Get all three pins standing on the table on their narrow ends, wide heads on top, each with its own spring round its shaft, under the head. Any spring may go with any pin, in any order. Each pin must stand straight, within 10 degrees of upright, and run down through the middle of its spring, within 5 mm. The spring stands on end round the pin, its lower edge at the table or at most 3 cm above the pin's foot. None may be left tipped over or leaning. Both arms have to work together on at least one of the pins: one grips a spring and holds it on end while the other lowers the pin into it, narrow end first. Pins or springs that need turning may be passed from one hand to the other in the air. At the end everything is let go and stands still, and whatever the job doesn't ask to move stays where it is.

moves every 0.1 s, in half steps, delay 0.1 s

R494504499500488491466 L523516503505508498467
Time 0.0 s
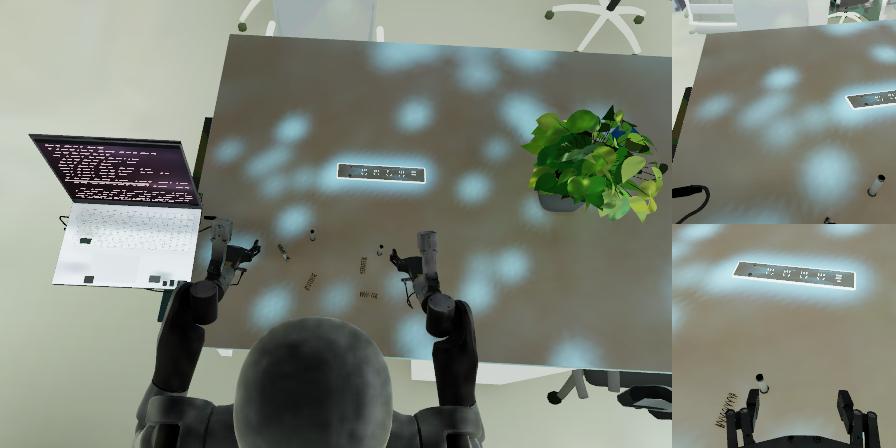C566 R556780356489558581599503512070e580770231 L445776362515558580598501481069e408766242

R489508499501474480466 L546532502512516495467
R488512501500456464478 L578564501513526495478
R487514500499444453495 L601584503516532495495
R488514501501440449500 L610594508514532494500
R486516502501440449500e608388571 L608592516513530495500
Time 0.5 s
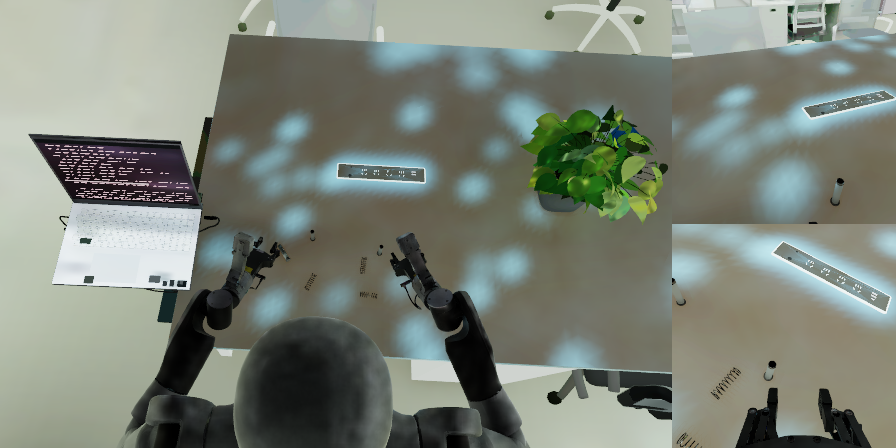C566 R551783355476563574586478546037e600758238 L463788365535545582592500461037e404764241

R485518504501442449500e578398577 L596582523509526495500
R486514506501440449500 L581576525506520496500
R481512506502440452500 L551556523504510497500
R480508508503442453500 L530544517
R476510508502442454500 L511520510
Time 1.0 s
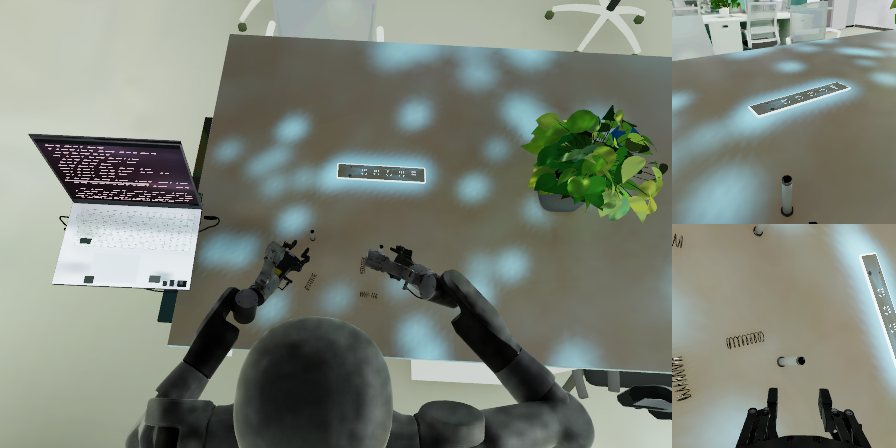C566 R545789354469576557531451581037e615737256 L483807370550538578584500446037e411767251

R473510509502440454500 L506504501
R470510507502440454500
R469510509502440456500
R467512508500440455500
R468512506500442455500
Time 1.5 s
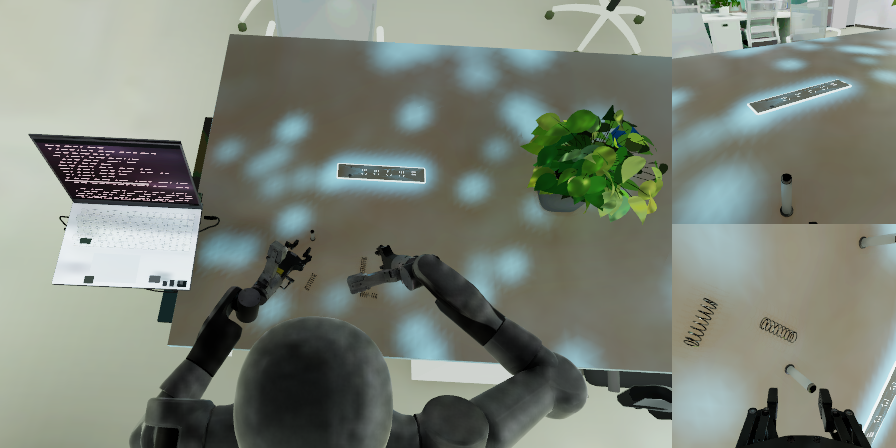C566 R538794354477588541461453579037e611732272 L484809371550538578584500446037e412767252

R466514506502440456500
R468516506502440456500
R471520504500440455500e453468568
R473522505501440453500e451462567
R480528508503448459500
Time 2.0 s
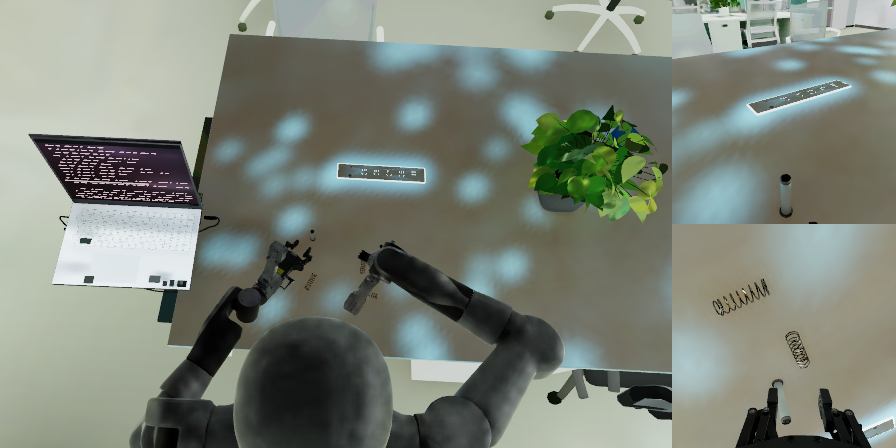C566 R532800354496594533411482542037e600728289 L484809371550538578584500446037e412767252

R478540505501454467500
R487546500500474482500
R492542498500494496500e480488517
R499526497e491484513
R503502504
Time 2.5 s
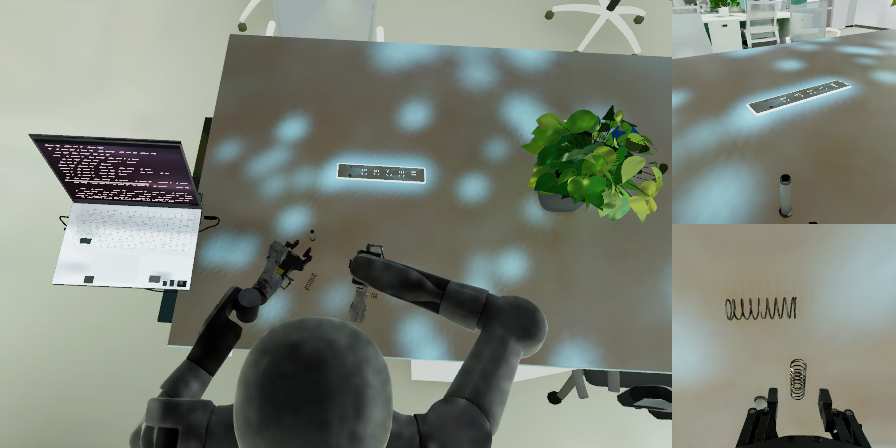C566 R528810355505594534402499518037e592726296 L484809370550538578584500446037e412768252

hold
hold
hold
R497508501 L507506512
R497516501500498500500 L514512525
R497524501 L519518534
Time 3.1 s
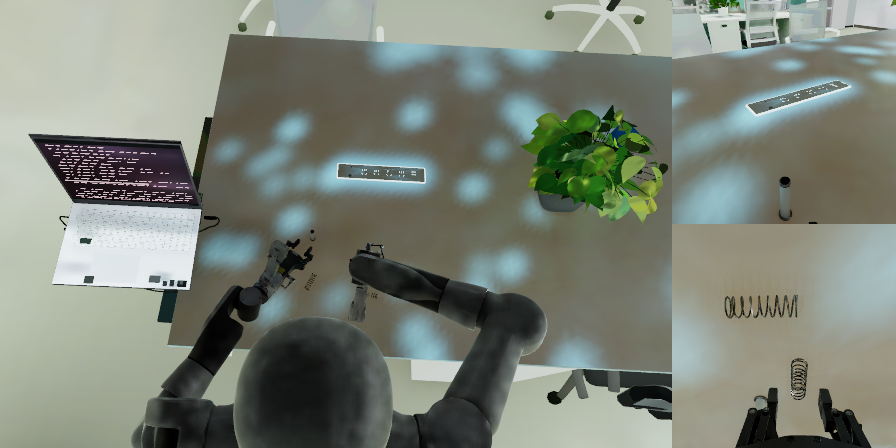C566 R528810356506594534402499518037e591725297 L485809372550538578584500446037e414768254

R496530498e488494510 L523520538
R497528496e488490510 L522518537
R501518503501498498500 L519514534
R501512503 L513510524
R500510500 L508508515
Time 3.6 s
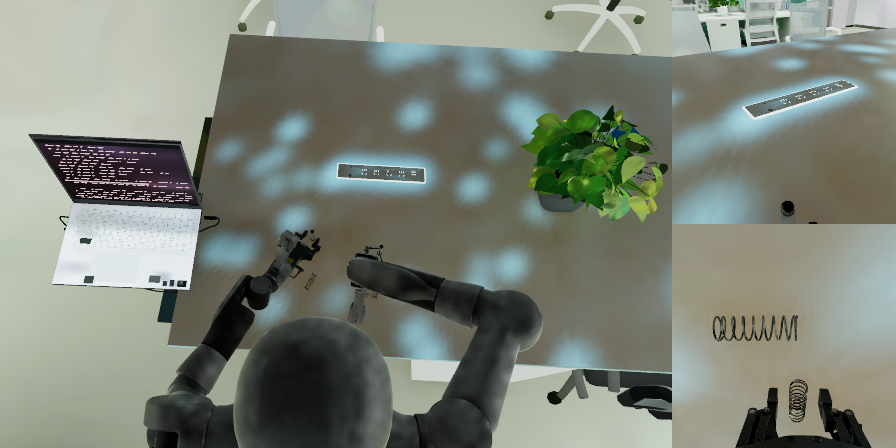C566 R528816356505594534401500517037e589724299 L490813381550538578584500446037e420769262

R499506497 L504506506
R499504497e498494504
hold
L497502501
L497502501
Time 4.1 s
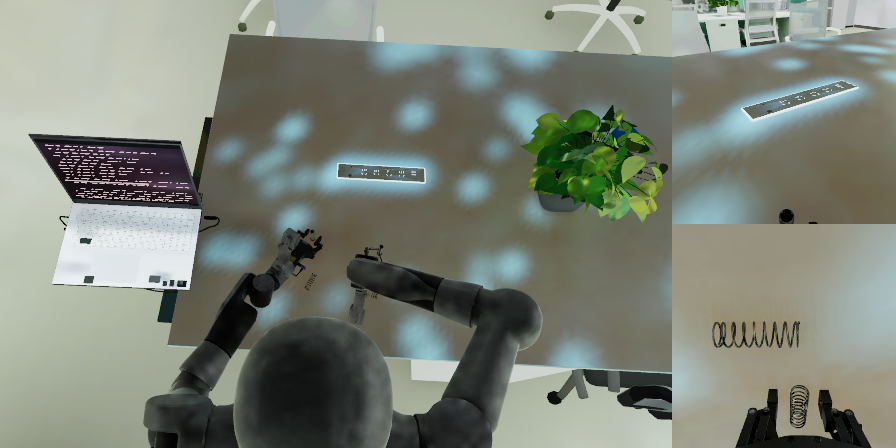C566 R528817355506594534401500516037e589724299 L491814382550538578584500446037e422769263

hold
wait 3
R500500500500500500463 L497500501500500500464
R500500500500500500463 L497500501500500500464
R500500500500500500477 L498500499500500500477
R500500500500500500487 L500500500500500500490
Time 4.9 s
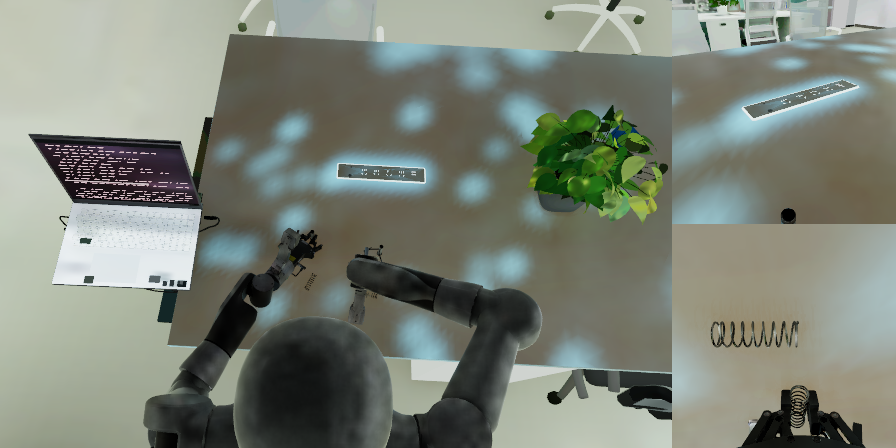C566 R528817355506594534401500516015e589724299 L491814382550538578584500446011e422769263

R500500500500500500487 L500500500500500500490
R500500500500500500487 L500500500500500500490
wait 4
R499472502
R499442502499504502490
R497422510488528514490
R496418512480550523490
R497428521479558530490e506464505 L500472500504500502490
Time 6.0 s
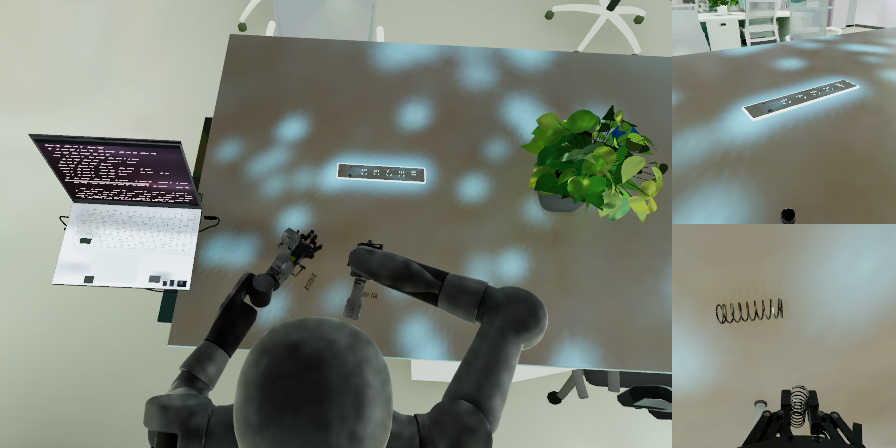C566 R527806355503597526405495530015e590720299 L491814382550538578584500446011e421769263

R497444521474560534490e507466504 L501444498505502503490
R503450526472558533490 L504420500525508521490
R497454523470556534490 L506414501544512537490
R494458517465556534490 L515422496550518543490
R493462514463554535490e501490503 L514430498553518546490
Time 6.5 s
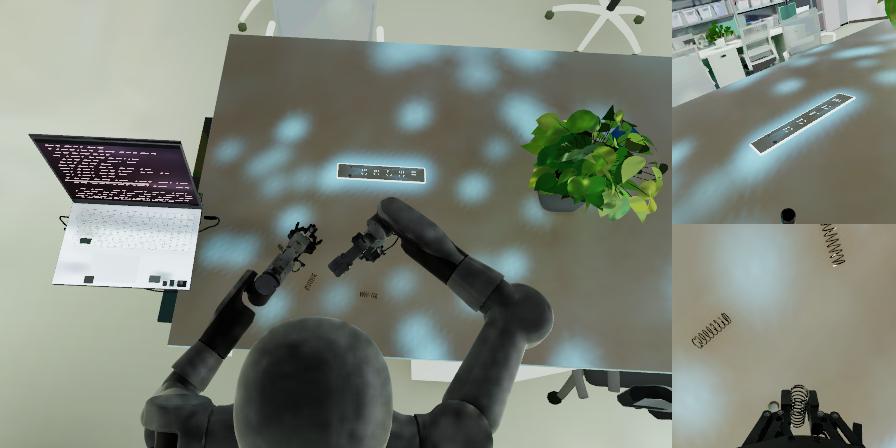C566 R524792358479598502438486577015e591716300 L492798382549530582577529444011e416767263

R488462512460550536490e496486504 L513434497555518547490
R490458515459550533490 L515434496554518544490
R485460513455548531490 L515436496554516544490
R483464507453548532490 L517436497553518546490
R478464505451548532490e491504505 L517436497553518546490
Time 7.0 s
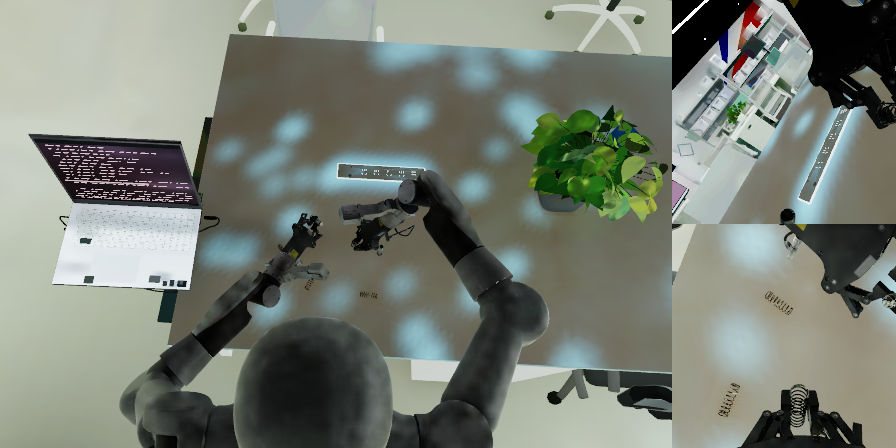C566 R520781360445582482483510598015e590717301 L495781381553509584544582463011e407761269

R479466505450546529490e496496503 L514434498554516544490
R482468509452544525490 L515436496553518546490
R481470506450546524490 L514436498553518546490
R479476505454542522490 L513434500554516544490
R481478506460536518490 L514434498554516544490
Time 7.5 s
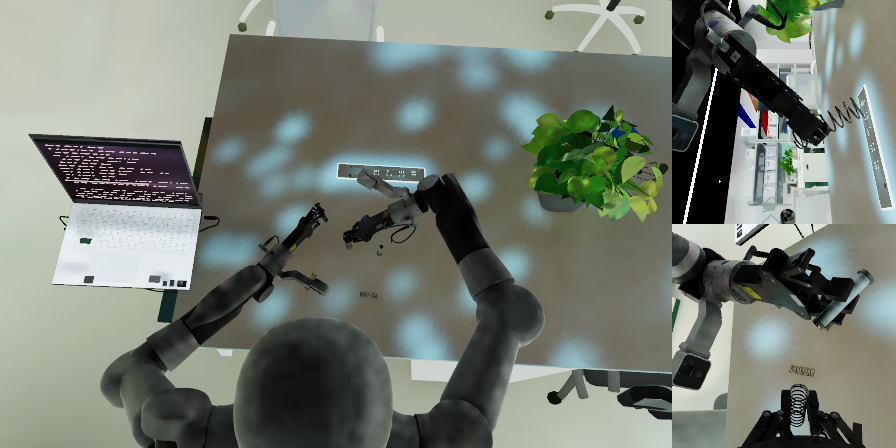C566 R513772361420556480514550586015e589719300 L499767381564496576504600502011e401753276

R476480508476520513490 L514440498552516544490
R475486510490508506490 L515446496552516544490
R483492507 L522460495552516544490
R495498502e500486504 L526470497550516543490
Re503484504 L529488496531510527490
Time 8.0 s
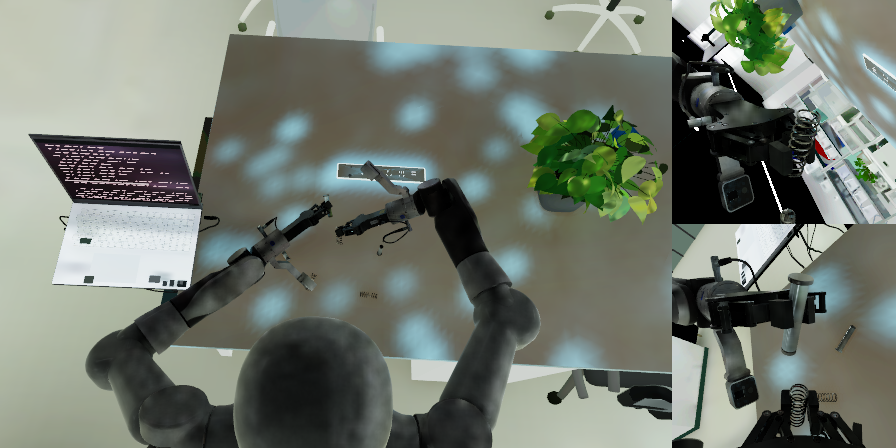C566 R508767364412544485522567571015e589722300 L504753379579492561466576555011e396743285

R504502502 L529498496513504511490
L523506494
L513504497
L504502500
hold
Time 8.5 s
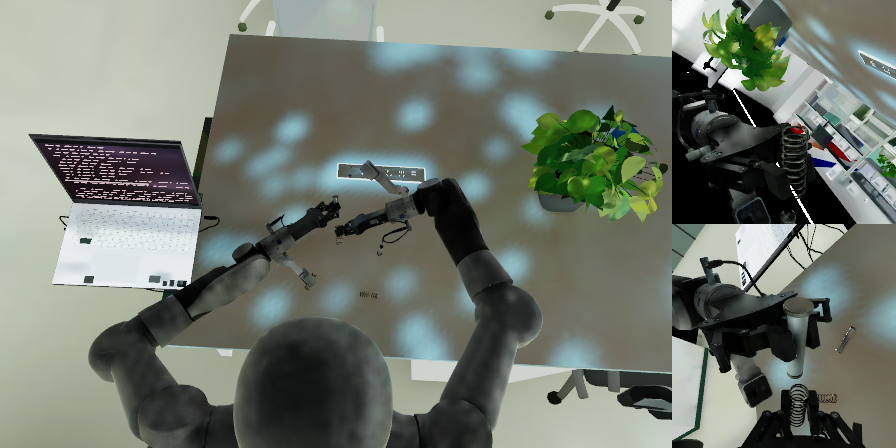C566 R508767364412545485522567571015e589721300 L509753378582493557461567563011e398742288

hold
hold
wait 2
L504516493
L505532485
L506532483
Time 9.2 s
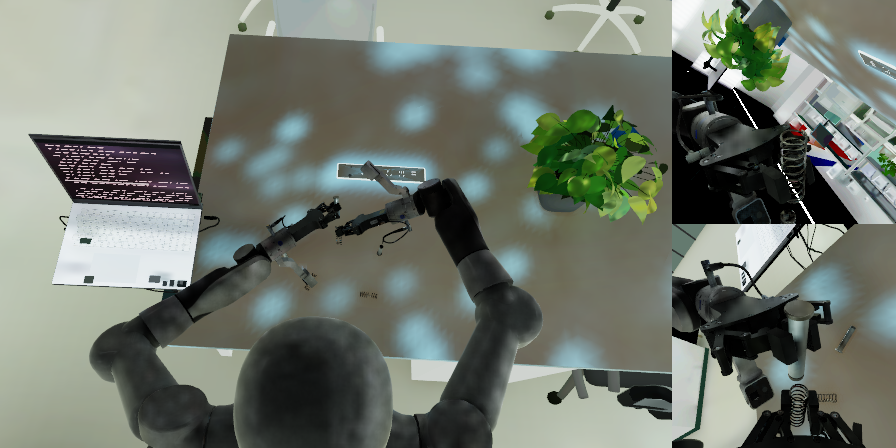C566 R508767364412545485522567571015e589721300 L509755378582493557461567563011e398742288

L503520486
L500510491
L502506492
L501504494
L499504493
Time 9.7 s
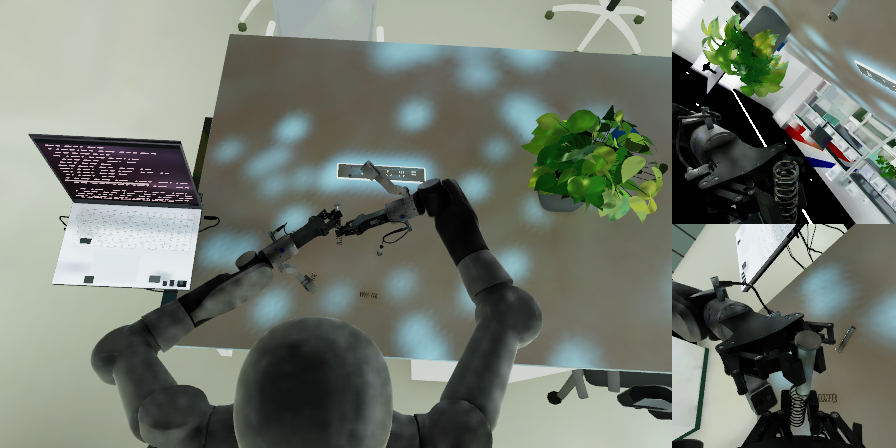C566 R508767364412545485522567571015e589721300 L510759375582493557461567563011e399744287

L498504490
L500508487
L500508491
L499502497
hold
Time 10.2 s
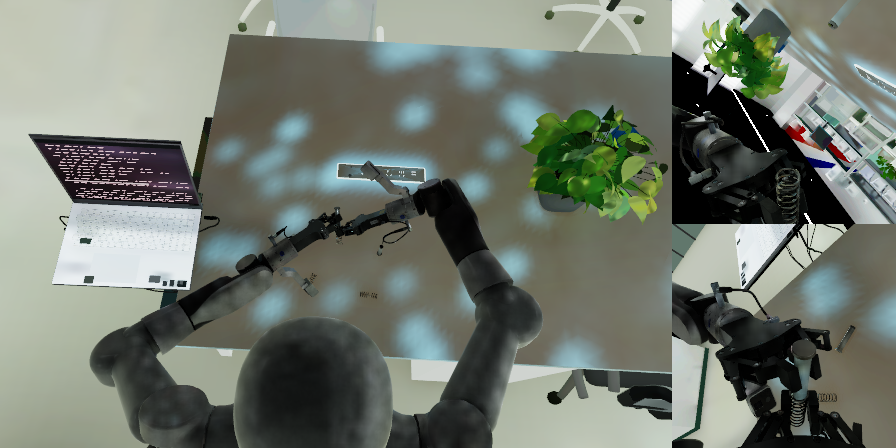C566 R508767364412545485522567571015e589721300 L510760374582493557461567563011e398744286

hold
L502506492
L503512486
L501514485
L500512487
L501506494
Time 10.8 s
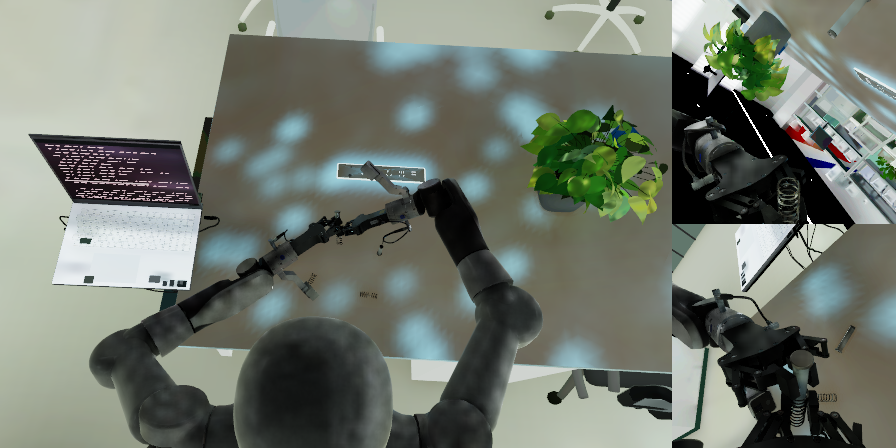C566 R508767364412545485522567571015e589721300 L510762371582493557461567563011e398745285

L502502496
hold
hold
L500500500500500500519
L500500500500500500519
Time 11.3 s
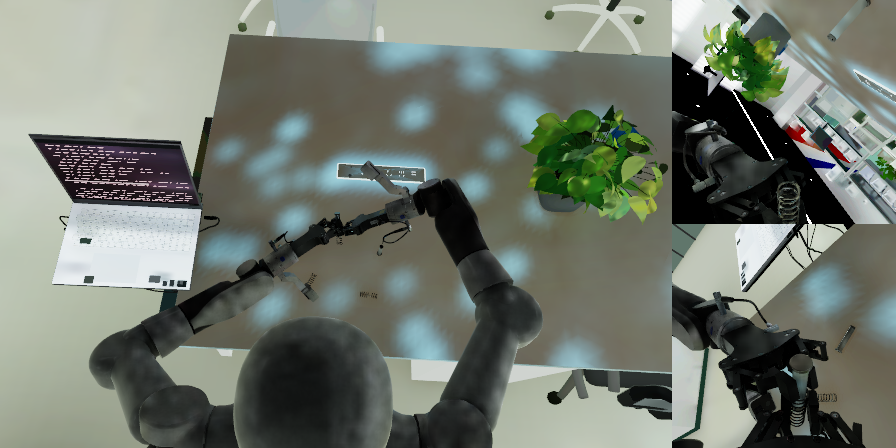C566 R508767364412545485522567571015e589721300 L510762371582493557461567563012e398745284

L500500500500500500515
hold
hold
hold
hold
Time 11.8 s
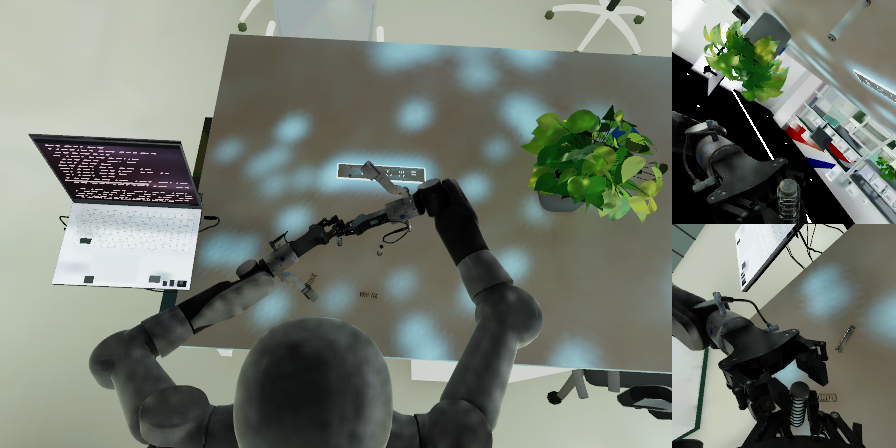C566 R508767364412545485522567571015e589721300 L510762371582493557461567563029e397744284

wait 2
L474492494496498498500
L449482486493498496500
R497520496510504498490 L440484486465494485500
R496542494517508497490 L446488487441492471500
R491570509535516497490 L465492485434490467500
R481584533553524497490 L478498489433490469500
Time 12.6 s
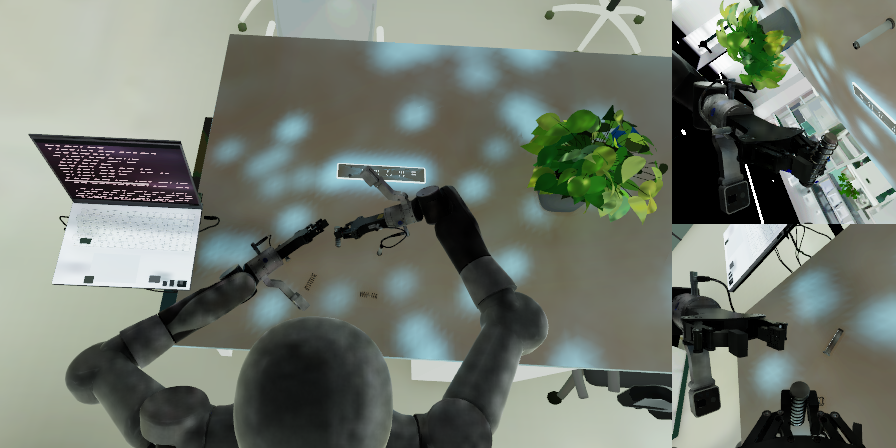C566 R507773365412548495527557577015e592724297 L499759368578500563471589536029e389741277

R471586532555526498490 L489498486434492467500
R465586530553526497490 L489500490434490467500
R460586523553524497490 L492500489434490467500
R456588516553524497490 L492498489434490467500
R460588500531514500490 L491500491434490467500
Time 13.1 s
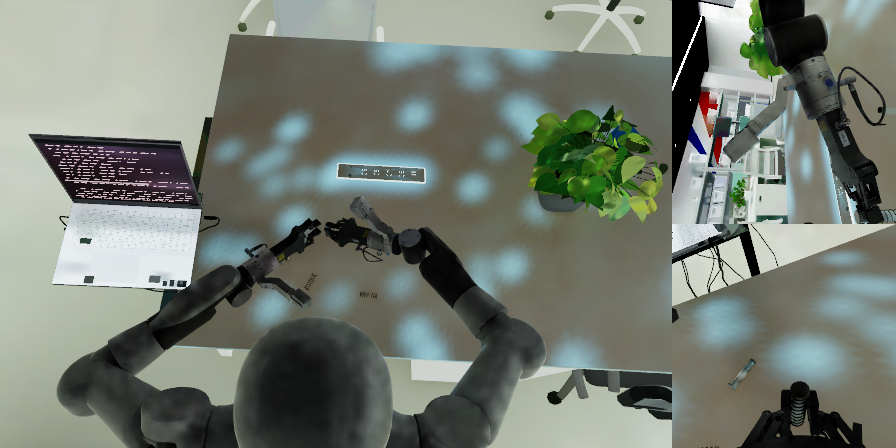C566 R500792378419540543550508586015e595738288 L496760365575518564502596471029e386740273

R470590492512506499490 L490498493434490467500
R487566500505504498490 L490498493434490467500
R489548495 L493498492435490465500
R495528497 L495498493435490465500
R496518496 L491500496432488466500
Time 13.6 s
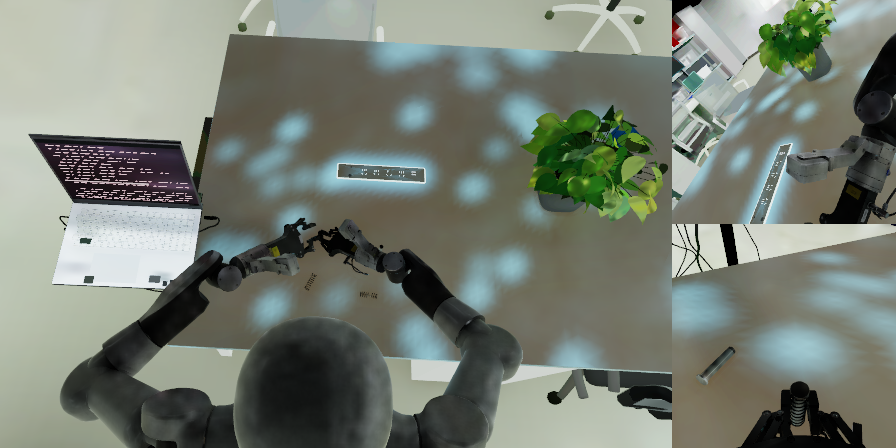C566 R495808379422534552555499584015e587747287 L494760362578533554532553422029e386742271

R496510496 L492500498441490471500
R496508494 L494500499448492474500
R496506494 L496500500462494481500
R498506495 L497498501477496488500
R498506495 L498500499489498495500
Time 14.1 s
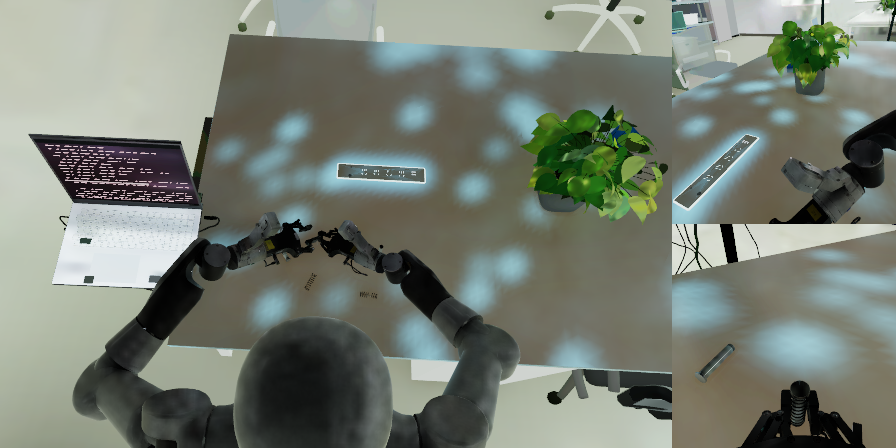C566 R495809379422534552555499584015e586747287 L493760361582538543545504411029e389745272

R498506495
R497504496
hold
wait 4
R500500500500500500522 L499500502500500500508
R500500500500500500522 L499500502500500500508
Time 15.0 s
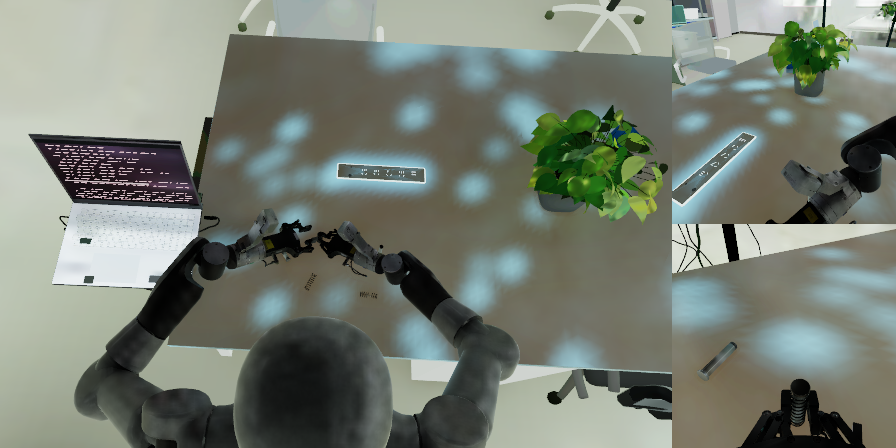C566 R495810378421535551554499584017e586748287 L493760361582538542545501411030e389745272

R500500500500500500518 L500500500500500500505
R500500500500500500505
hold
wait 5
R512476488
R525452477
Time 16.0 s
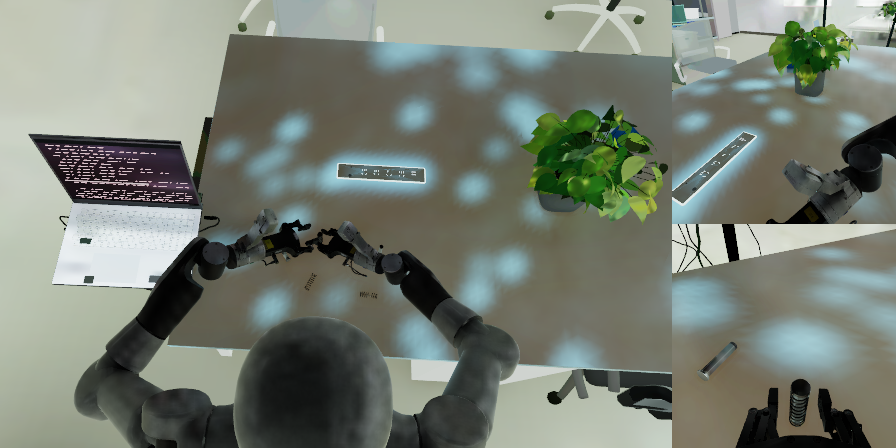C566 R495809377421535551554499584036e587747286 L492761361582538542546501411036e389745272

R551446460515484492500
R561446448530466484500
R561470454540456477500
R549486464546452476500
R545498467546450474500
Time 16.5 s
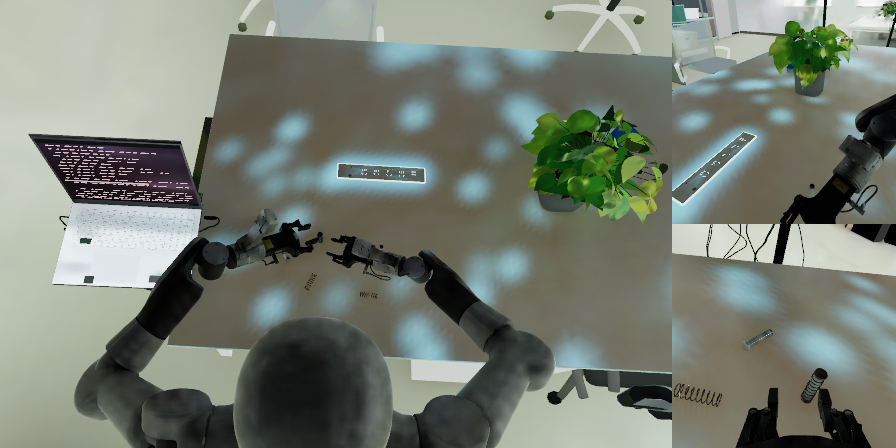C566 R505799364413534536527473592036e600739282 L492761361582538542546501411036e389745272

R545500467548450475500
R544502470548450475500e504486506
R542502469546450474500
R539496475546450476500
R538494477547450477500
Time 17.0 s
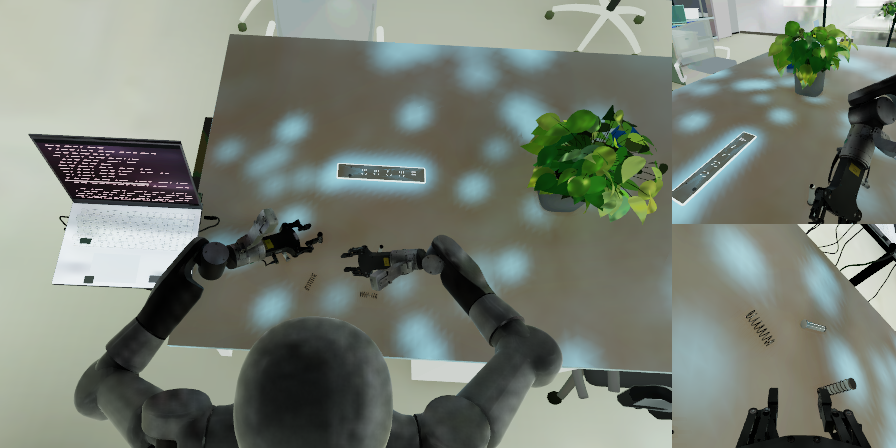C566 R515800353412546508472435570036e602734284 L492761361582538542546501411036e390746272

R536494477547450477500 L516522499
R532492476547448477500 L532546498
R529488478547448477500 L555584494
R527488478547448477500 L570606494
R525486481549448477500 L582612492
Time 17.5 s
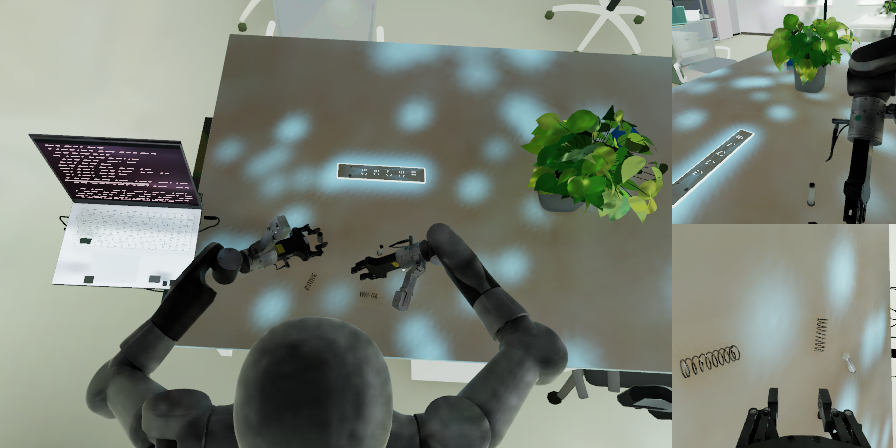C566 R523801345426567491433427513036e603730285 L500771361582537543546502411036e395751273

R521486479546448478500 L586608493
R520488478546448478500e521468493 L589604495
R520486478547448477500e524452496 L590604498
R524486483548446475500 L581592502
R521488486548446475500 L572580507
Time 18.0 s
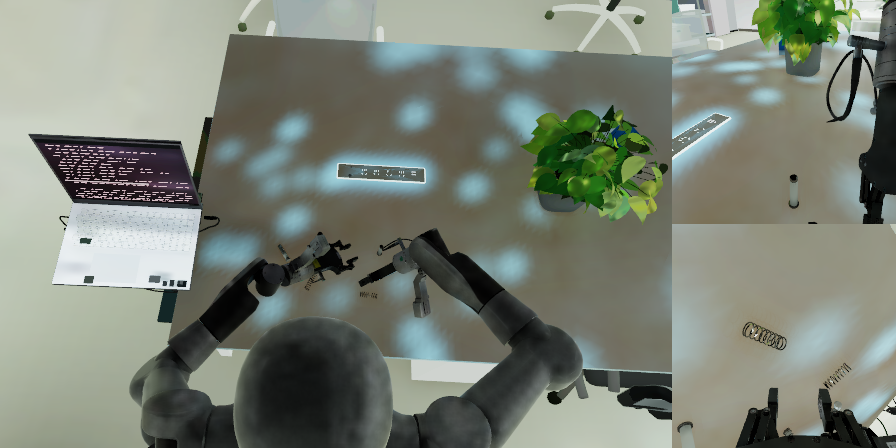C566 R529800340448585494429453448036e608724282 L522798361582537543546501411036e413761276

R518498487548446475500 L551558510
R514504485547446477500e517452493 L534538508
R513526482537458480500e512466493 L515518505
R515544483529468483500 L504508500
R510548485515484492500 L500504500
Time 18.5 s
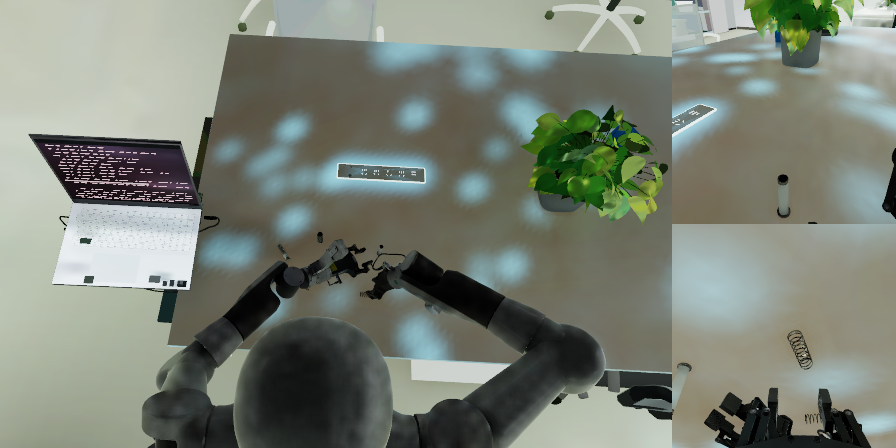C566 R533803336467594512457496410036e612716281 L532808363583537542546500411036e425763279

R503542486
R503524495
R501508498
hold
hold
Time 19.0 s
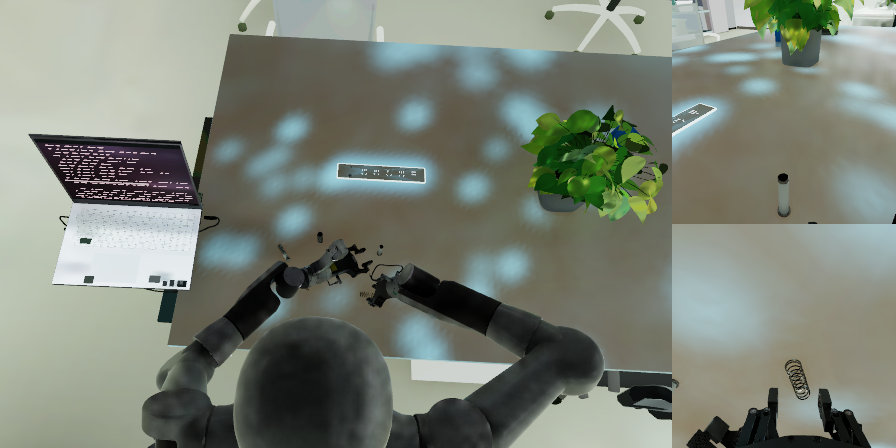C566 R534810334468594514461500408036e612717280 L532809363582538542546501411036e426763279

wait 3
R501508503 L510504507
R501514503 L522508515
R501522498 L535512520
R499524497 L541514520
R499524497 L539512520
R501522498 L536512518
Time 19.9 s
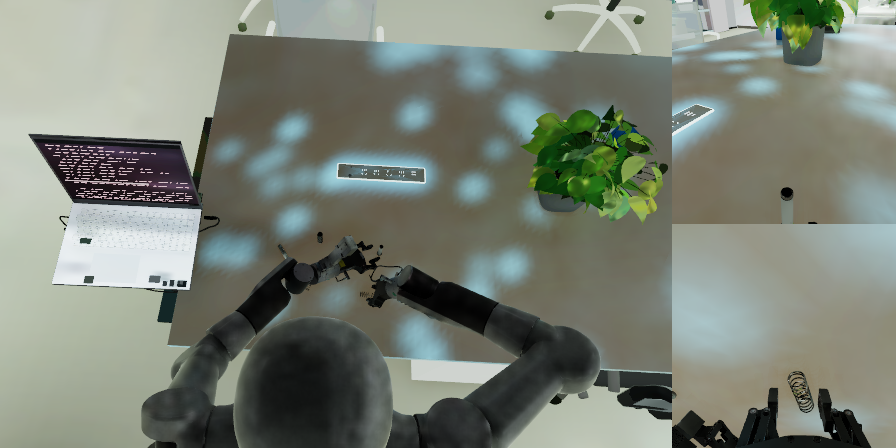C566 R534814335468594514461501408036e611719281 L538812367582538543546501411036e433763282

R501516498 L523508512
R501510498 L515504505
R500504500 L507502504
hold
hold
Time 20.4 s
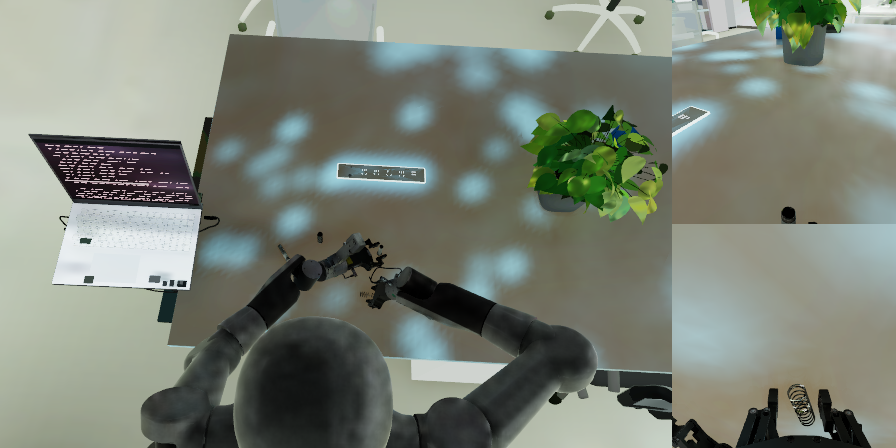C566 R534817334468594514461500408036e610720281 L543814369582538543546501411036e440761285

hold
hold
R498500499498498499464 L500500500500500500464
R500500500497498501464 L500500500500500500464
R501498503500500500478 L500500500500500500478
R502500501500500500487 L500500500500500500490
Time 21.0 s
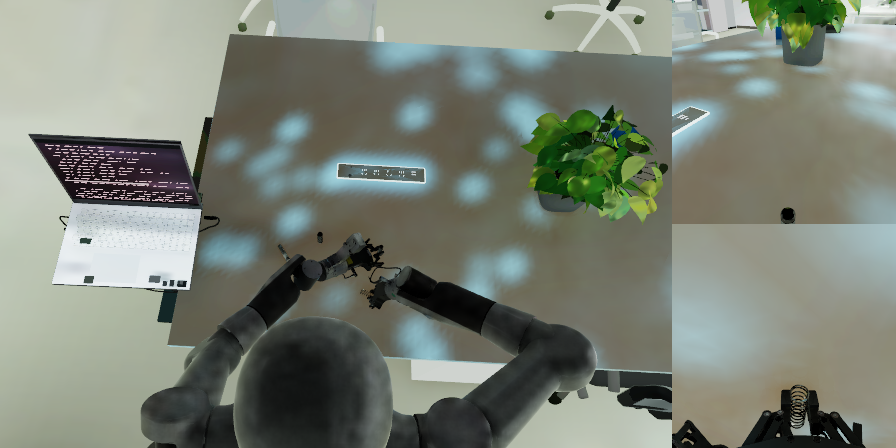C566 R534817334468594513462500408015e610720281 L543814369582538542546501411011e440761286

R499500497500500500487 L500500500500500500490
R500500500500500500486 L500500500500500500490
hold
hold
hold
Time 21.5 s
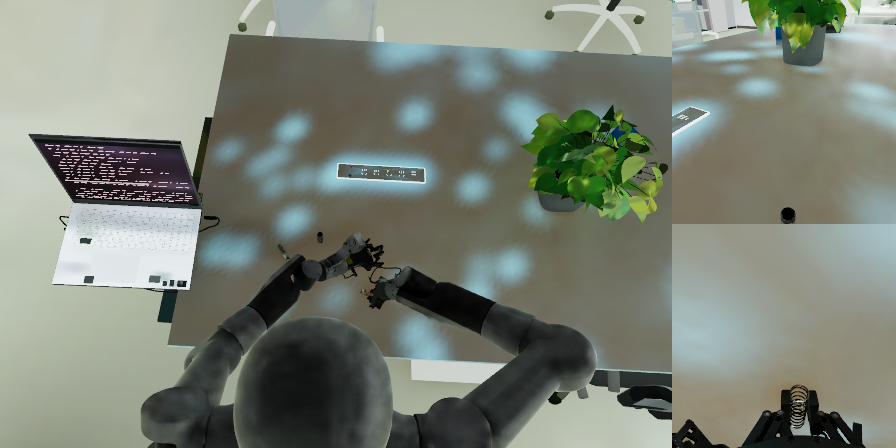C566 R534817334468594513462500408015e610720281 L543814369582538542546501411011e439761285

hold
R501472498500502500490 L496472498
R501444498 L495442497
R497430505487530498490 L479408503515502505490
R496432507475556497490 L463392502530504512490
R488448505473560500490 L458412504549506522490
R487466503472562502490e484508519 L462438504564508529490
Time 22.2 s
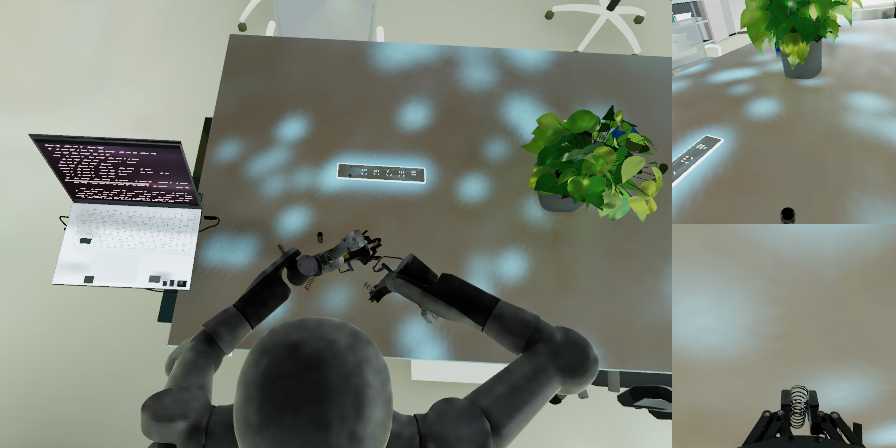C566 R534804335473596509437490423015e611719281 L538795370580537547543518412011e428760285

R487476503467566504490e484478528 L466452501566510533490
R493470510463572502490e485460535 L466452501566512533490
R496466513458580504490e484458532 L466450501567512531490
R496466513454582506490e487462527 L463450502567510531490
R496466516454580508490e490470520 L464448500566510533490
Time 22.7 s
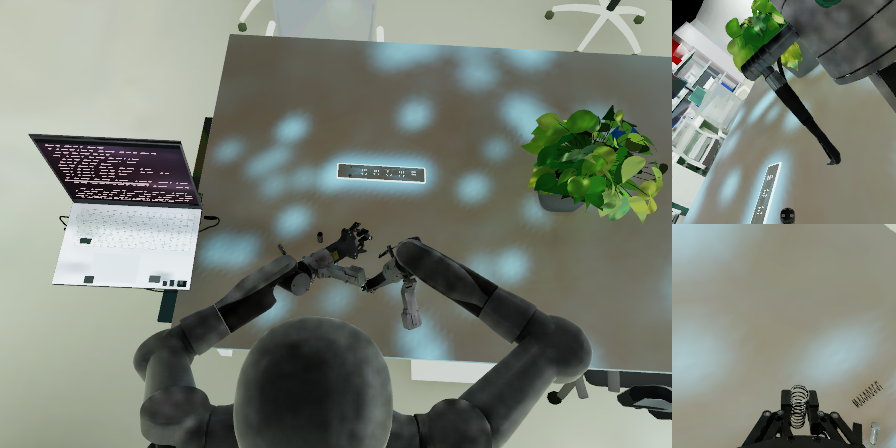C566 R531798335470595497409470472015e608717285 L529782371575527560520577440011e414754287

R496468518455574509490 L464446500566510533490
R495472520462562510490 L464442500565510532490
R492474516462558513490 L464442500565510532490
R492474516460556514490 L464440500564508529490
R492474516458556513490 L465444498561508530490
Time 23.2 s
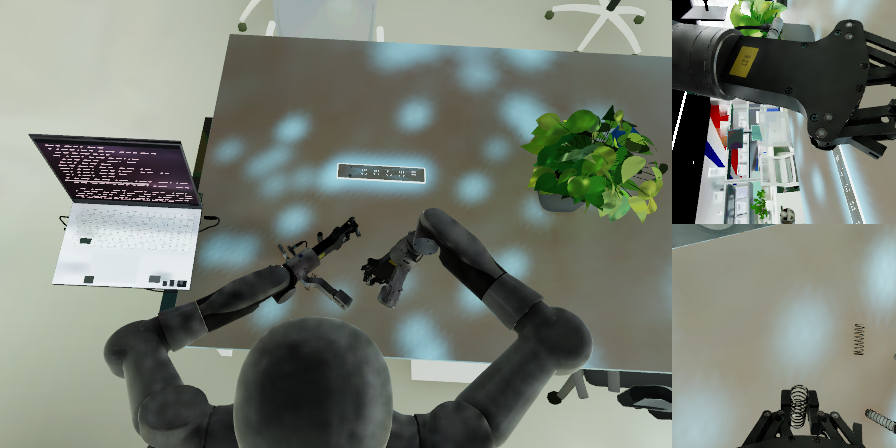C566 R529789338452586483418464545015e606713288 L520767370576510565489599497011e403745289

R489474517454554511490 L470448497559508529490
R488476514453552515490 L474450498558508527490
R487474518453550515490e491494509 L484458496559508529490
R489474517449548513490e491494509 L489464495561508530490
R492472521449546508490 L504480491540506518490
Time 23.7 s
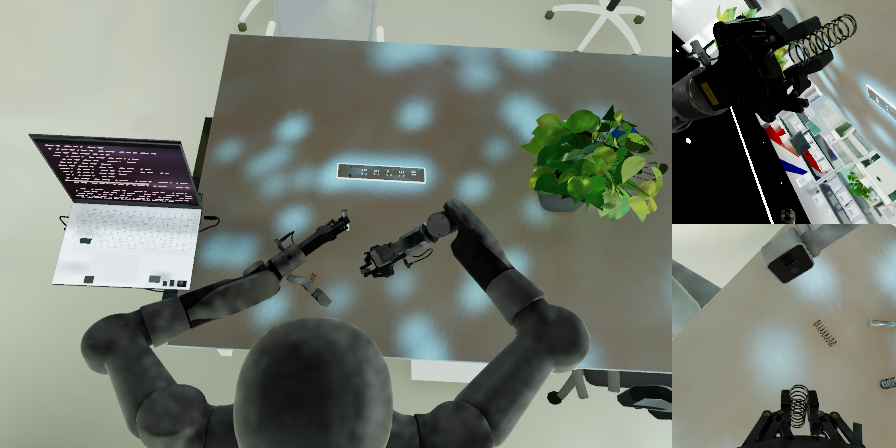C566 R526782342431569477457487589015e605713289 L515755369580496560465578552011e397737291

R488472521446546509490 L515498492520502510490
R486474520445544508490 L518502491509502504490
R487476518444544506490 L511500496
R485476517445544504490 L504500500
R485476517443542503490
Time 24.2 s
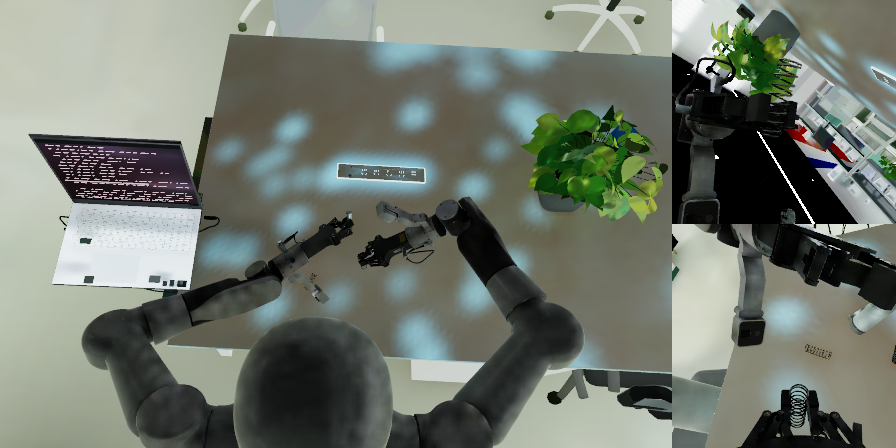C566 R522774347417552479499535594015e603715291 L517755367582493557461567563011e398736293

R484478519449536499490
R481480520456532498490
R476480517474518498490
R474482516491506500490
R479486512
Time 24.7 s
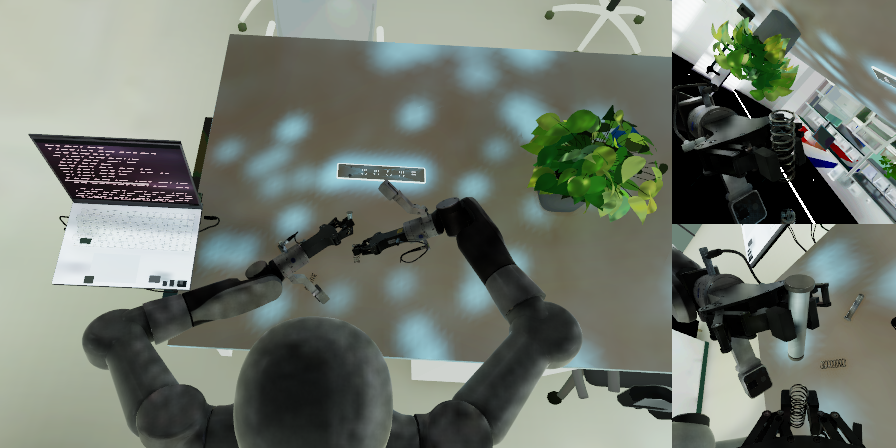C566 R518769352412545485522567571015e603715291 L517754367582493557461567563011e398736293

R492494503
hold
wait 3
L504512493
L508526484
L507526481
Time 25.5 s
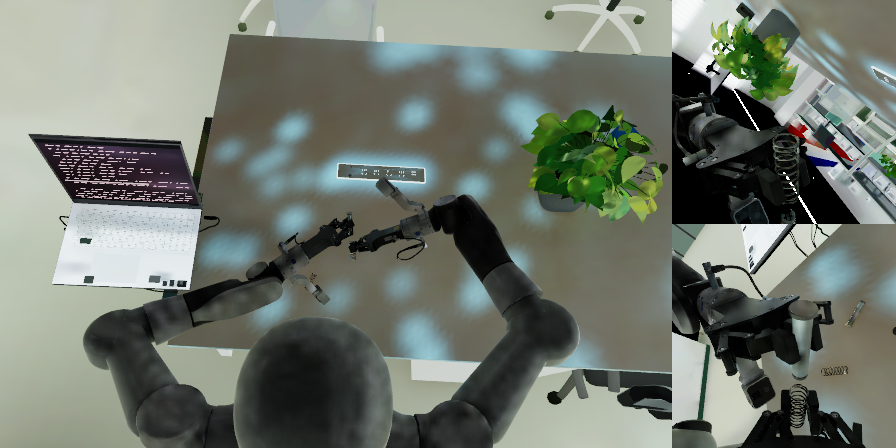C566 R516768353412545485522567571015e602715292 L518756367581493558461567564011e398736292

L504516487
L503506490
L502506492
L502504492
L502502492
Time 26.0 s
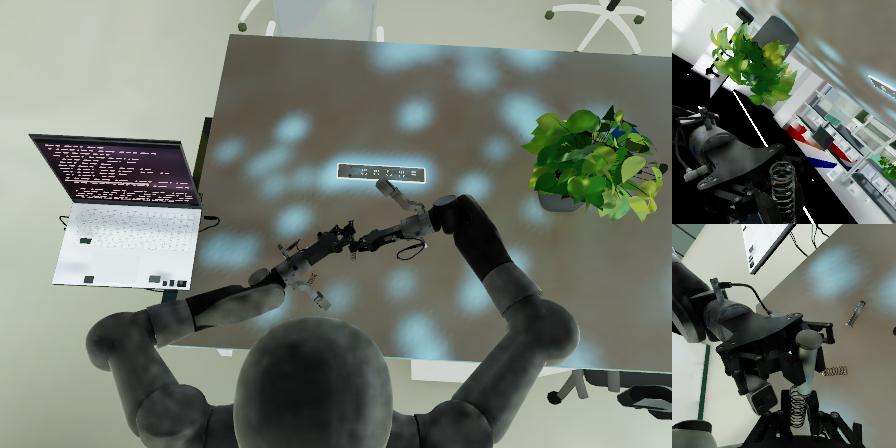C566 R516768353412545485522567571015e602715292 L518759364581493558461567563011e399738292

L501502489
L502508487
L501508489
L502508492
L502508492
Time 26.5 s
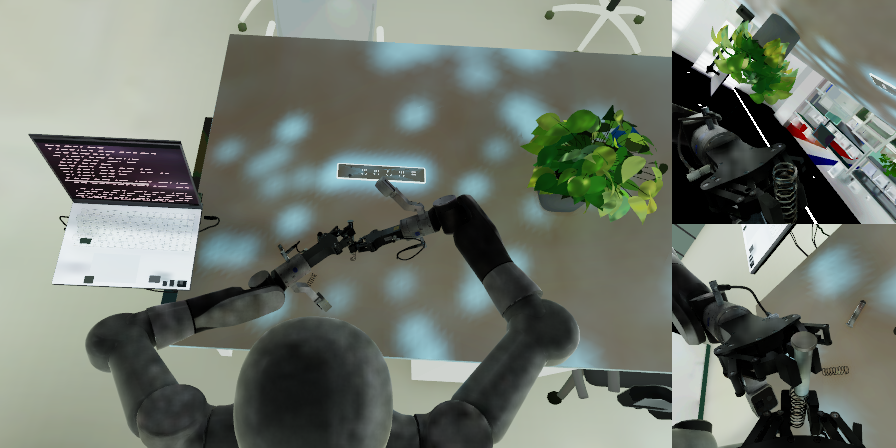C566 R516768353412545485522567571015e602715292 L518759363581492558461566564011e398738291

L504506493
L502504496
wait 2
L502506492
L502512487
L500514487
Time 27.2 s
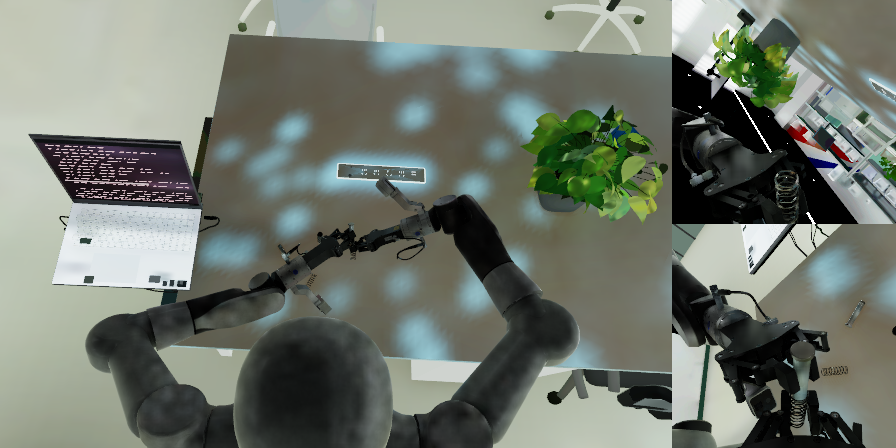C566 R517768353412545485522567571015e602715292 L519761362582493557461567564011e398739291

L501510489
L501506494
hold
hold
hold
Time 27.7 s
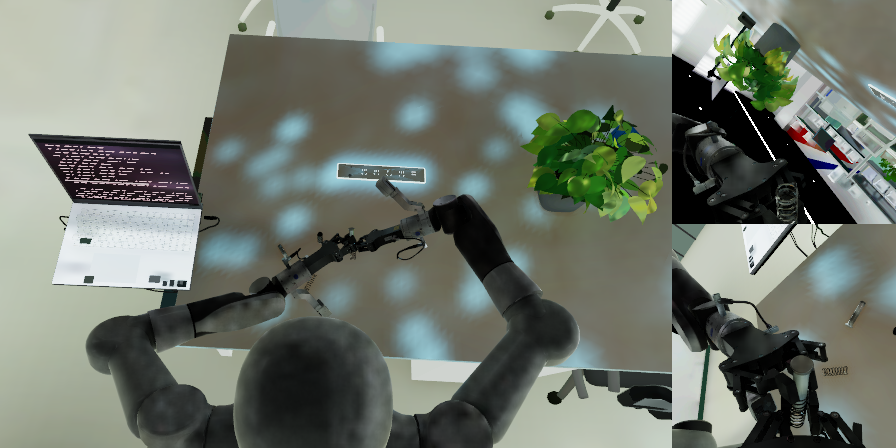C566 R516768353412545485522567571015e602715292 L519763360582493557461567563011e398739290

hold
L499498502500500500519
L499498502500500500519
L499498502500500500515
hold
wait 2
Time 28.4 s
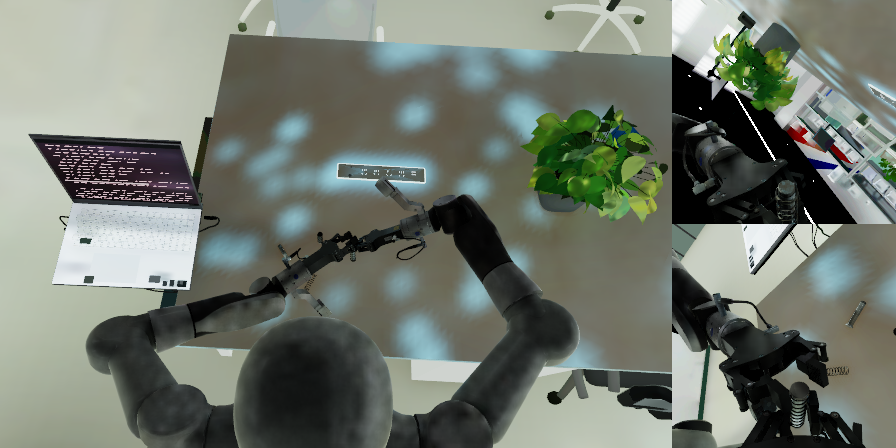C566 R516768353412545485522567571015e602715292 L519763360582493557461567563029e398739290

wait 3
L476498495497498496500
L449498490496496496500
R501520494510504498490 L440518490478484478500
R500538487519508498490 L445530490460474460500
R500562491536518500490 L461546483452472456500
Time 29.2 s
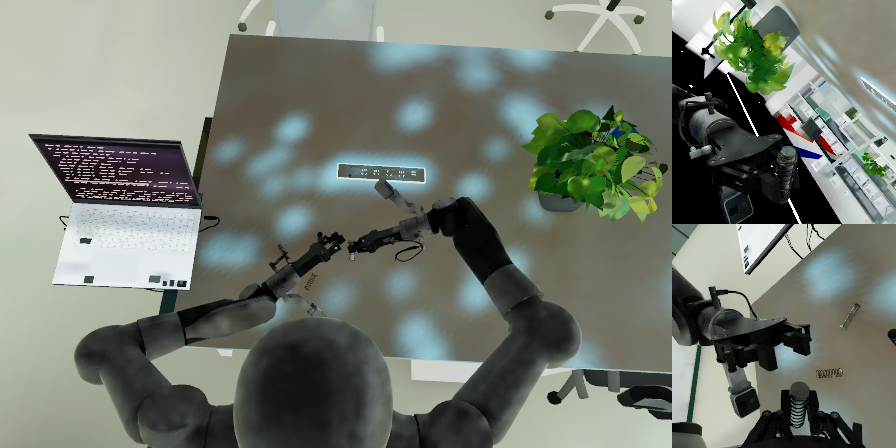C566 R516770353412546490524563574015e604716290 L509764359575490565465578552029e394741284

R496576503553526497490 L468546489452472456500
R496584500555528498490 L475550488453472455500
R495584502555526498490 L475552488453470455500
R494592499553526497490 L476554486453470455500
R493598496550524498490 L475550488453470455500
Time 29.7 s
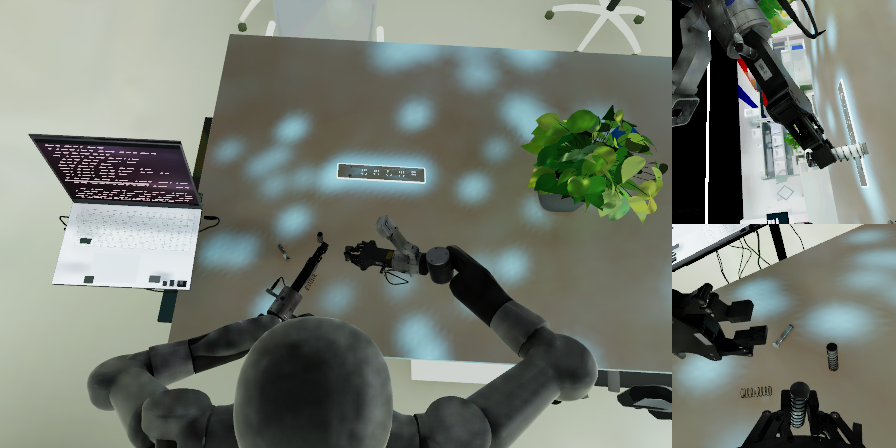C566 R515788358416542535546517587015e611725277 L500776357551497586496600505029e397753272

R493596488528514498490e478568485 L474548489453470455500
R492590485509506500490e472562493 L475544492453470455500
R497562496504504502490 L472540493453470455500
R498546495 L472536493454470453500
R499526497 L470532492454468453500
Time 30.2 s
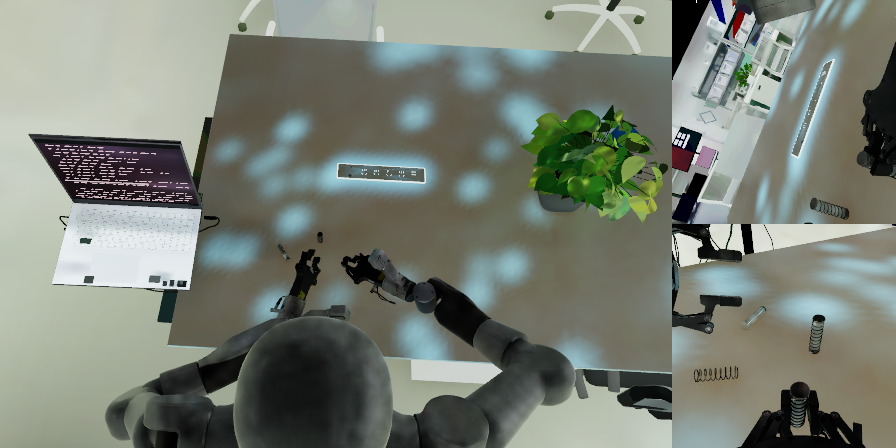C566 R514807357421533551554499584015e607737275 L492788356529521593541585468029e405763258

R498518495 L470530494453468455500
R498508495 L471526495453470455500
R500506496 L470522497453468455500
R500506496 L469518496454468453500
R500504496 L470516497454468453500
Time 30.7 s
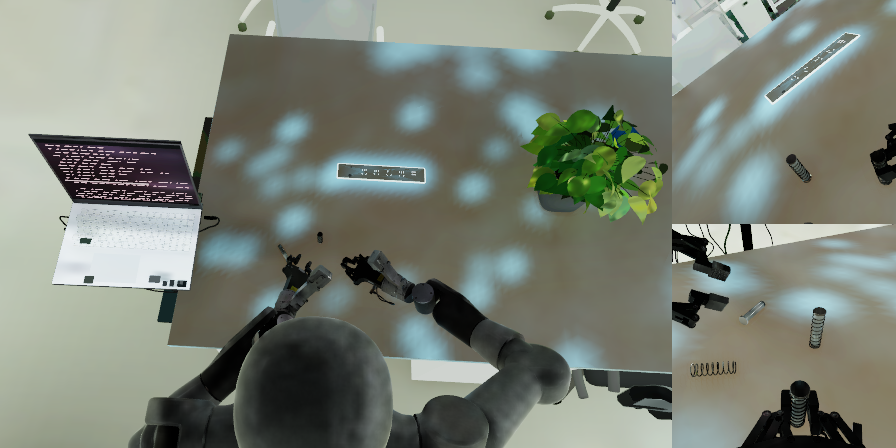C566 R513809358421533551554499584015e606738275 L485795355519549585577546457029e414769247

R500504496 L468516497458472459500
R499504497 L471512499462474463500
L471512499478482478500
L473512500490492488500
L484512496496498496500e482496500
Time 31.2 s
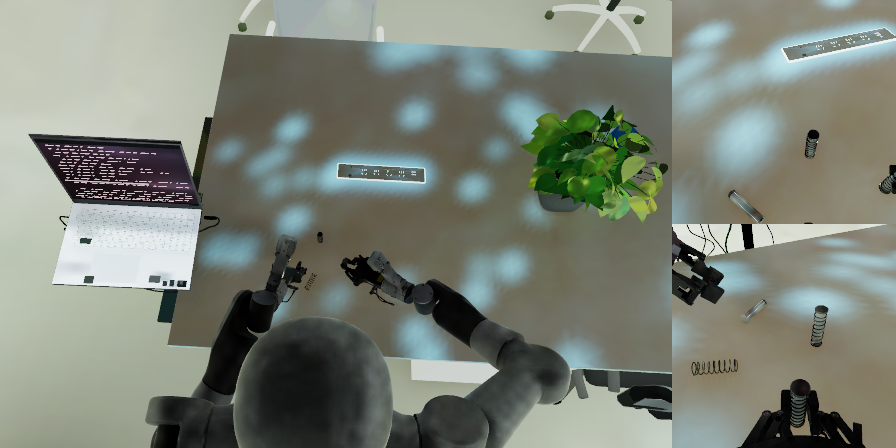C566 R513810357421534551554500584015e605738275 L477799354522569569595502468029e428772242

L492506498e486498502
L498504499
hold
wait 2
L502502501e504500502
L505500509503494499500e507502504
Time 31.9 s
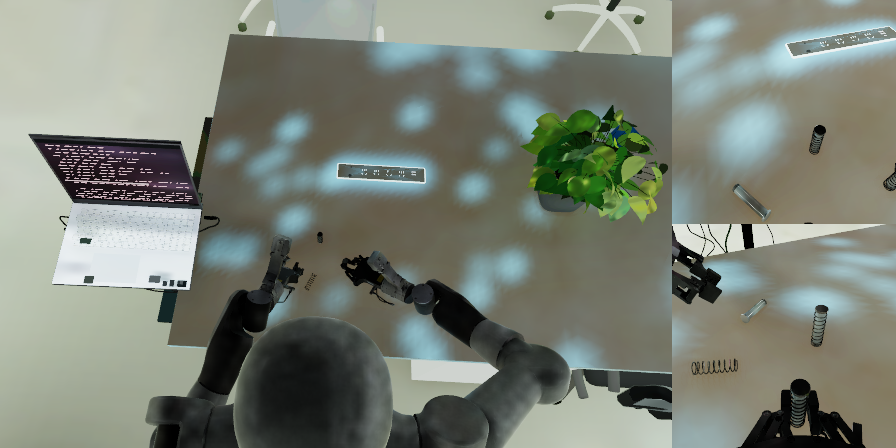C566 R513810357421534551554500584015e605739275 L476800354522569569595500469029e426772242

L507498517505488498500e512502508
L511498523508484497500e514504512
L510500525508480497500e520504514
L509504522506474496500e523504516
L507506517504470496500e524504519
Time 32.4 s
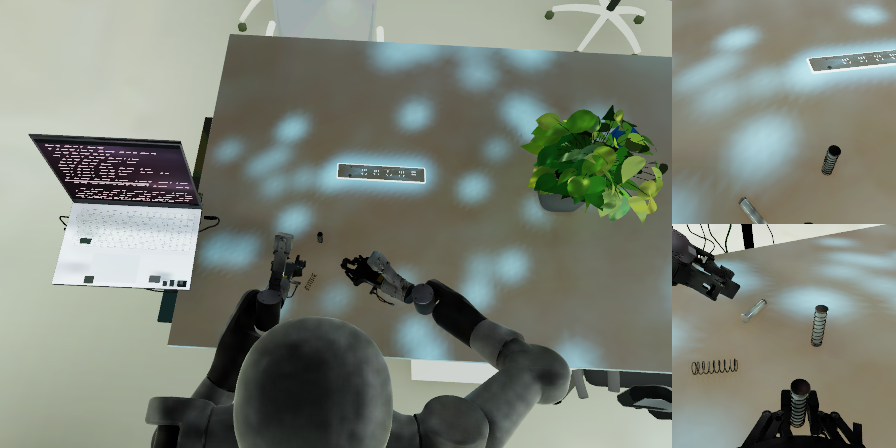C566 R513810357421534551554500584015e605739275 L476800359512565575599500484029e429773244

L505512509502470496500e524502519
L503518499499468497500e524502519
L501522489495466497500e524502519
L501524480492468498500e524500519
L498522477491472500500e521500517
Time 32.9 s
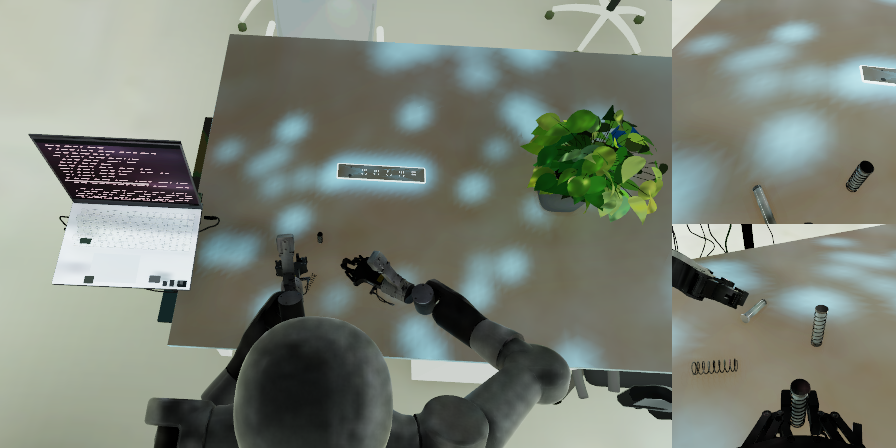C566 R513810357421534551554500584015e605739275 L475804359489565575599498516029e435773249

L499522475490478502500e516500512
L500516478493484501500e513500509
L501510485496490500500e507500504
L501504494e504500502
hold
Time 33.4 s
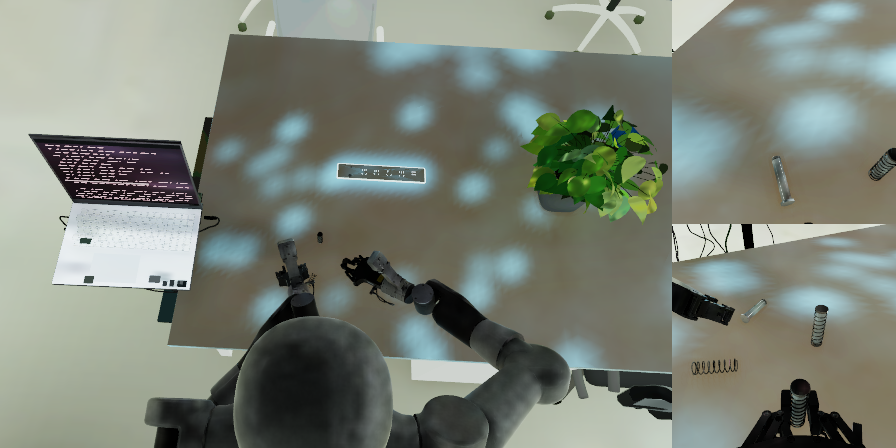C566 R513810357421534551554500584015e605739275 L474808354477570568595500532029e438773251

hold
hold
hold
R500500500500500500522 L502500501500500500534
R500500500500500500522 L502500501500500500534
R500500500500500500518 L500500500500500500522
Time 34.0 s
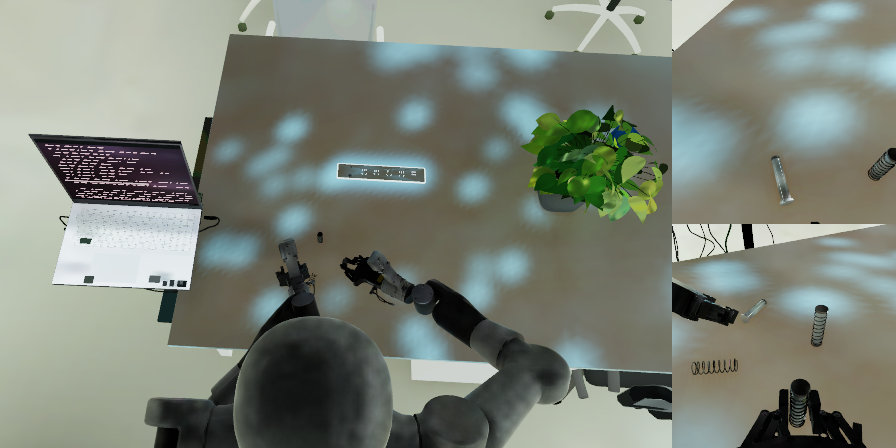C566 R513810357421534551554500584025e606738275 L475808354477570568595500532049e438773251

R500500500500500500505 L500500500500500500505
hold
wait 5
R512476493
R525452486501500498500
R544432484509486478500
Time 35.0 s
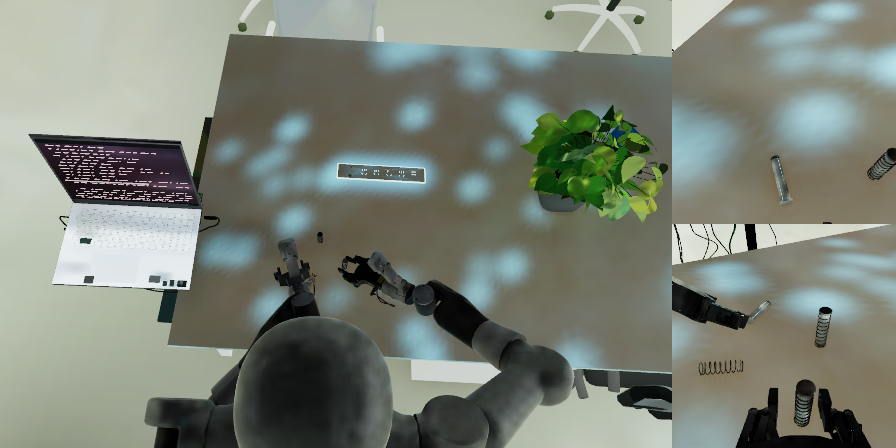C566 R514807355420534550553500585036e607736274 L475808354477570568595500532062e438773251

R551422478514470458500
R549426486516462450500 Le516502486
R542440492518460446500 Le517502484
R537450494520460445500 L500504496
R535456493519458444500
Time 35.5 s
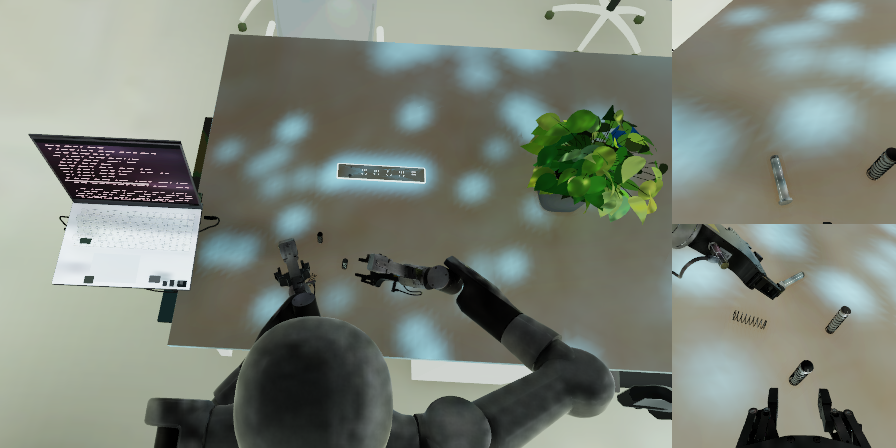C566 R525794348428562531518474595036e616719271 L475809354477570568595500532062e440773250

R535458493518458446500
R532458494518458446500e496472518
R529460490518458446500e491476522
R523458489518456446500 Le514500489
R526460488518456446500 Le514500489
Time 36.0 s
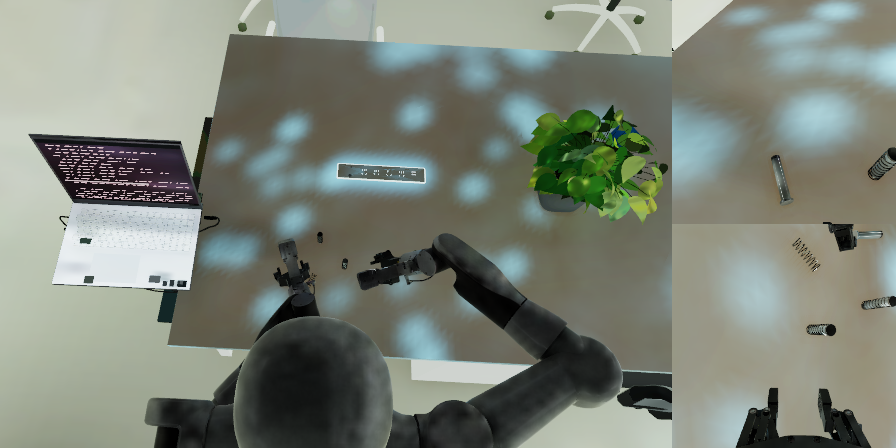C566 R536787344460590518463466587036e615710276 L475808354477570568595500532062e440773250

R526460488518456446500
R526466488517456444500
R521470488517454444500
R516480490515458452500
R512490493512464457500e467448535
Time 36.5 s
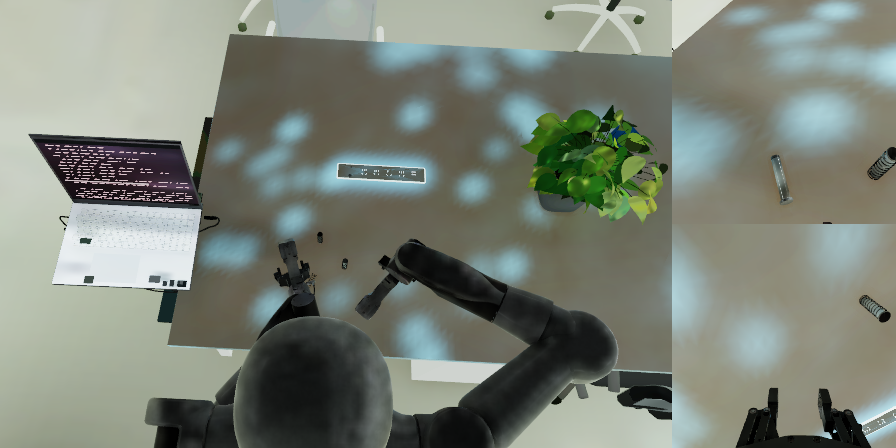C566 R544780341502597525420487559036e610701285 L475809354477570568595500532062e442773248

R508506493507478472500e471452528
R507510499505488485500
R504508500504494493500
hold
hold
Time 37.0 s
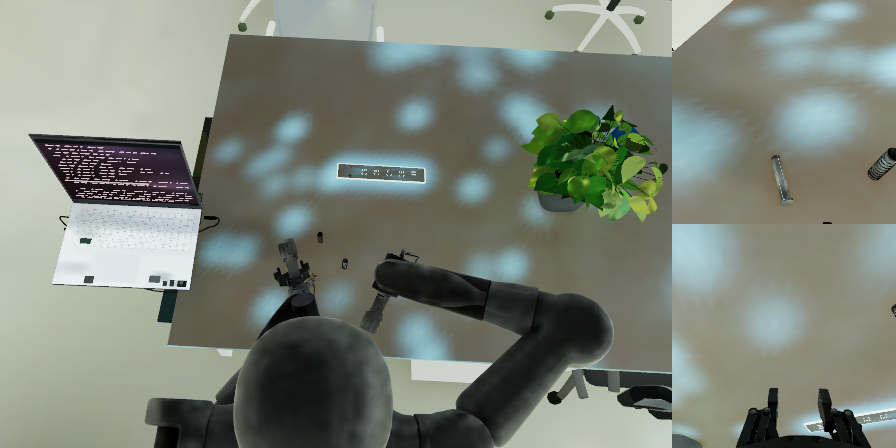C566 R546781340516594531411500545036e605695290 L475808354477570568595500532062e442773248

hold
hold
L496510512500500500474
L493518523500500500474
L487524531502500501484
L484528537
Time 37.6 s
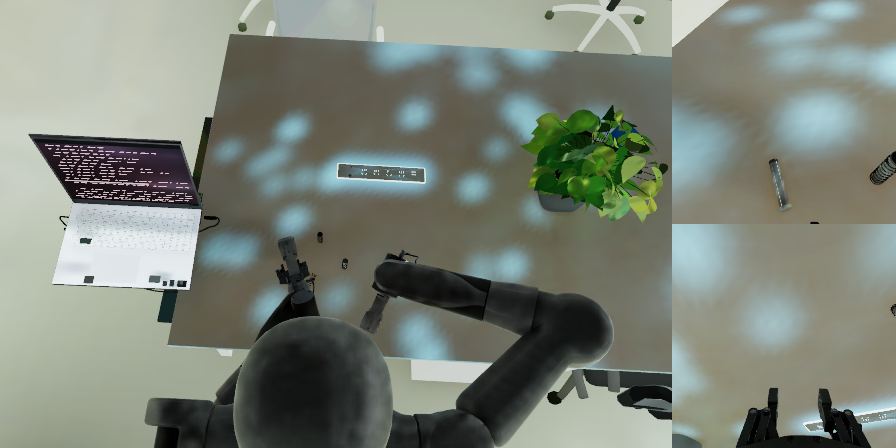C566 R546781340516594531411500545036e605695290 L474811357478570568595499532038e442773250

L483526534
L486518529
L490512520
L493508514
L496506507
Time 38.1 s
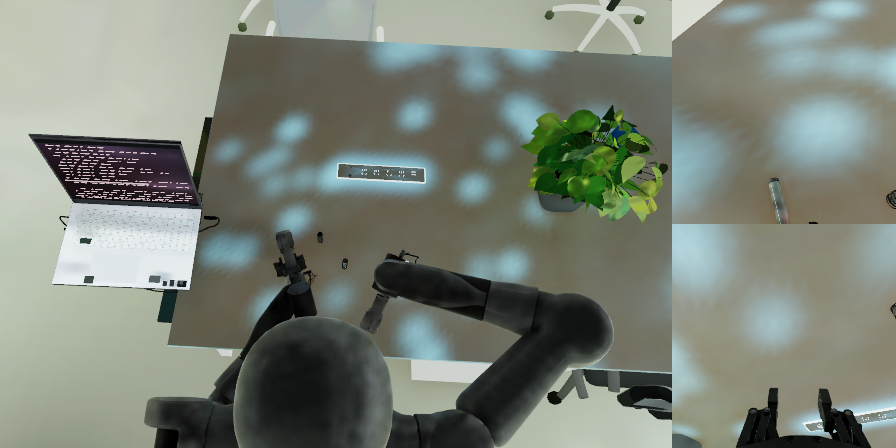C566 R546781340516594531411500545036e605695290 L472816364478569569595500531037e441773255

L496502503
Le493498510
Le493498510
hold
hold
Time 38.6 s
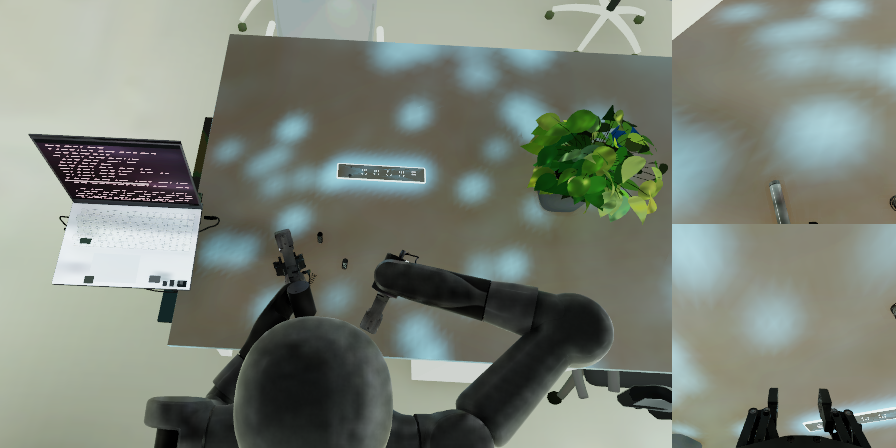C566 R546781340516594531411500545036e605695290 L471816364477569568595500532037e440773256

hold
L500502500499500502463
L500504500499500502463
L502502501500500500477
L500502500498500499486
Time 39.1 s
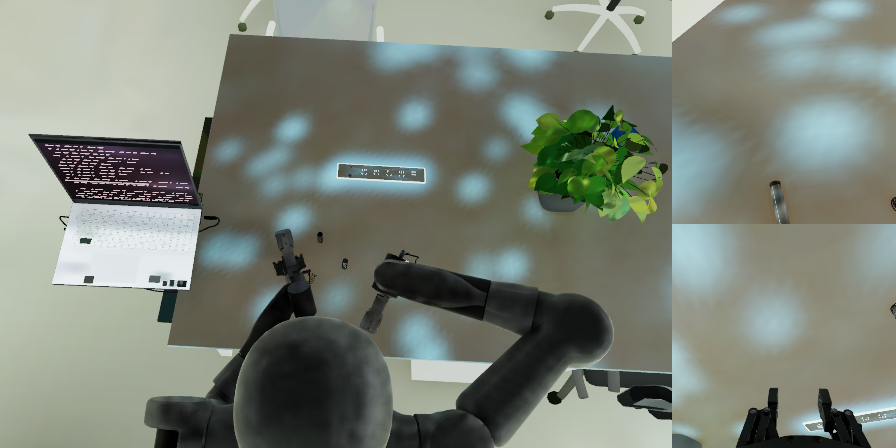C566 R546781340516594531411500545036e605695290 L471816364477569568595500532015e440773256

L500502500498500499486
L500502500500500500486
hold
hold
hold
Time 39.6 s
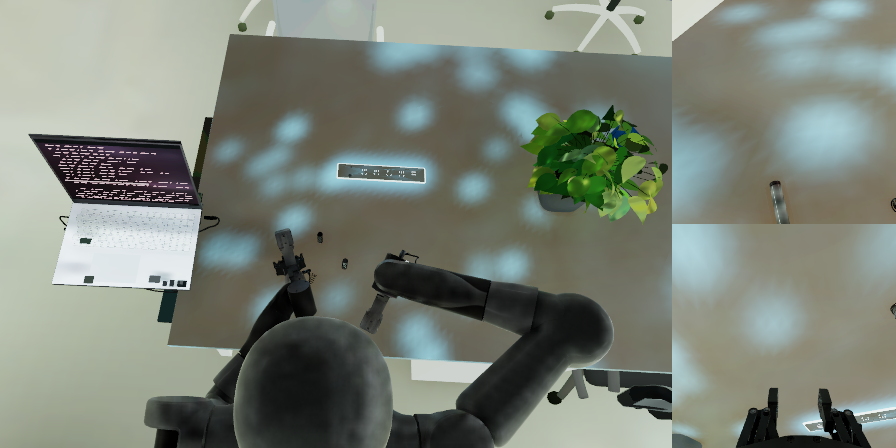C566 R546781340516594531411500545036e605695290 L471816364477569568595500532015e439773256

hold
L497472496
L493444496
L485408499504512515490
Re489464504 L477392497506524532490
Re484454505 L478404500510538543490
R506492505 L480424504511546550490
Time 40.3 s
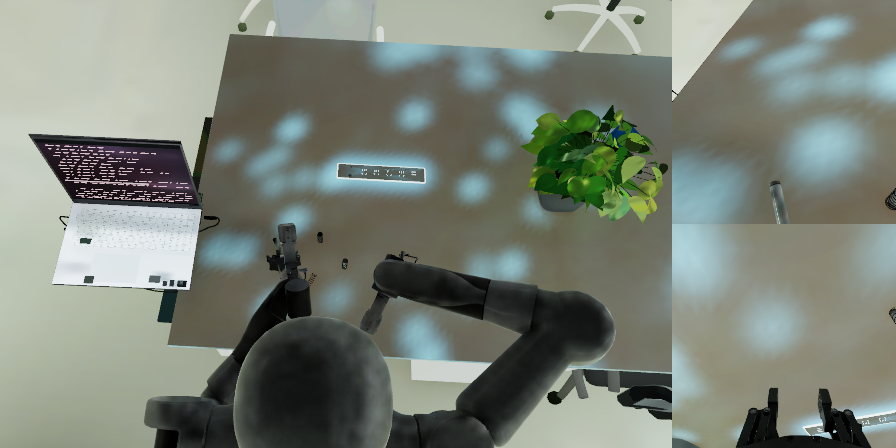C566 R546782339515594531411500545036e604692290 L468799363475565572597516519015e434772257

L479438501513550555490e415484509
Re486464502 L481440502514552554490e400470517
Re482456505 L479448497513552551490
R503496504 L475440501516552553490
R500500500 L473442500516554553490
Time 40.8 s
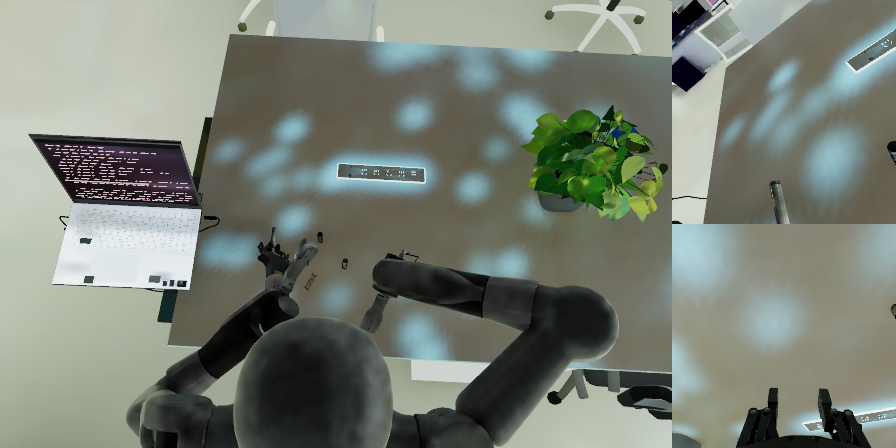C566 R546781340516594531411500545036e602687290 L464786363485548586581556483015e411766261

L476442499517556551490
R474512503e462470523 L473444500520556550490
R447524507e436476544 L475446501521556548490e404346522
R412536515 L476452499521556548490e426358497
R383552511 L476454499523556547490
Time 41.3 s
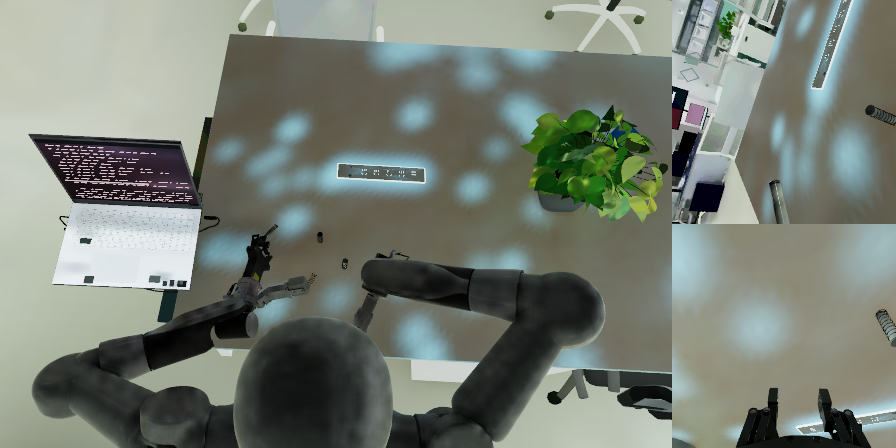C566 R538784341516594531411500546036e593684296 L460773362519533593526589463015e379730270

R366558505 L475460497524554546490
R367560503 L474466498525554544490
R367558499e364540540 L476472499525554544490
R366558496e362542526 L476474499528552543490
R385556499 L478476500531552542490
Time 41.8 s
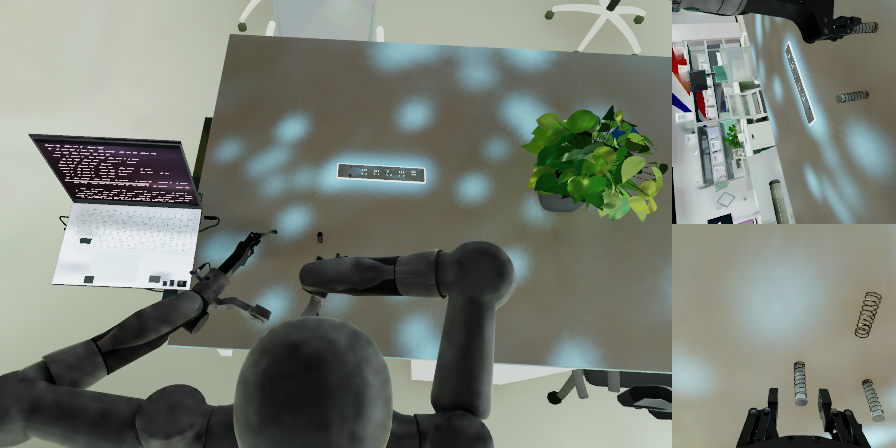C566 R505798343516594531411500546036e563695310 L457764360555528579471595486015e370709261

R402558494 L479480501531552542490
R440552495 L483480503532550543490
R470544497 L486482502535550542490
R493524501 L488484501537548543490
R497508501 L493488501537548543490
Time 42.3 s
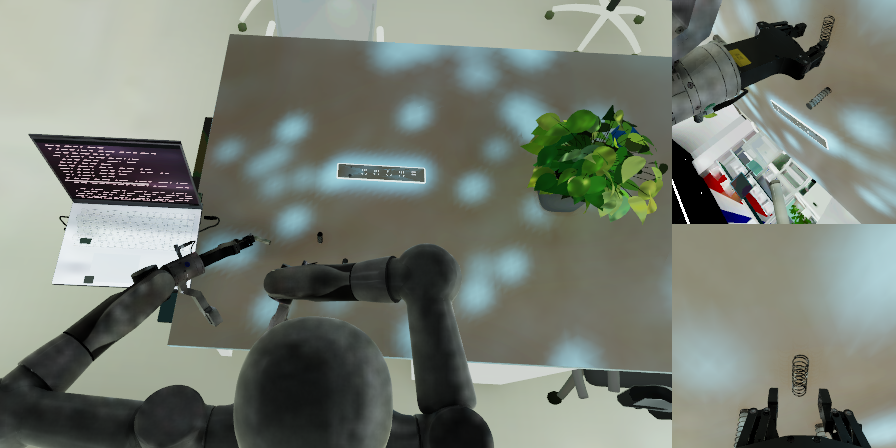C566 R488810342516594531411500545036e544705311 L453762358576536555441572535015e369706259

R500502504e504508500 L496492498536548545490
Re506510501 L496496500538546545490
L498496499538544545490
R503500504 L501498498540542546490
R503498504 L504500497539542548490
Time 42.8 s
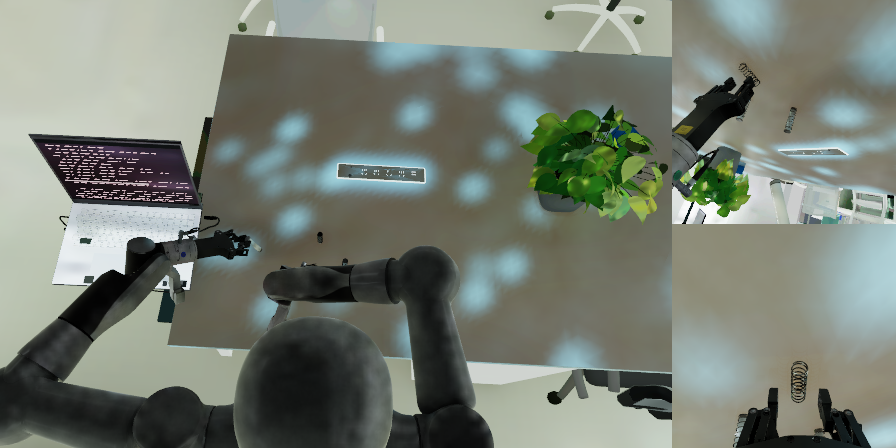C566 R488811342516594531411500545036e544707311 L450764356575556536444525579015e370706263

L506502496538542550490
L507508495534536544490
L508516493530530539490
L511528492514516521490
L515532496503506504490
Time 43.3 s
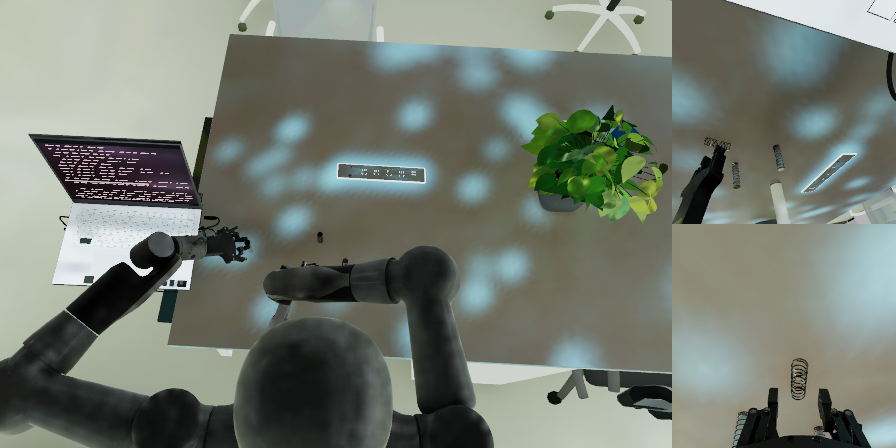C566 R488810343516594531411500545036e544707311 L450768356559573535470480593015e371705267

L508524497
L504508497
hold
hold
R500508500
R497514501
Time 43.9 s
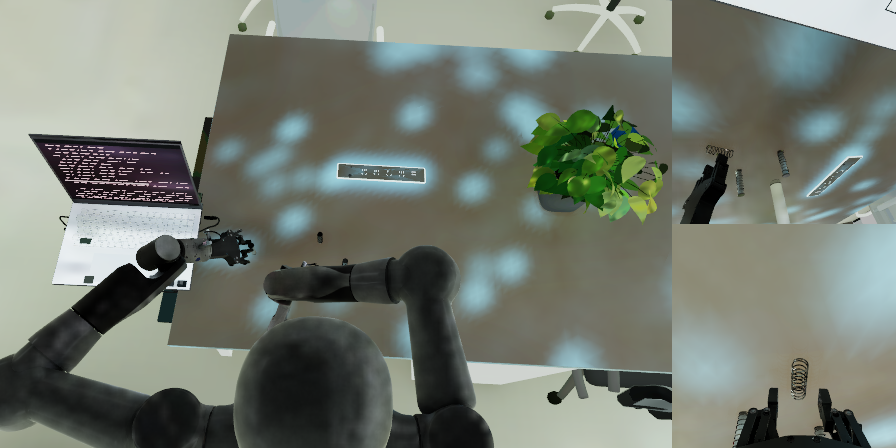C566 R488811342516594531411500545036e544708311 L451771356559573534472479594015e371706268

R497520501
R496526498
R498526499
R498522499
R498514499e504520497
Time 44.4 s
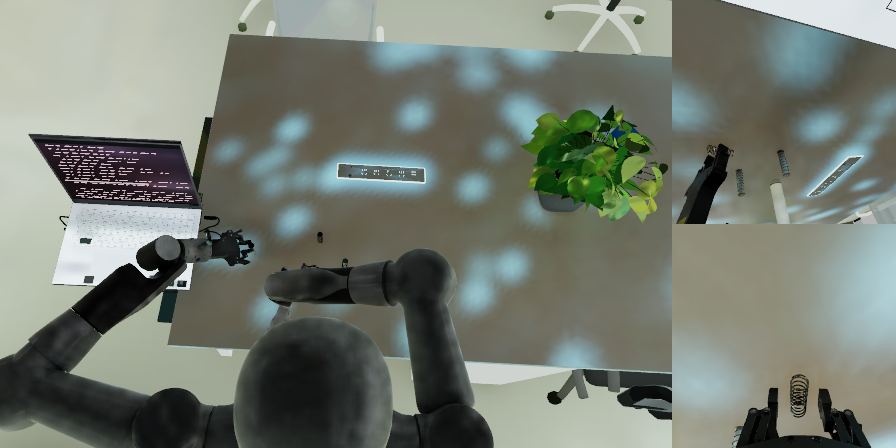C566 R488816343516594531411500546036e543711311 L451771355559573534472479594015e371706268

R499510497e507520499
R500508496
hold
hold
hold
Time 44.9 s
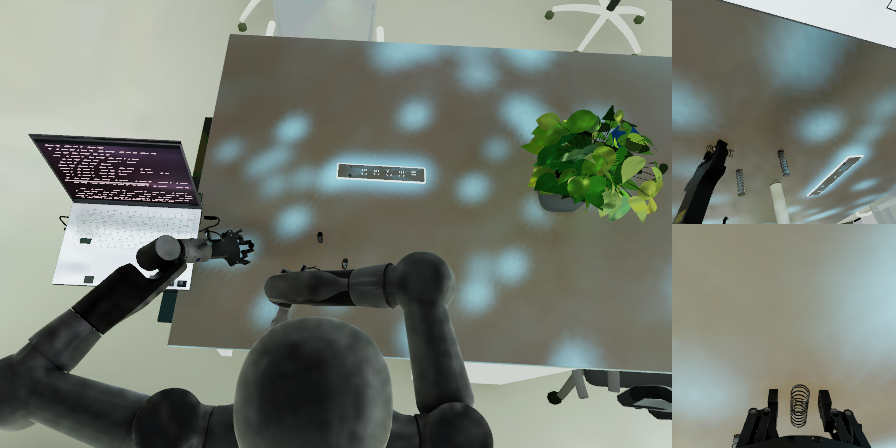C566 R488817342516594531411500545036e544714310 L451771355559573534472479594015e371706268

R499500502500500500464
R500500500500500500464
R498500499500498500478
R498500499500498500486
R500500500500500500486
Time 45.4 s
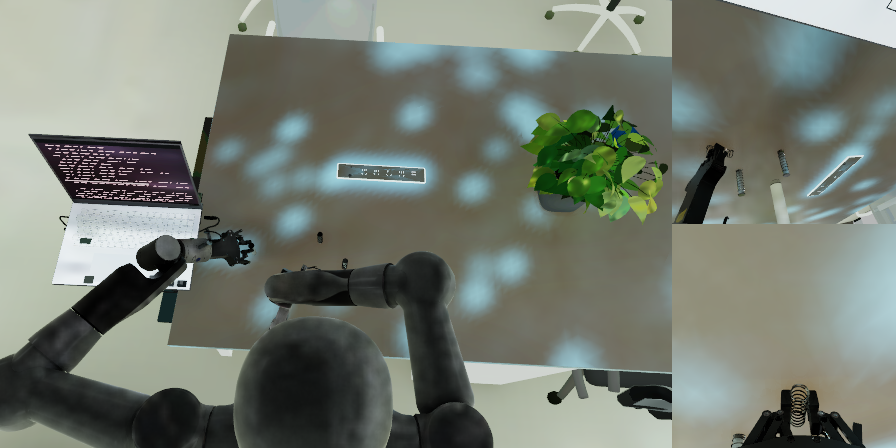C566 R488817343516594531411500545015e544713311 L451771355559573534472479594015e371706268

R500500500500500500486
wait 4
R499476502
R499452502499502502490
R496436512493516523490
R495434515485532544490
R502454523481542553490
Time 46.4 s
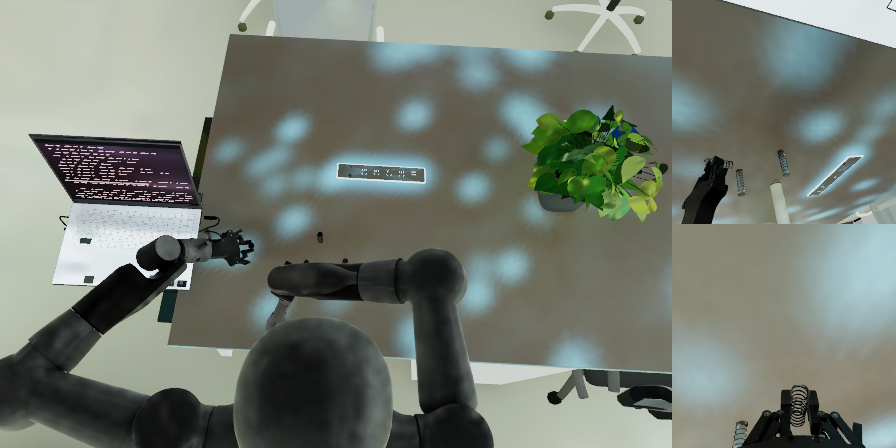C566 R486808342507596525415492551015e551711311 L451771355559573534472479594015e371706268

R500474522480542555490
R503492517477544556490
R501496516479544556490
R502500514477544556490
R499498511476542557490
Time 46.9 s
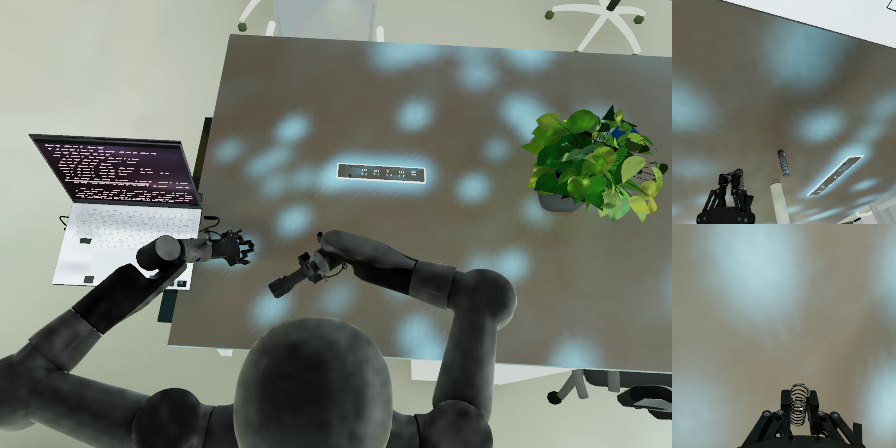C566 R484802348463592513452469582015e577721305 L451771355559573534472479594015e371706268

R498496513476542557490
R499498511477542556490
R497498510477544556490
R495498506477544556490 Le501488503
R494504504477542556490 Le501488503
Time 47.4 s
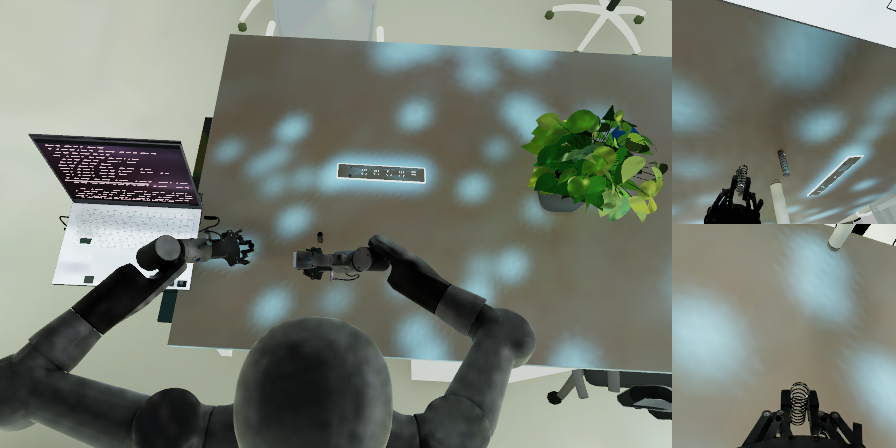C566 R481799352428567518499473596015e590736293 L451771355559573534472479594015e371706268

R493512501475540555490
R495540502479532543490e485572439 L525516499
R495560502484526532490e470566452 L549532495
R491554496491514518490 L587546483
R494542495496502504490 L609552478
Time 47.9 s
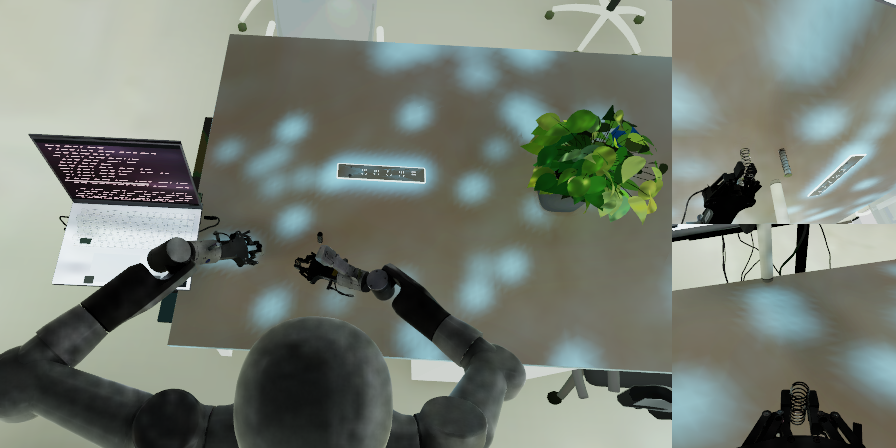C566 R479804354414535536538499592015e590753278 L458775356558573536471478593015e373707272

R496522500 L603548477
R496514498 L580540486
R497508496 L551530496
R497504496 L532524503
R499502497 L513518504
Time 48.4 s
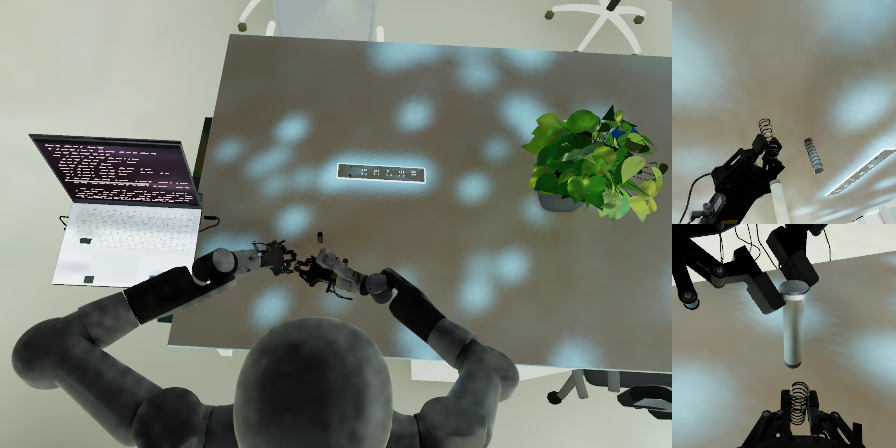C566 R479808354414535536539500592015e587755277 L479784354560573534472479594015e380713284

R499502497 L506514501
R499502497 L497510501
L496506500e501484507
L495504502e501484507
L496500504
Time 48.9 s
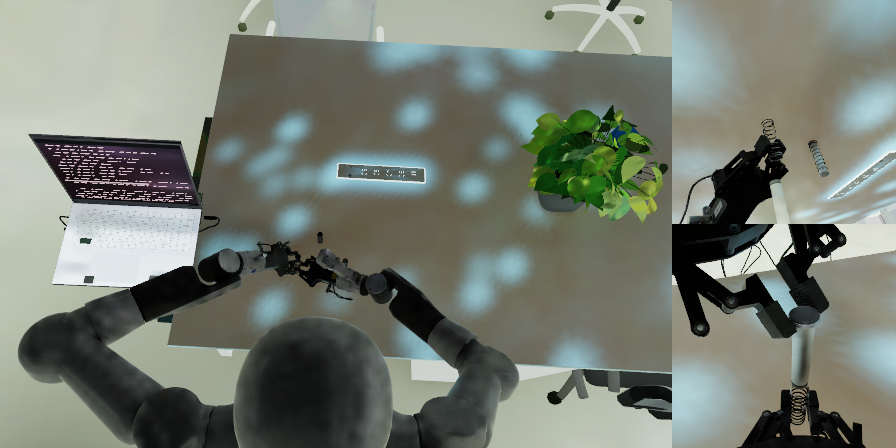C566 R478809354414535536539500592015e587755277 L481786353560573534472480594015e382713286

L494502504
L494502504
L496502503
hold
hold
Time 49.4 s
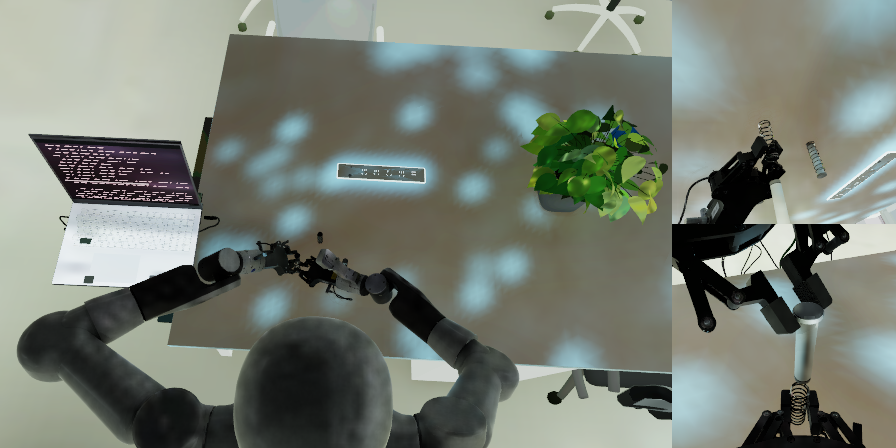C566 R478809354413535536539500592015e587755277 L480786354559573534472479594015e382712287

hold
hold
L496514500
L492526498
L491530496
L497522496
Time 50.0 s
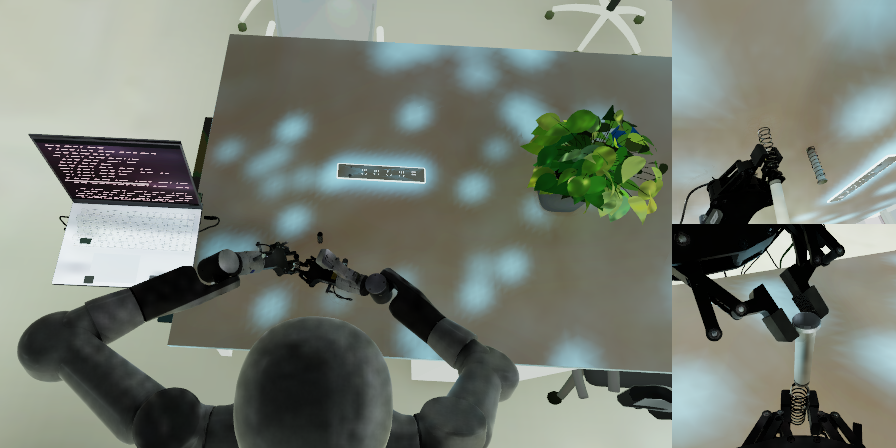C566 R478809354413535536539500592015e587755277 L479789354559573534472479594015e382713287

L499514497
L499510497
L498510499
L500508500
L500510500
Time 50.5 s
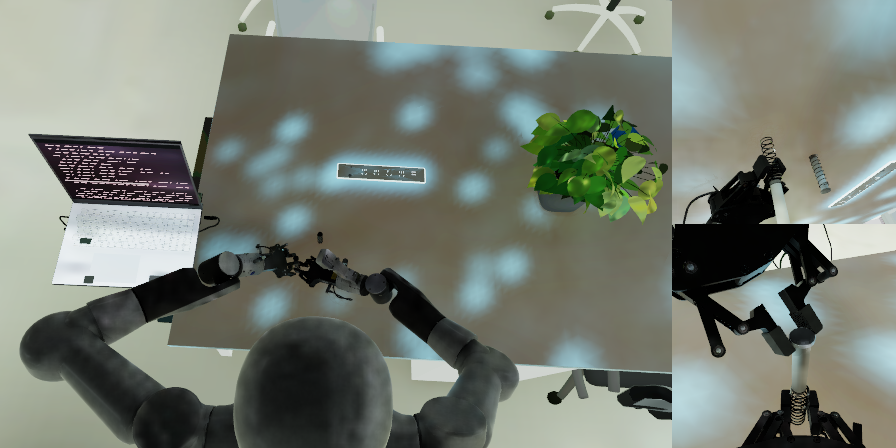C566 R478809354413535536539500592015e587755277 L479792354559573534472479594015e382714287

L500514500
L499512497e504492506
L499506497e502490505
hold
hold
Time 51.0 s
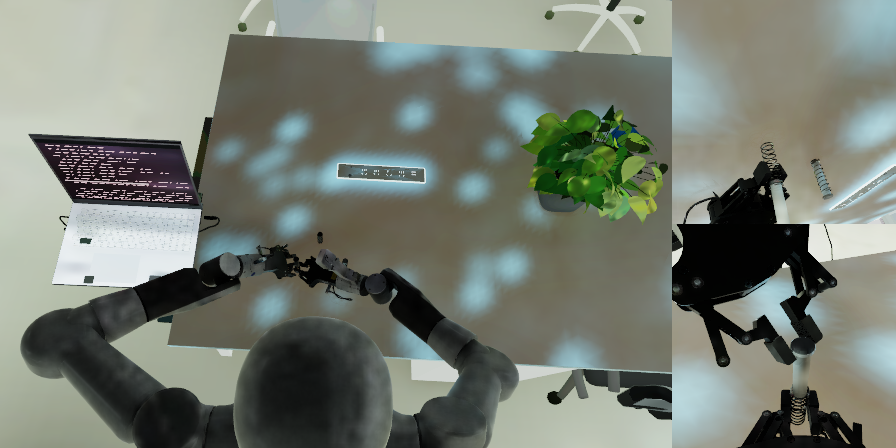C566 R478809353413535536538500592015e587755277 L479793354559573534472479594015e383713288

hold
R500502500 L500512500
R500504500 L502526501
R500504500 L500542500
R498504499 L499548497
R498504499 L497540496
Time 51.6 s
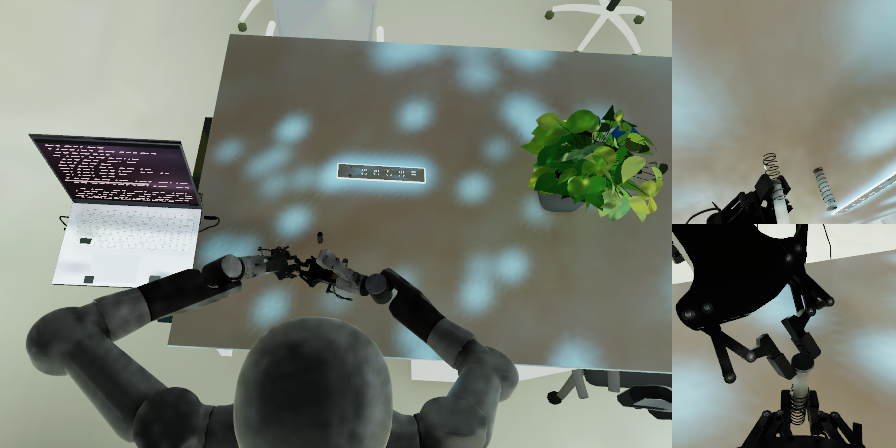C566 R479809354414535536539500592015e587755277 L479799354559573534472479594015e384715289

R497504496 L497532496
R501504498 L501516498
L499506497e504494506
hold
hold
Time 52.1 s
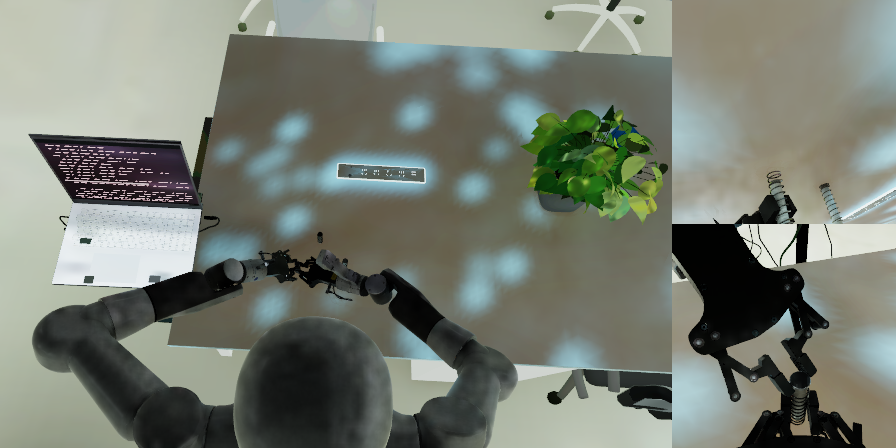C566 R478810354413535536539500592015e587755277 L479804354559573534472479594015e385717290

hold
hold
L500500500500500500515
L500500500500500500515
L500500500500500500512
hold
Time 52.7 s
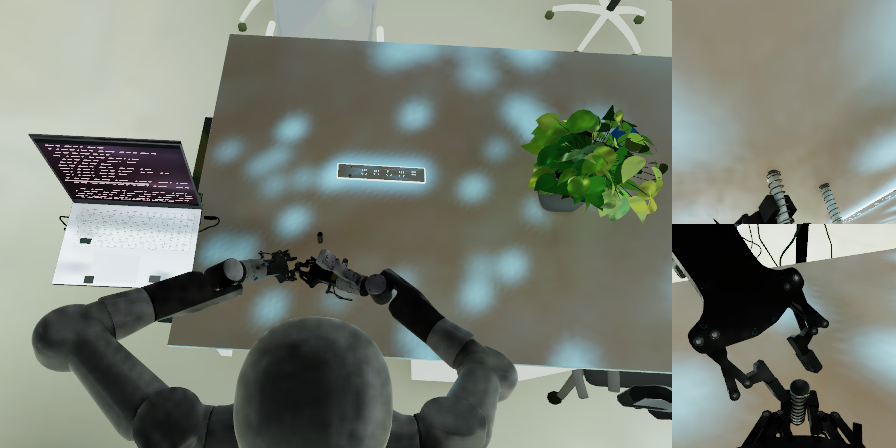C566 R478810354413535536539500592015e586755277 L479804354559573534472479594027e385716290

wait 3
L498498499
L495494497
L496496498
hold
hold
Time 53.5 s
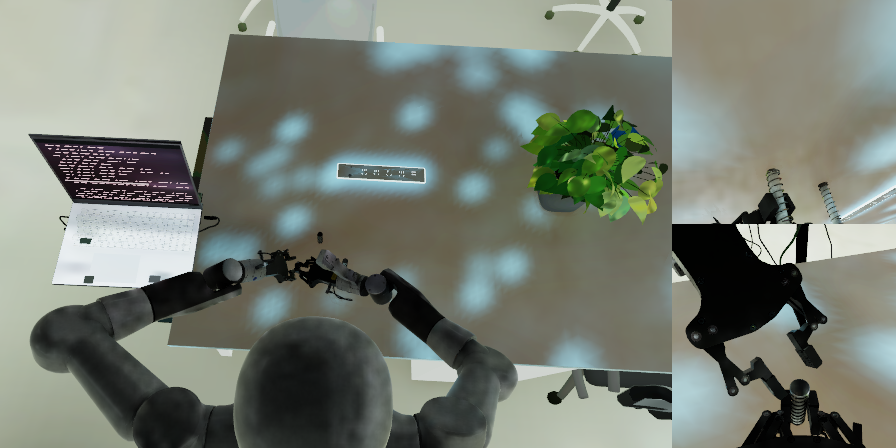C566 R478810354413535536539500592015e586755277 L479803354559573534472479594029e385715289

hold
R500500500500500500522 L494472490
R498500499500500500522 L487444482
R498500499500500500517 L473402478
R500500500500500500505 L462374472
R509482495 L436408471
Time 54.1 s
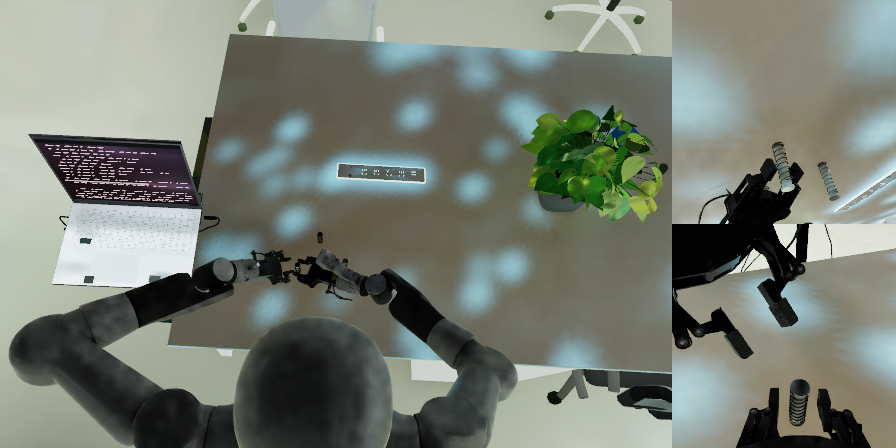C566 R478810354413535536539500592035e587755277 L475790349559574533472480594029e379710283

R520466492 L417456470
R539442488 L427494475
R550424485 L451506482
R551424487 L477506488
R547432490 L491504496
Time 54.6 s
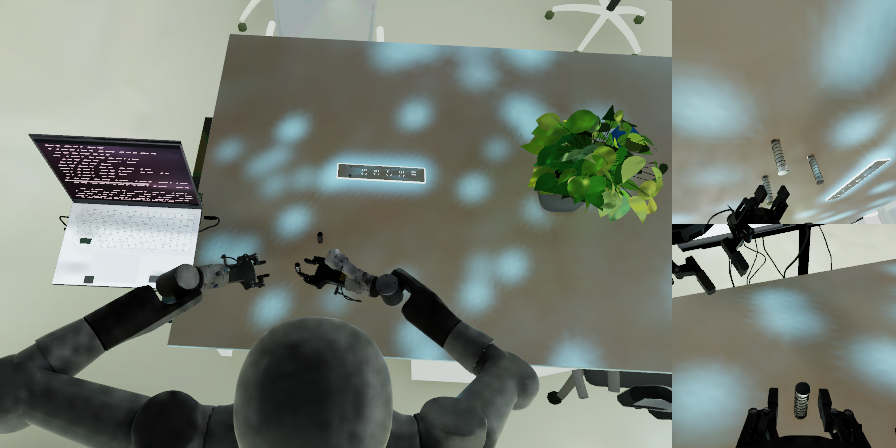C566 R485797349413535535538501592036e597750273 L459781343559573534472479594029e371704267

R537454494 L501502498
R530474497
R516488499
R508496502
hold
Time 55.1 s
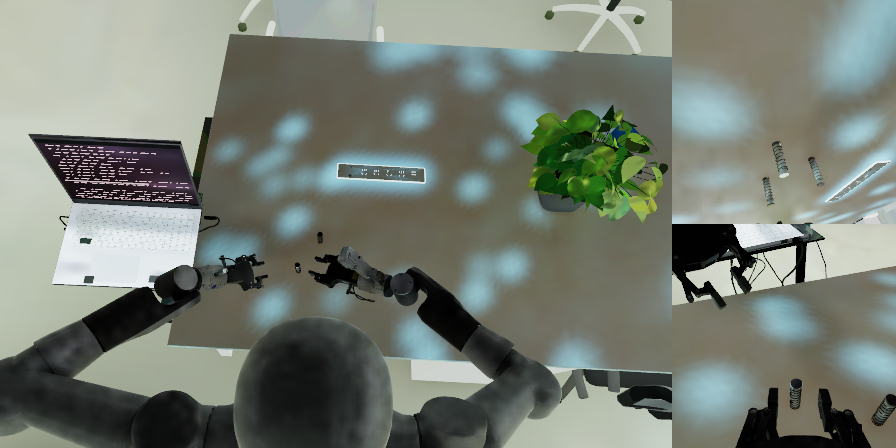C566 R492789347413535536538500592036e604745270 L459782343559573534472479594029e371704266

hold
hold
hold
hold
hold
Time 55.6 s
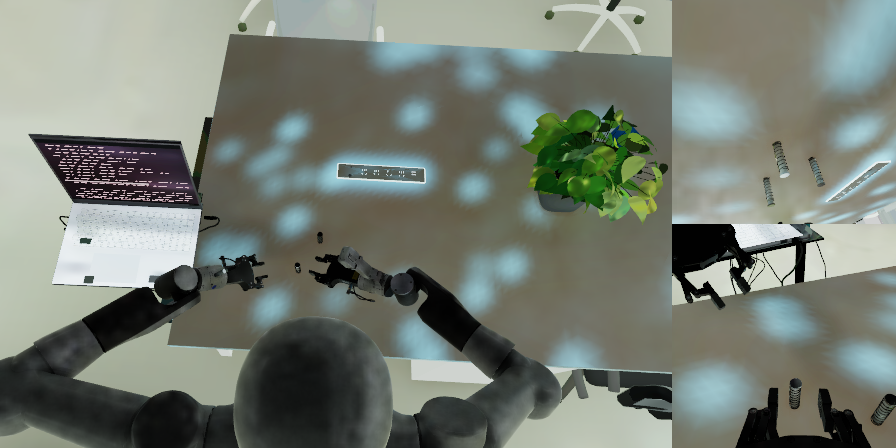C566 R492789348413535536538500592036e604745270 L459782342559573534472479594029e371704266

hold
hold
hold
hold
hold
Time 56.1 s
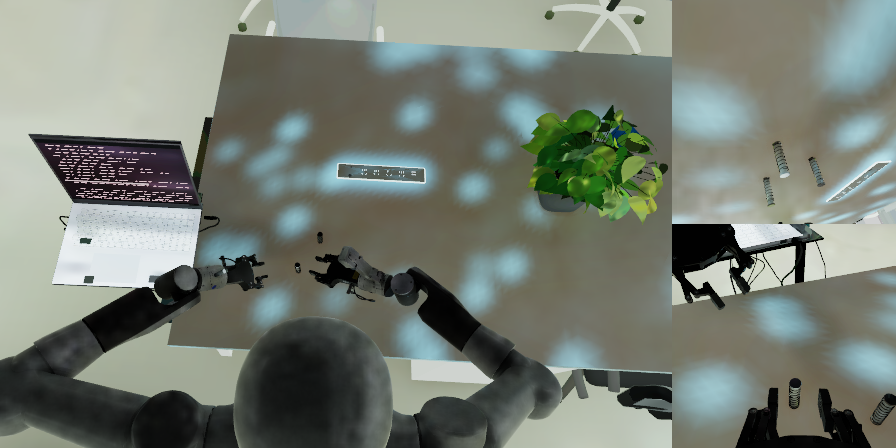C566 R492789348413535536539500592036e604745270 L459782342559573534472479594029e371704266

hold
hold
hold
hold
hold
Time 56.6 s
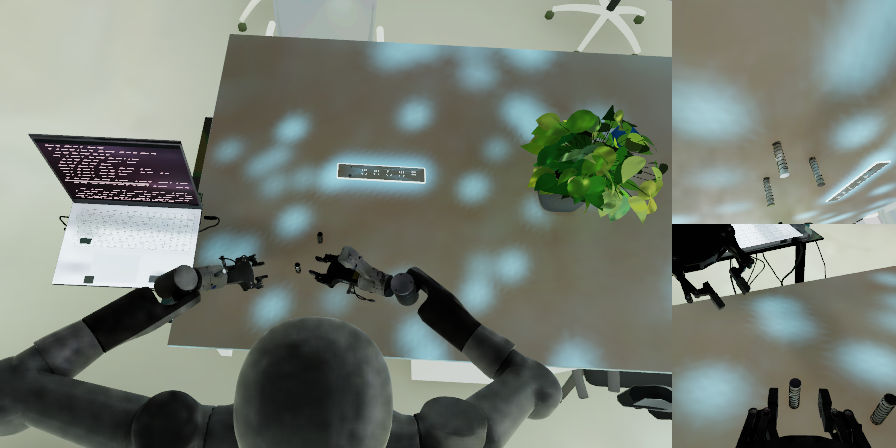C566 R492789348413535536539500592036e604745270 L459782342559573534472479594029e371704266

done
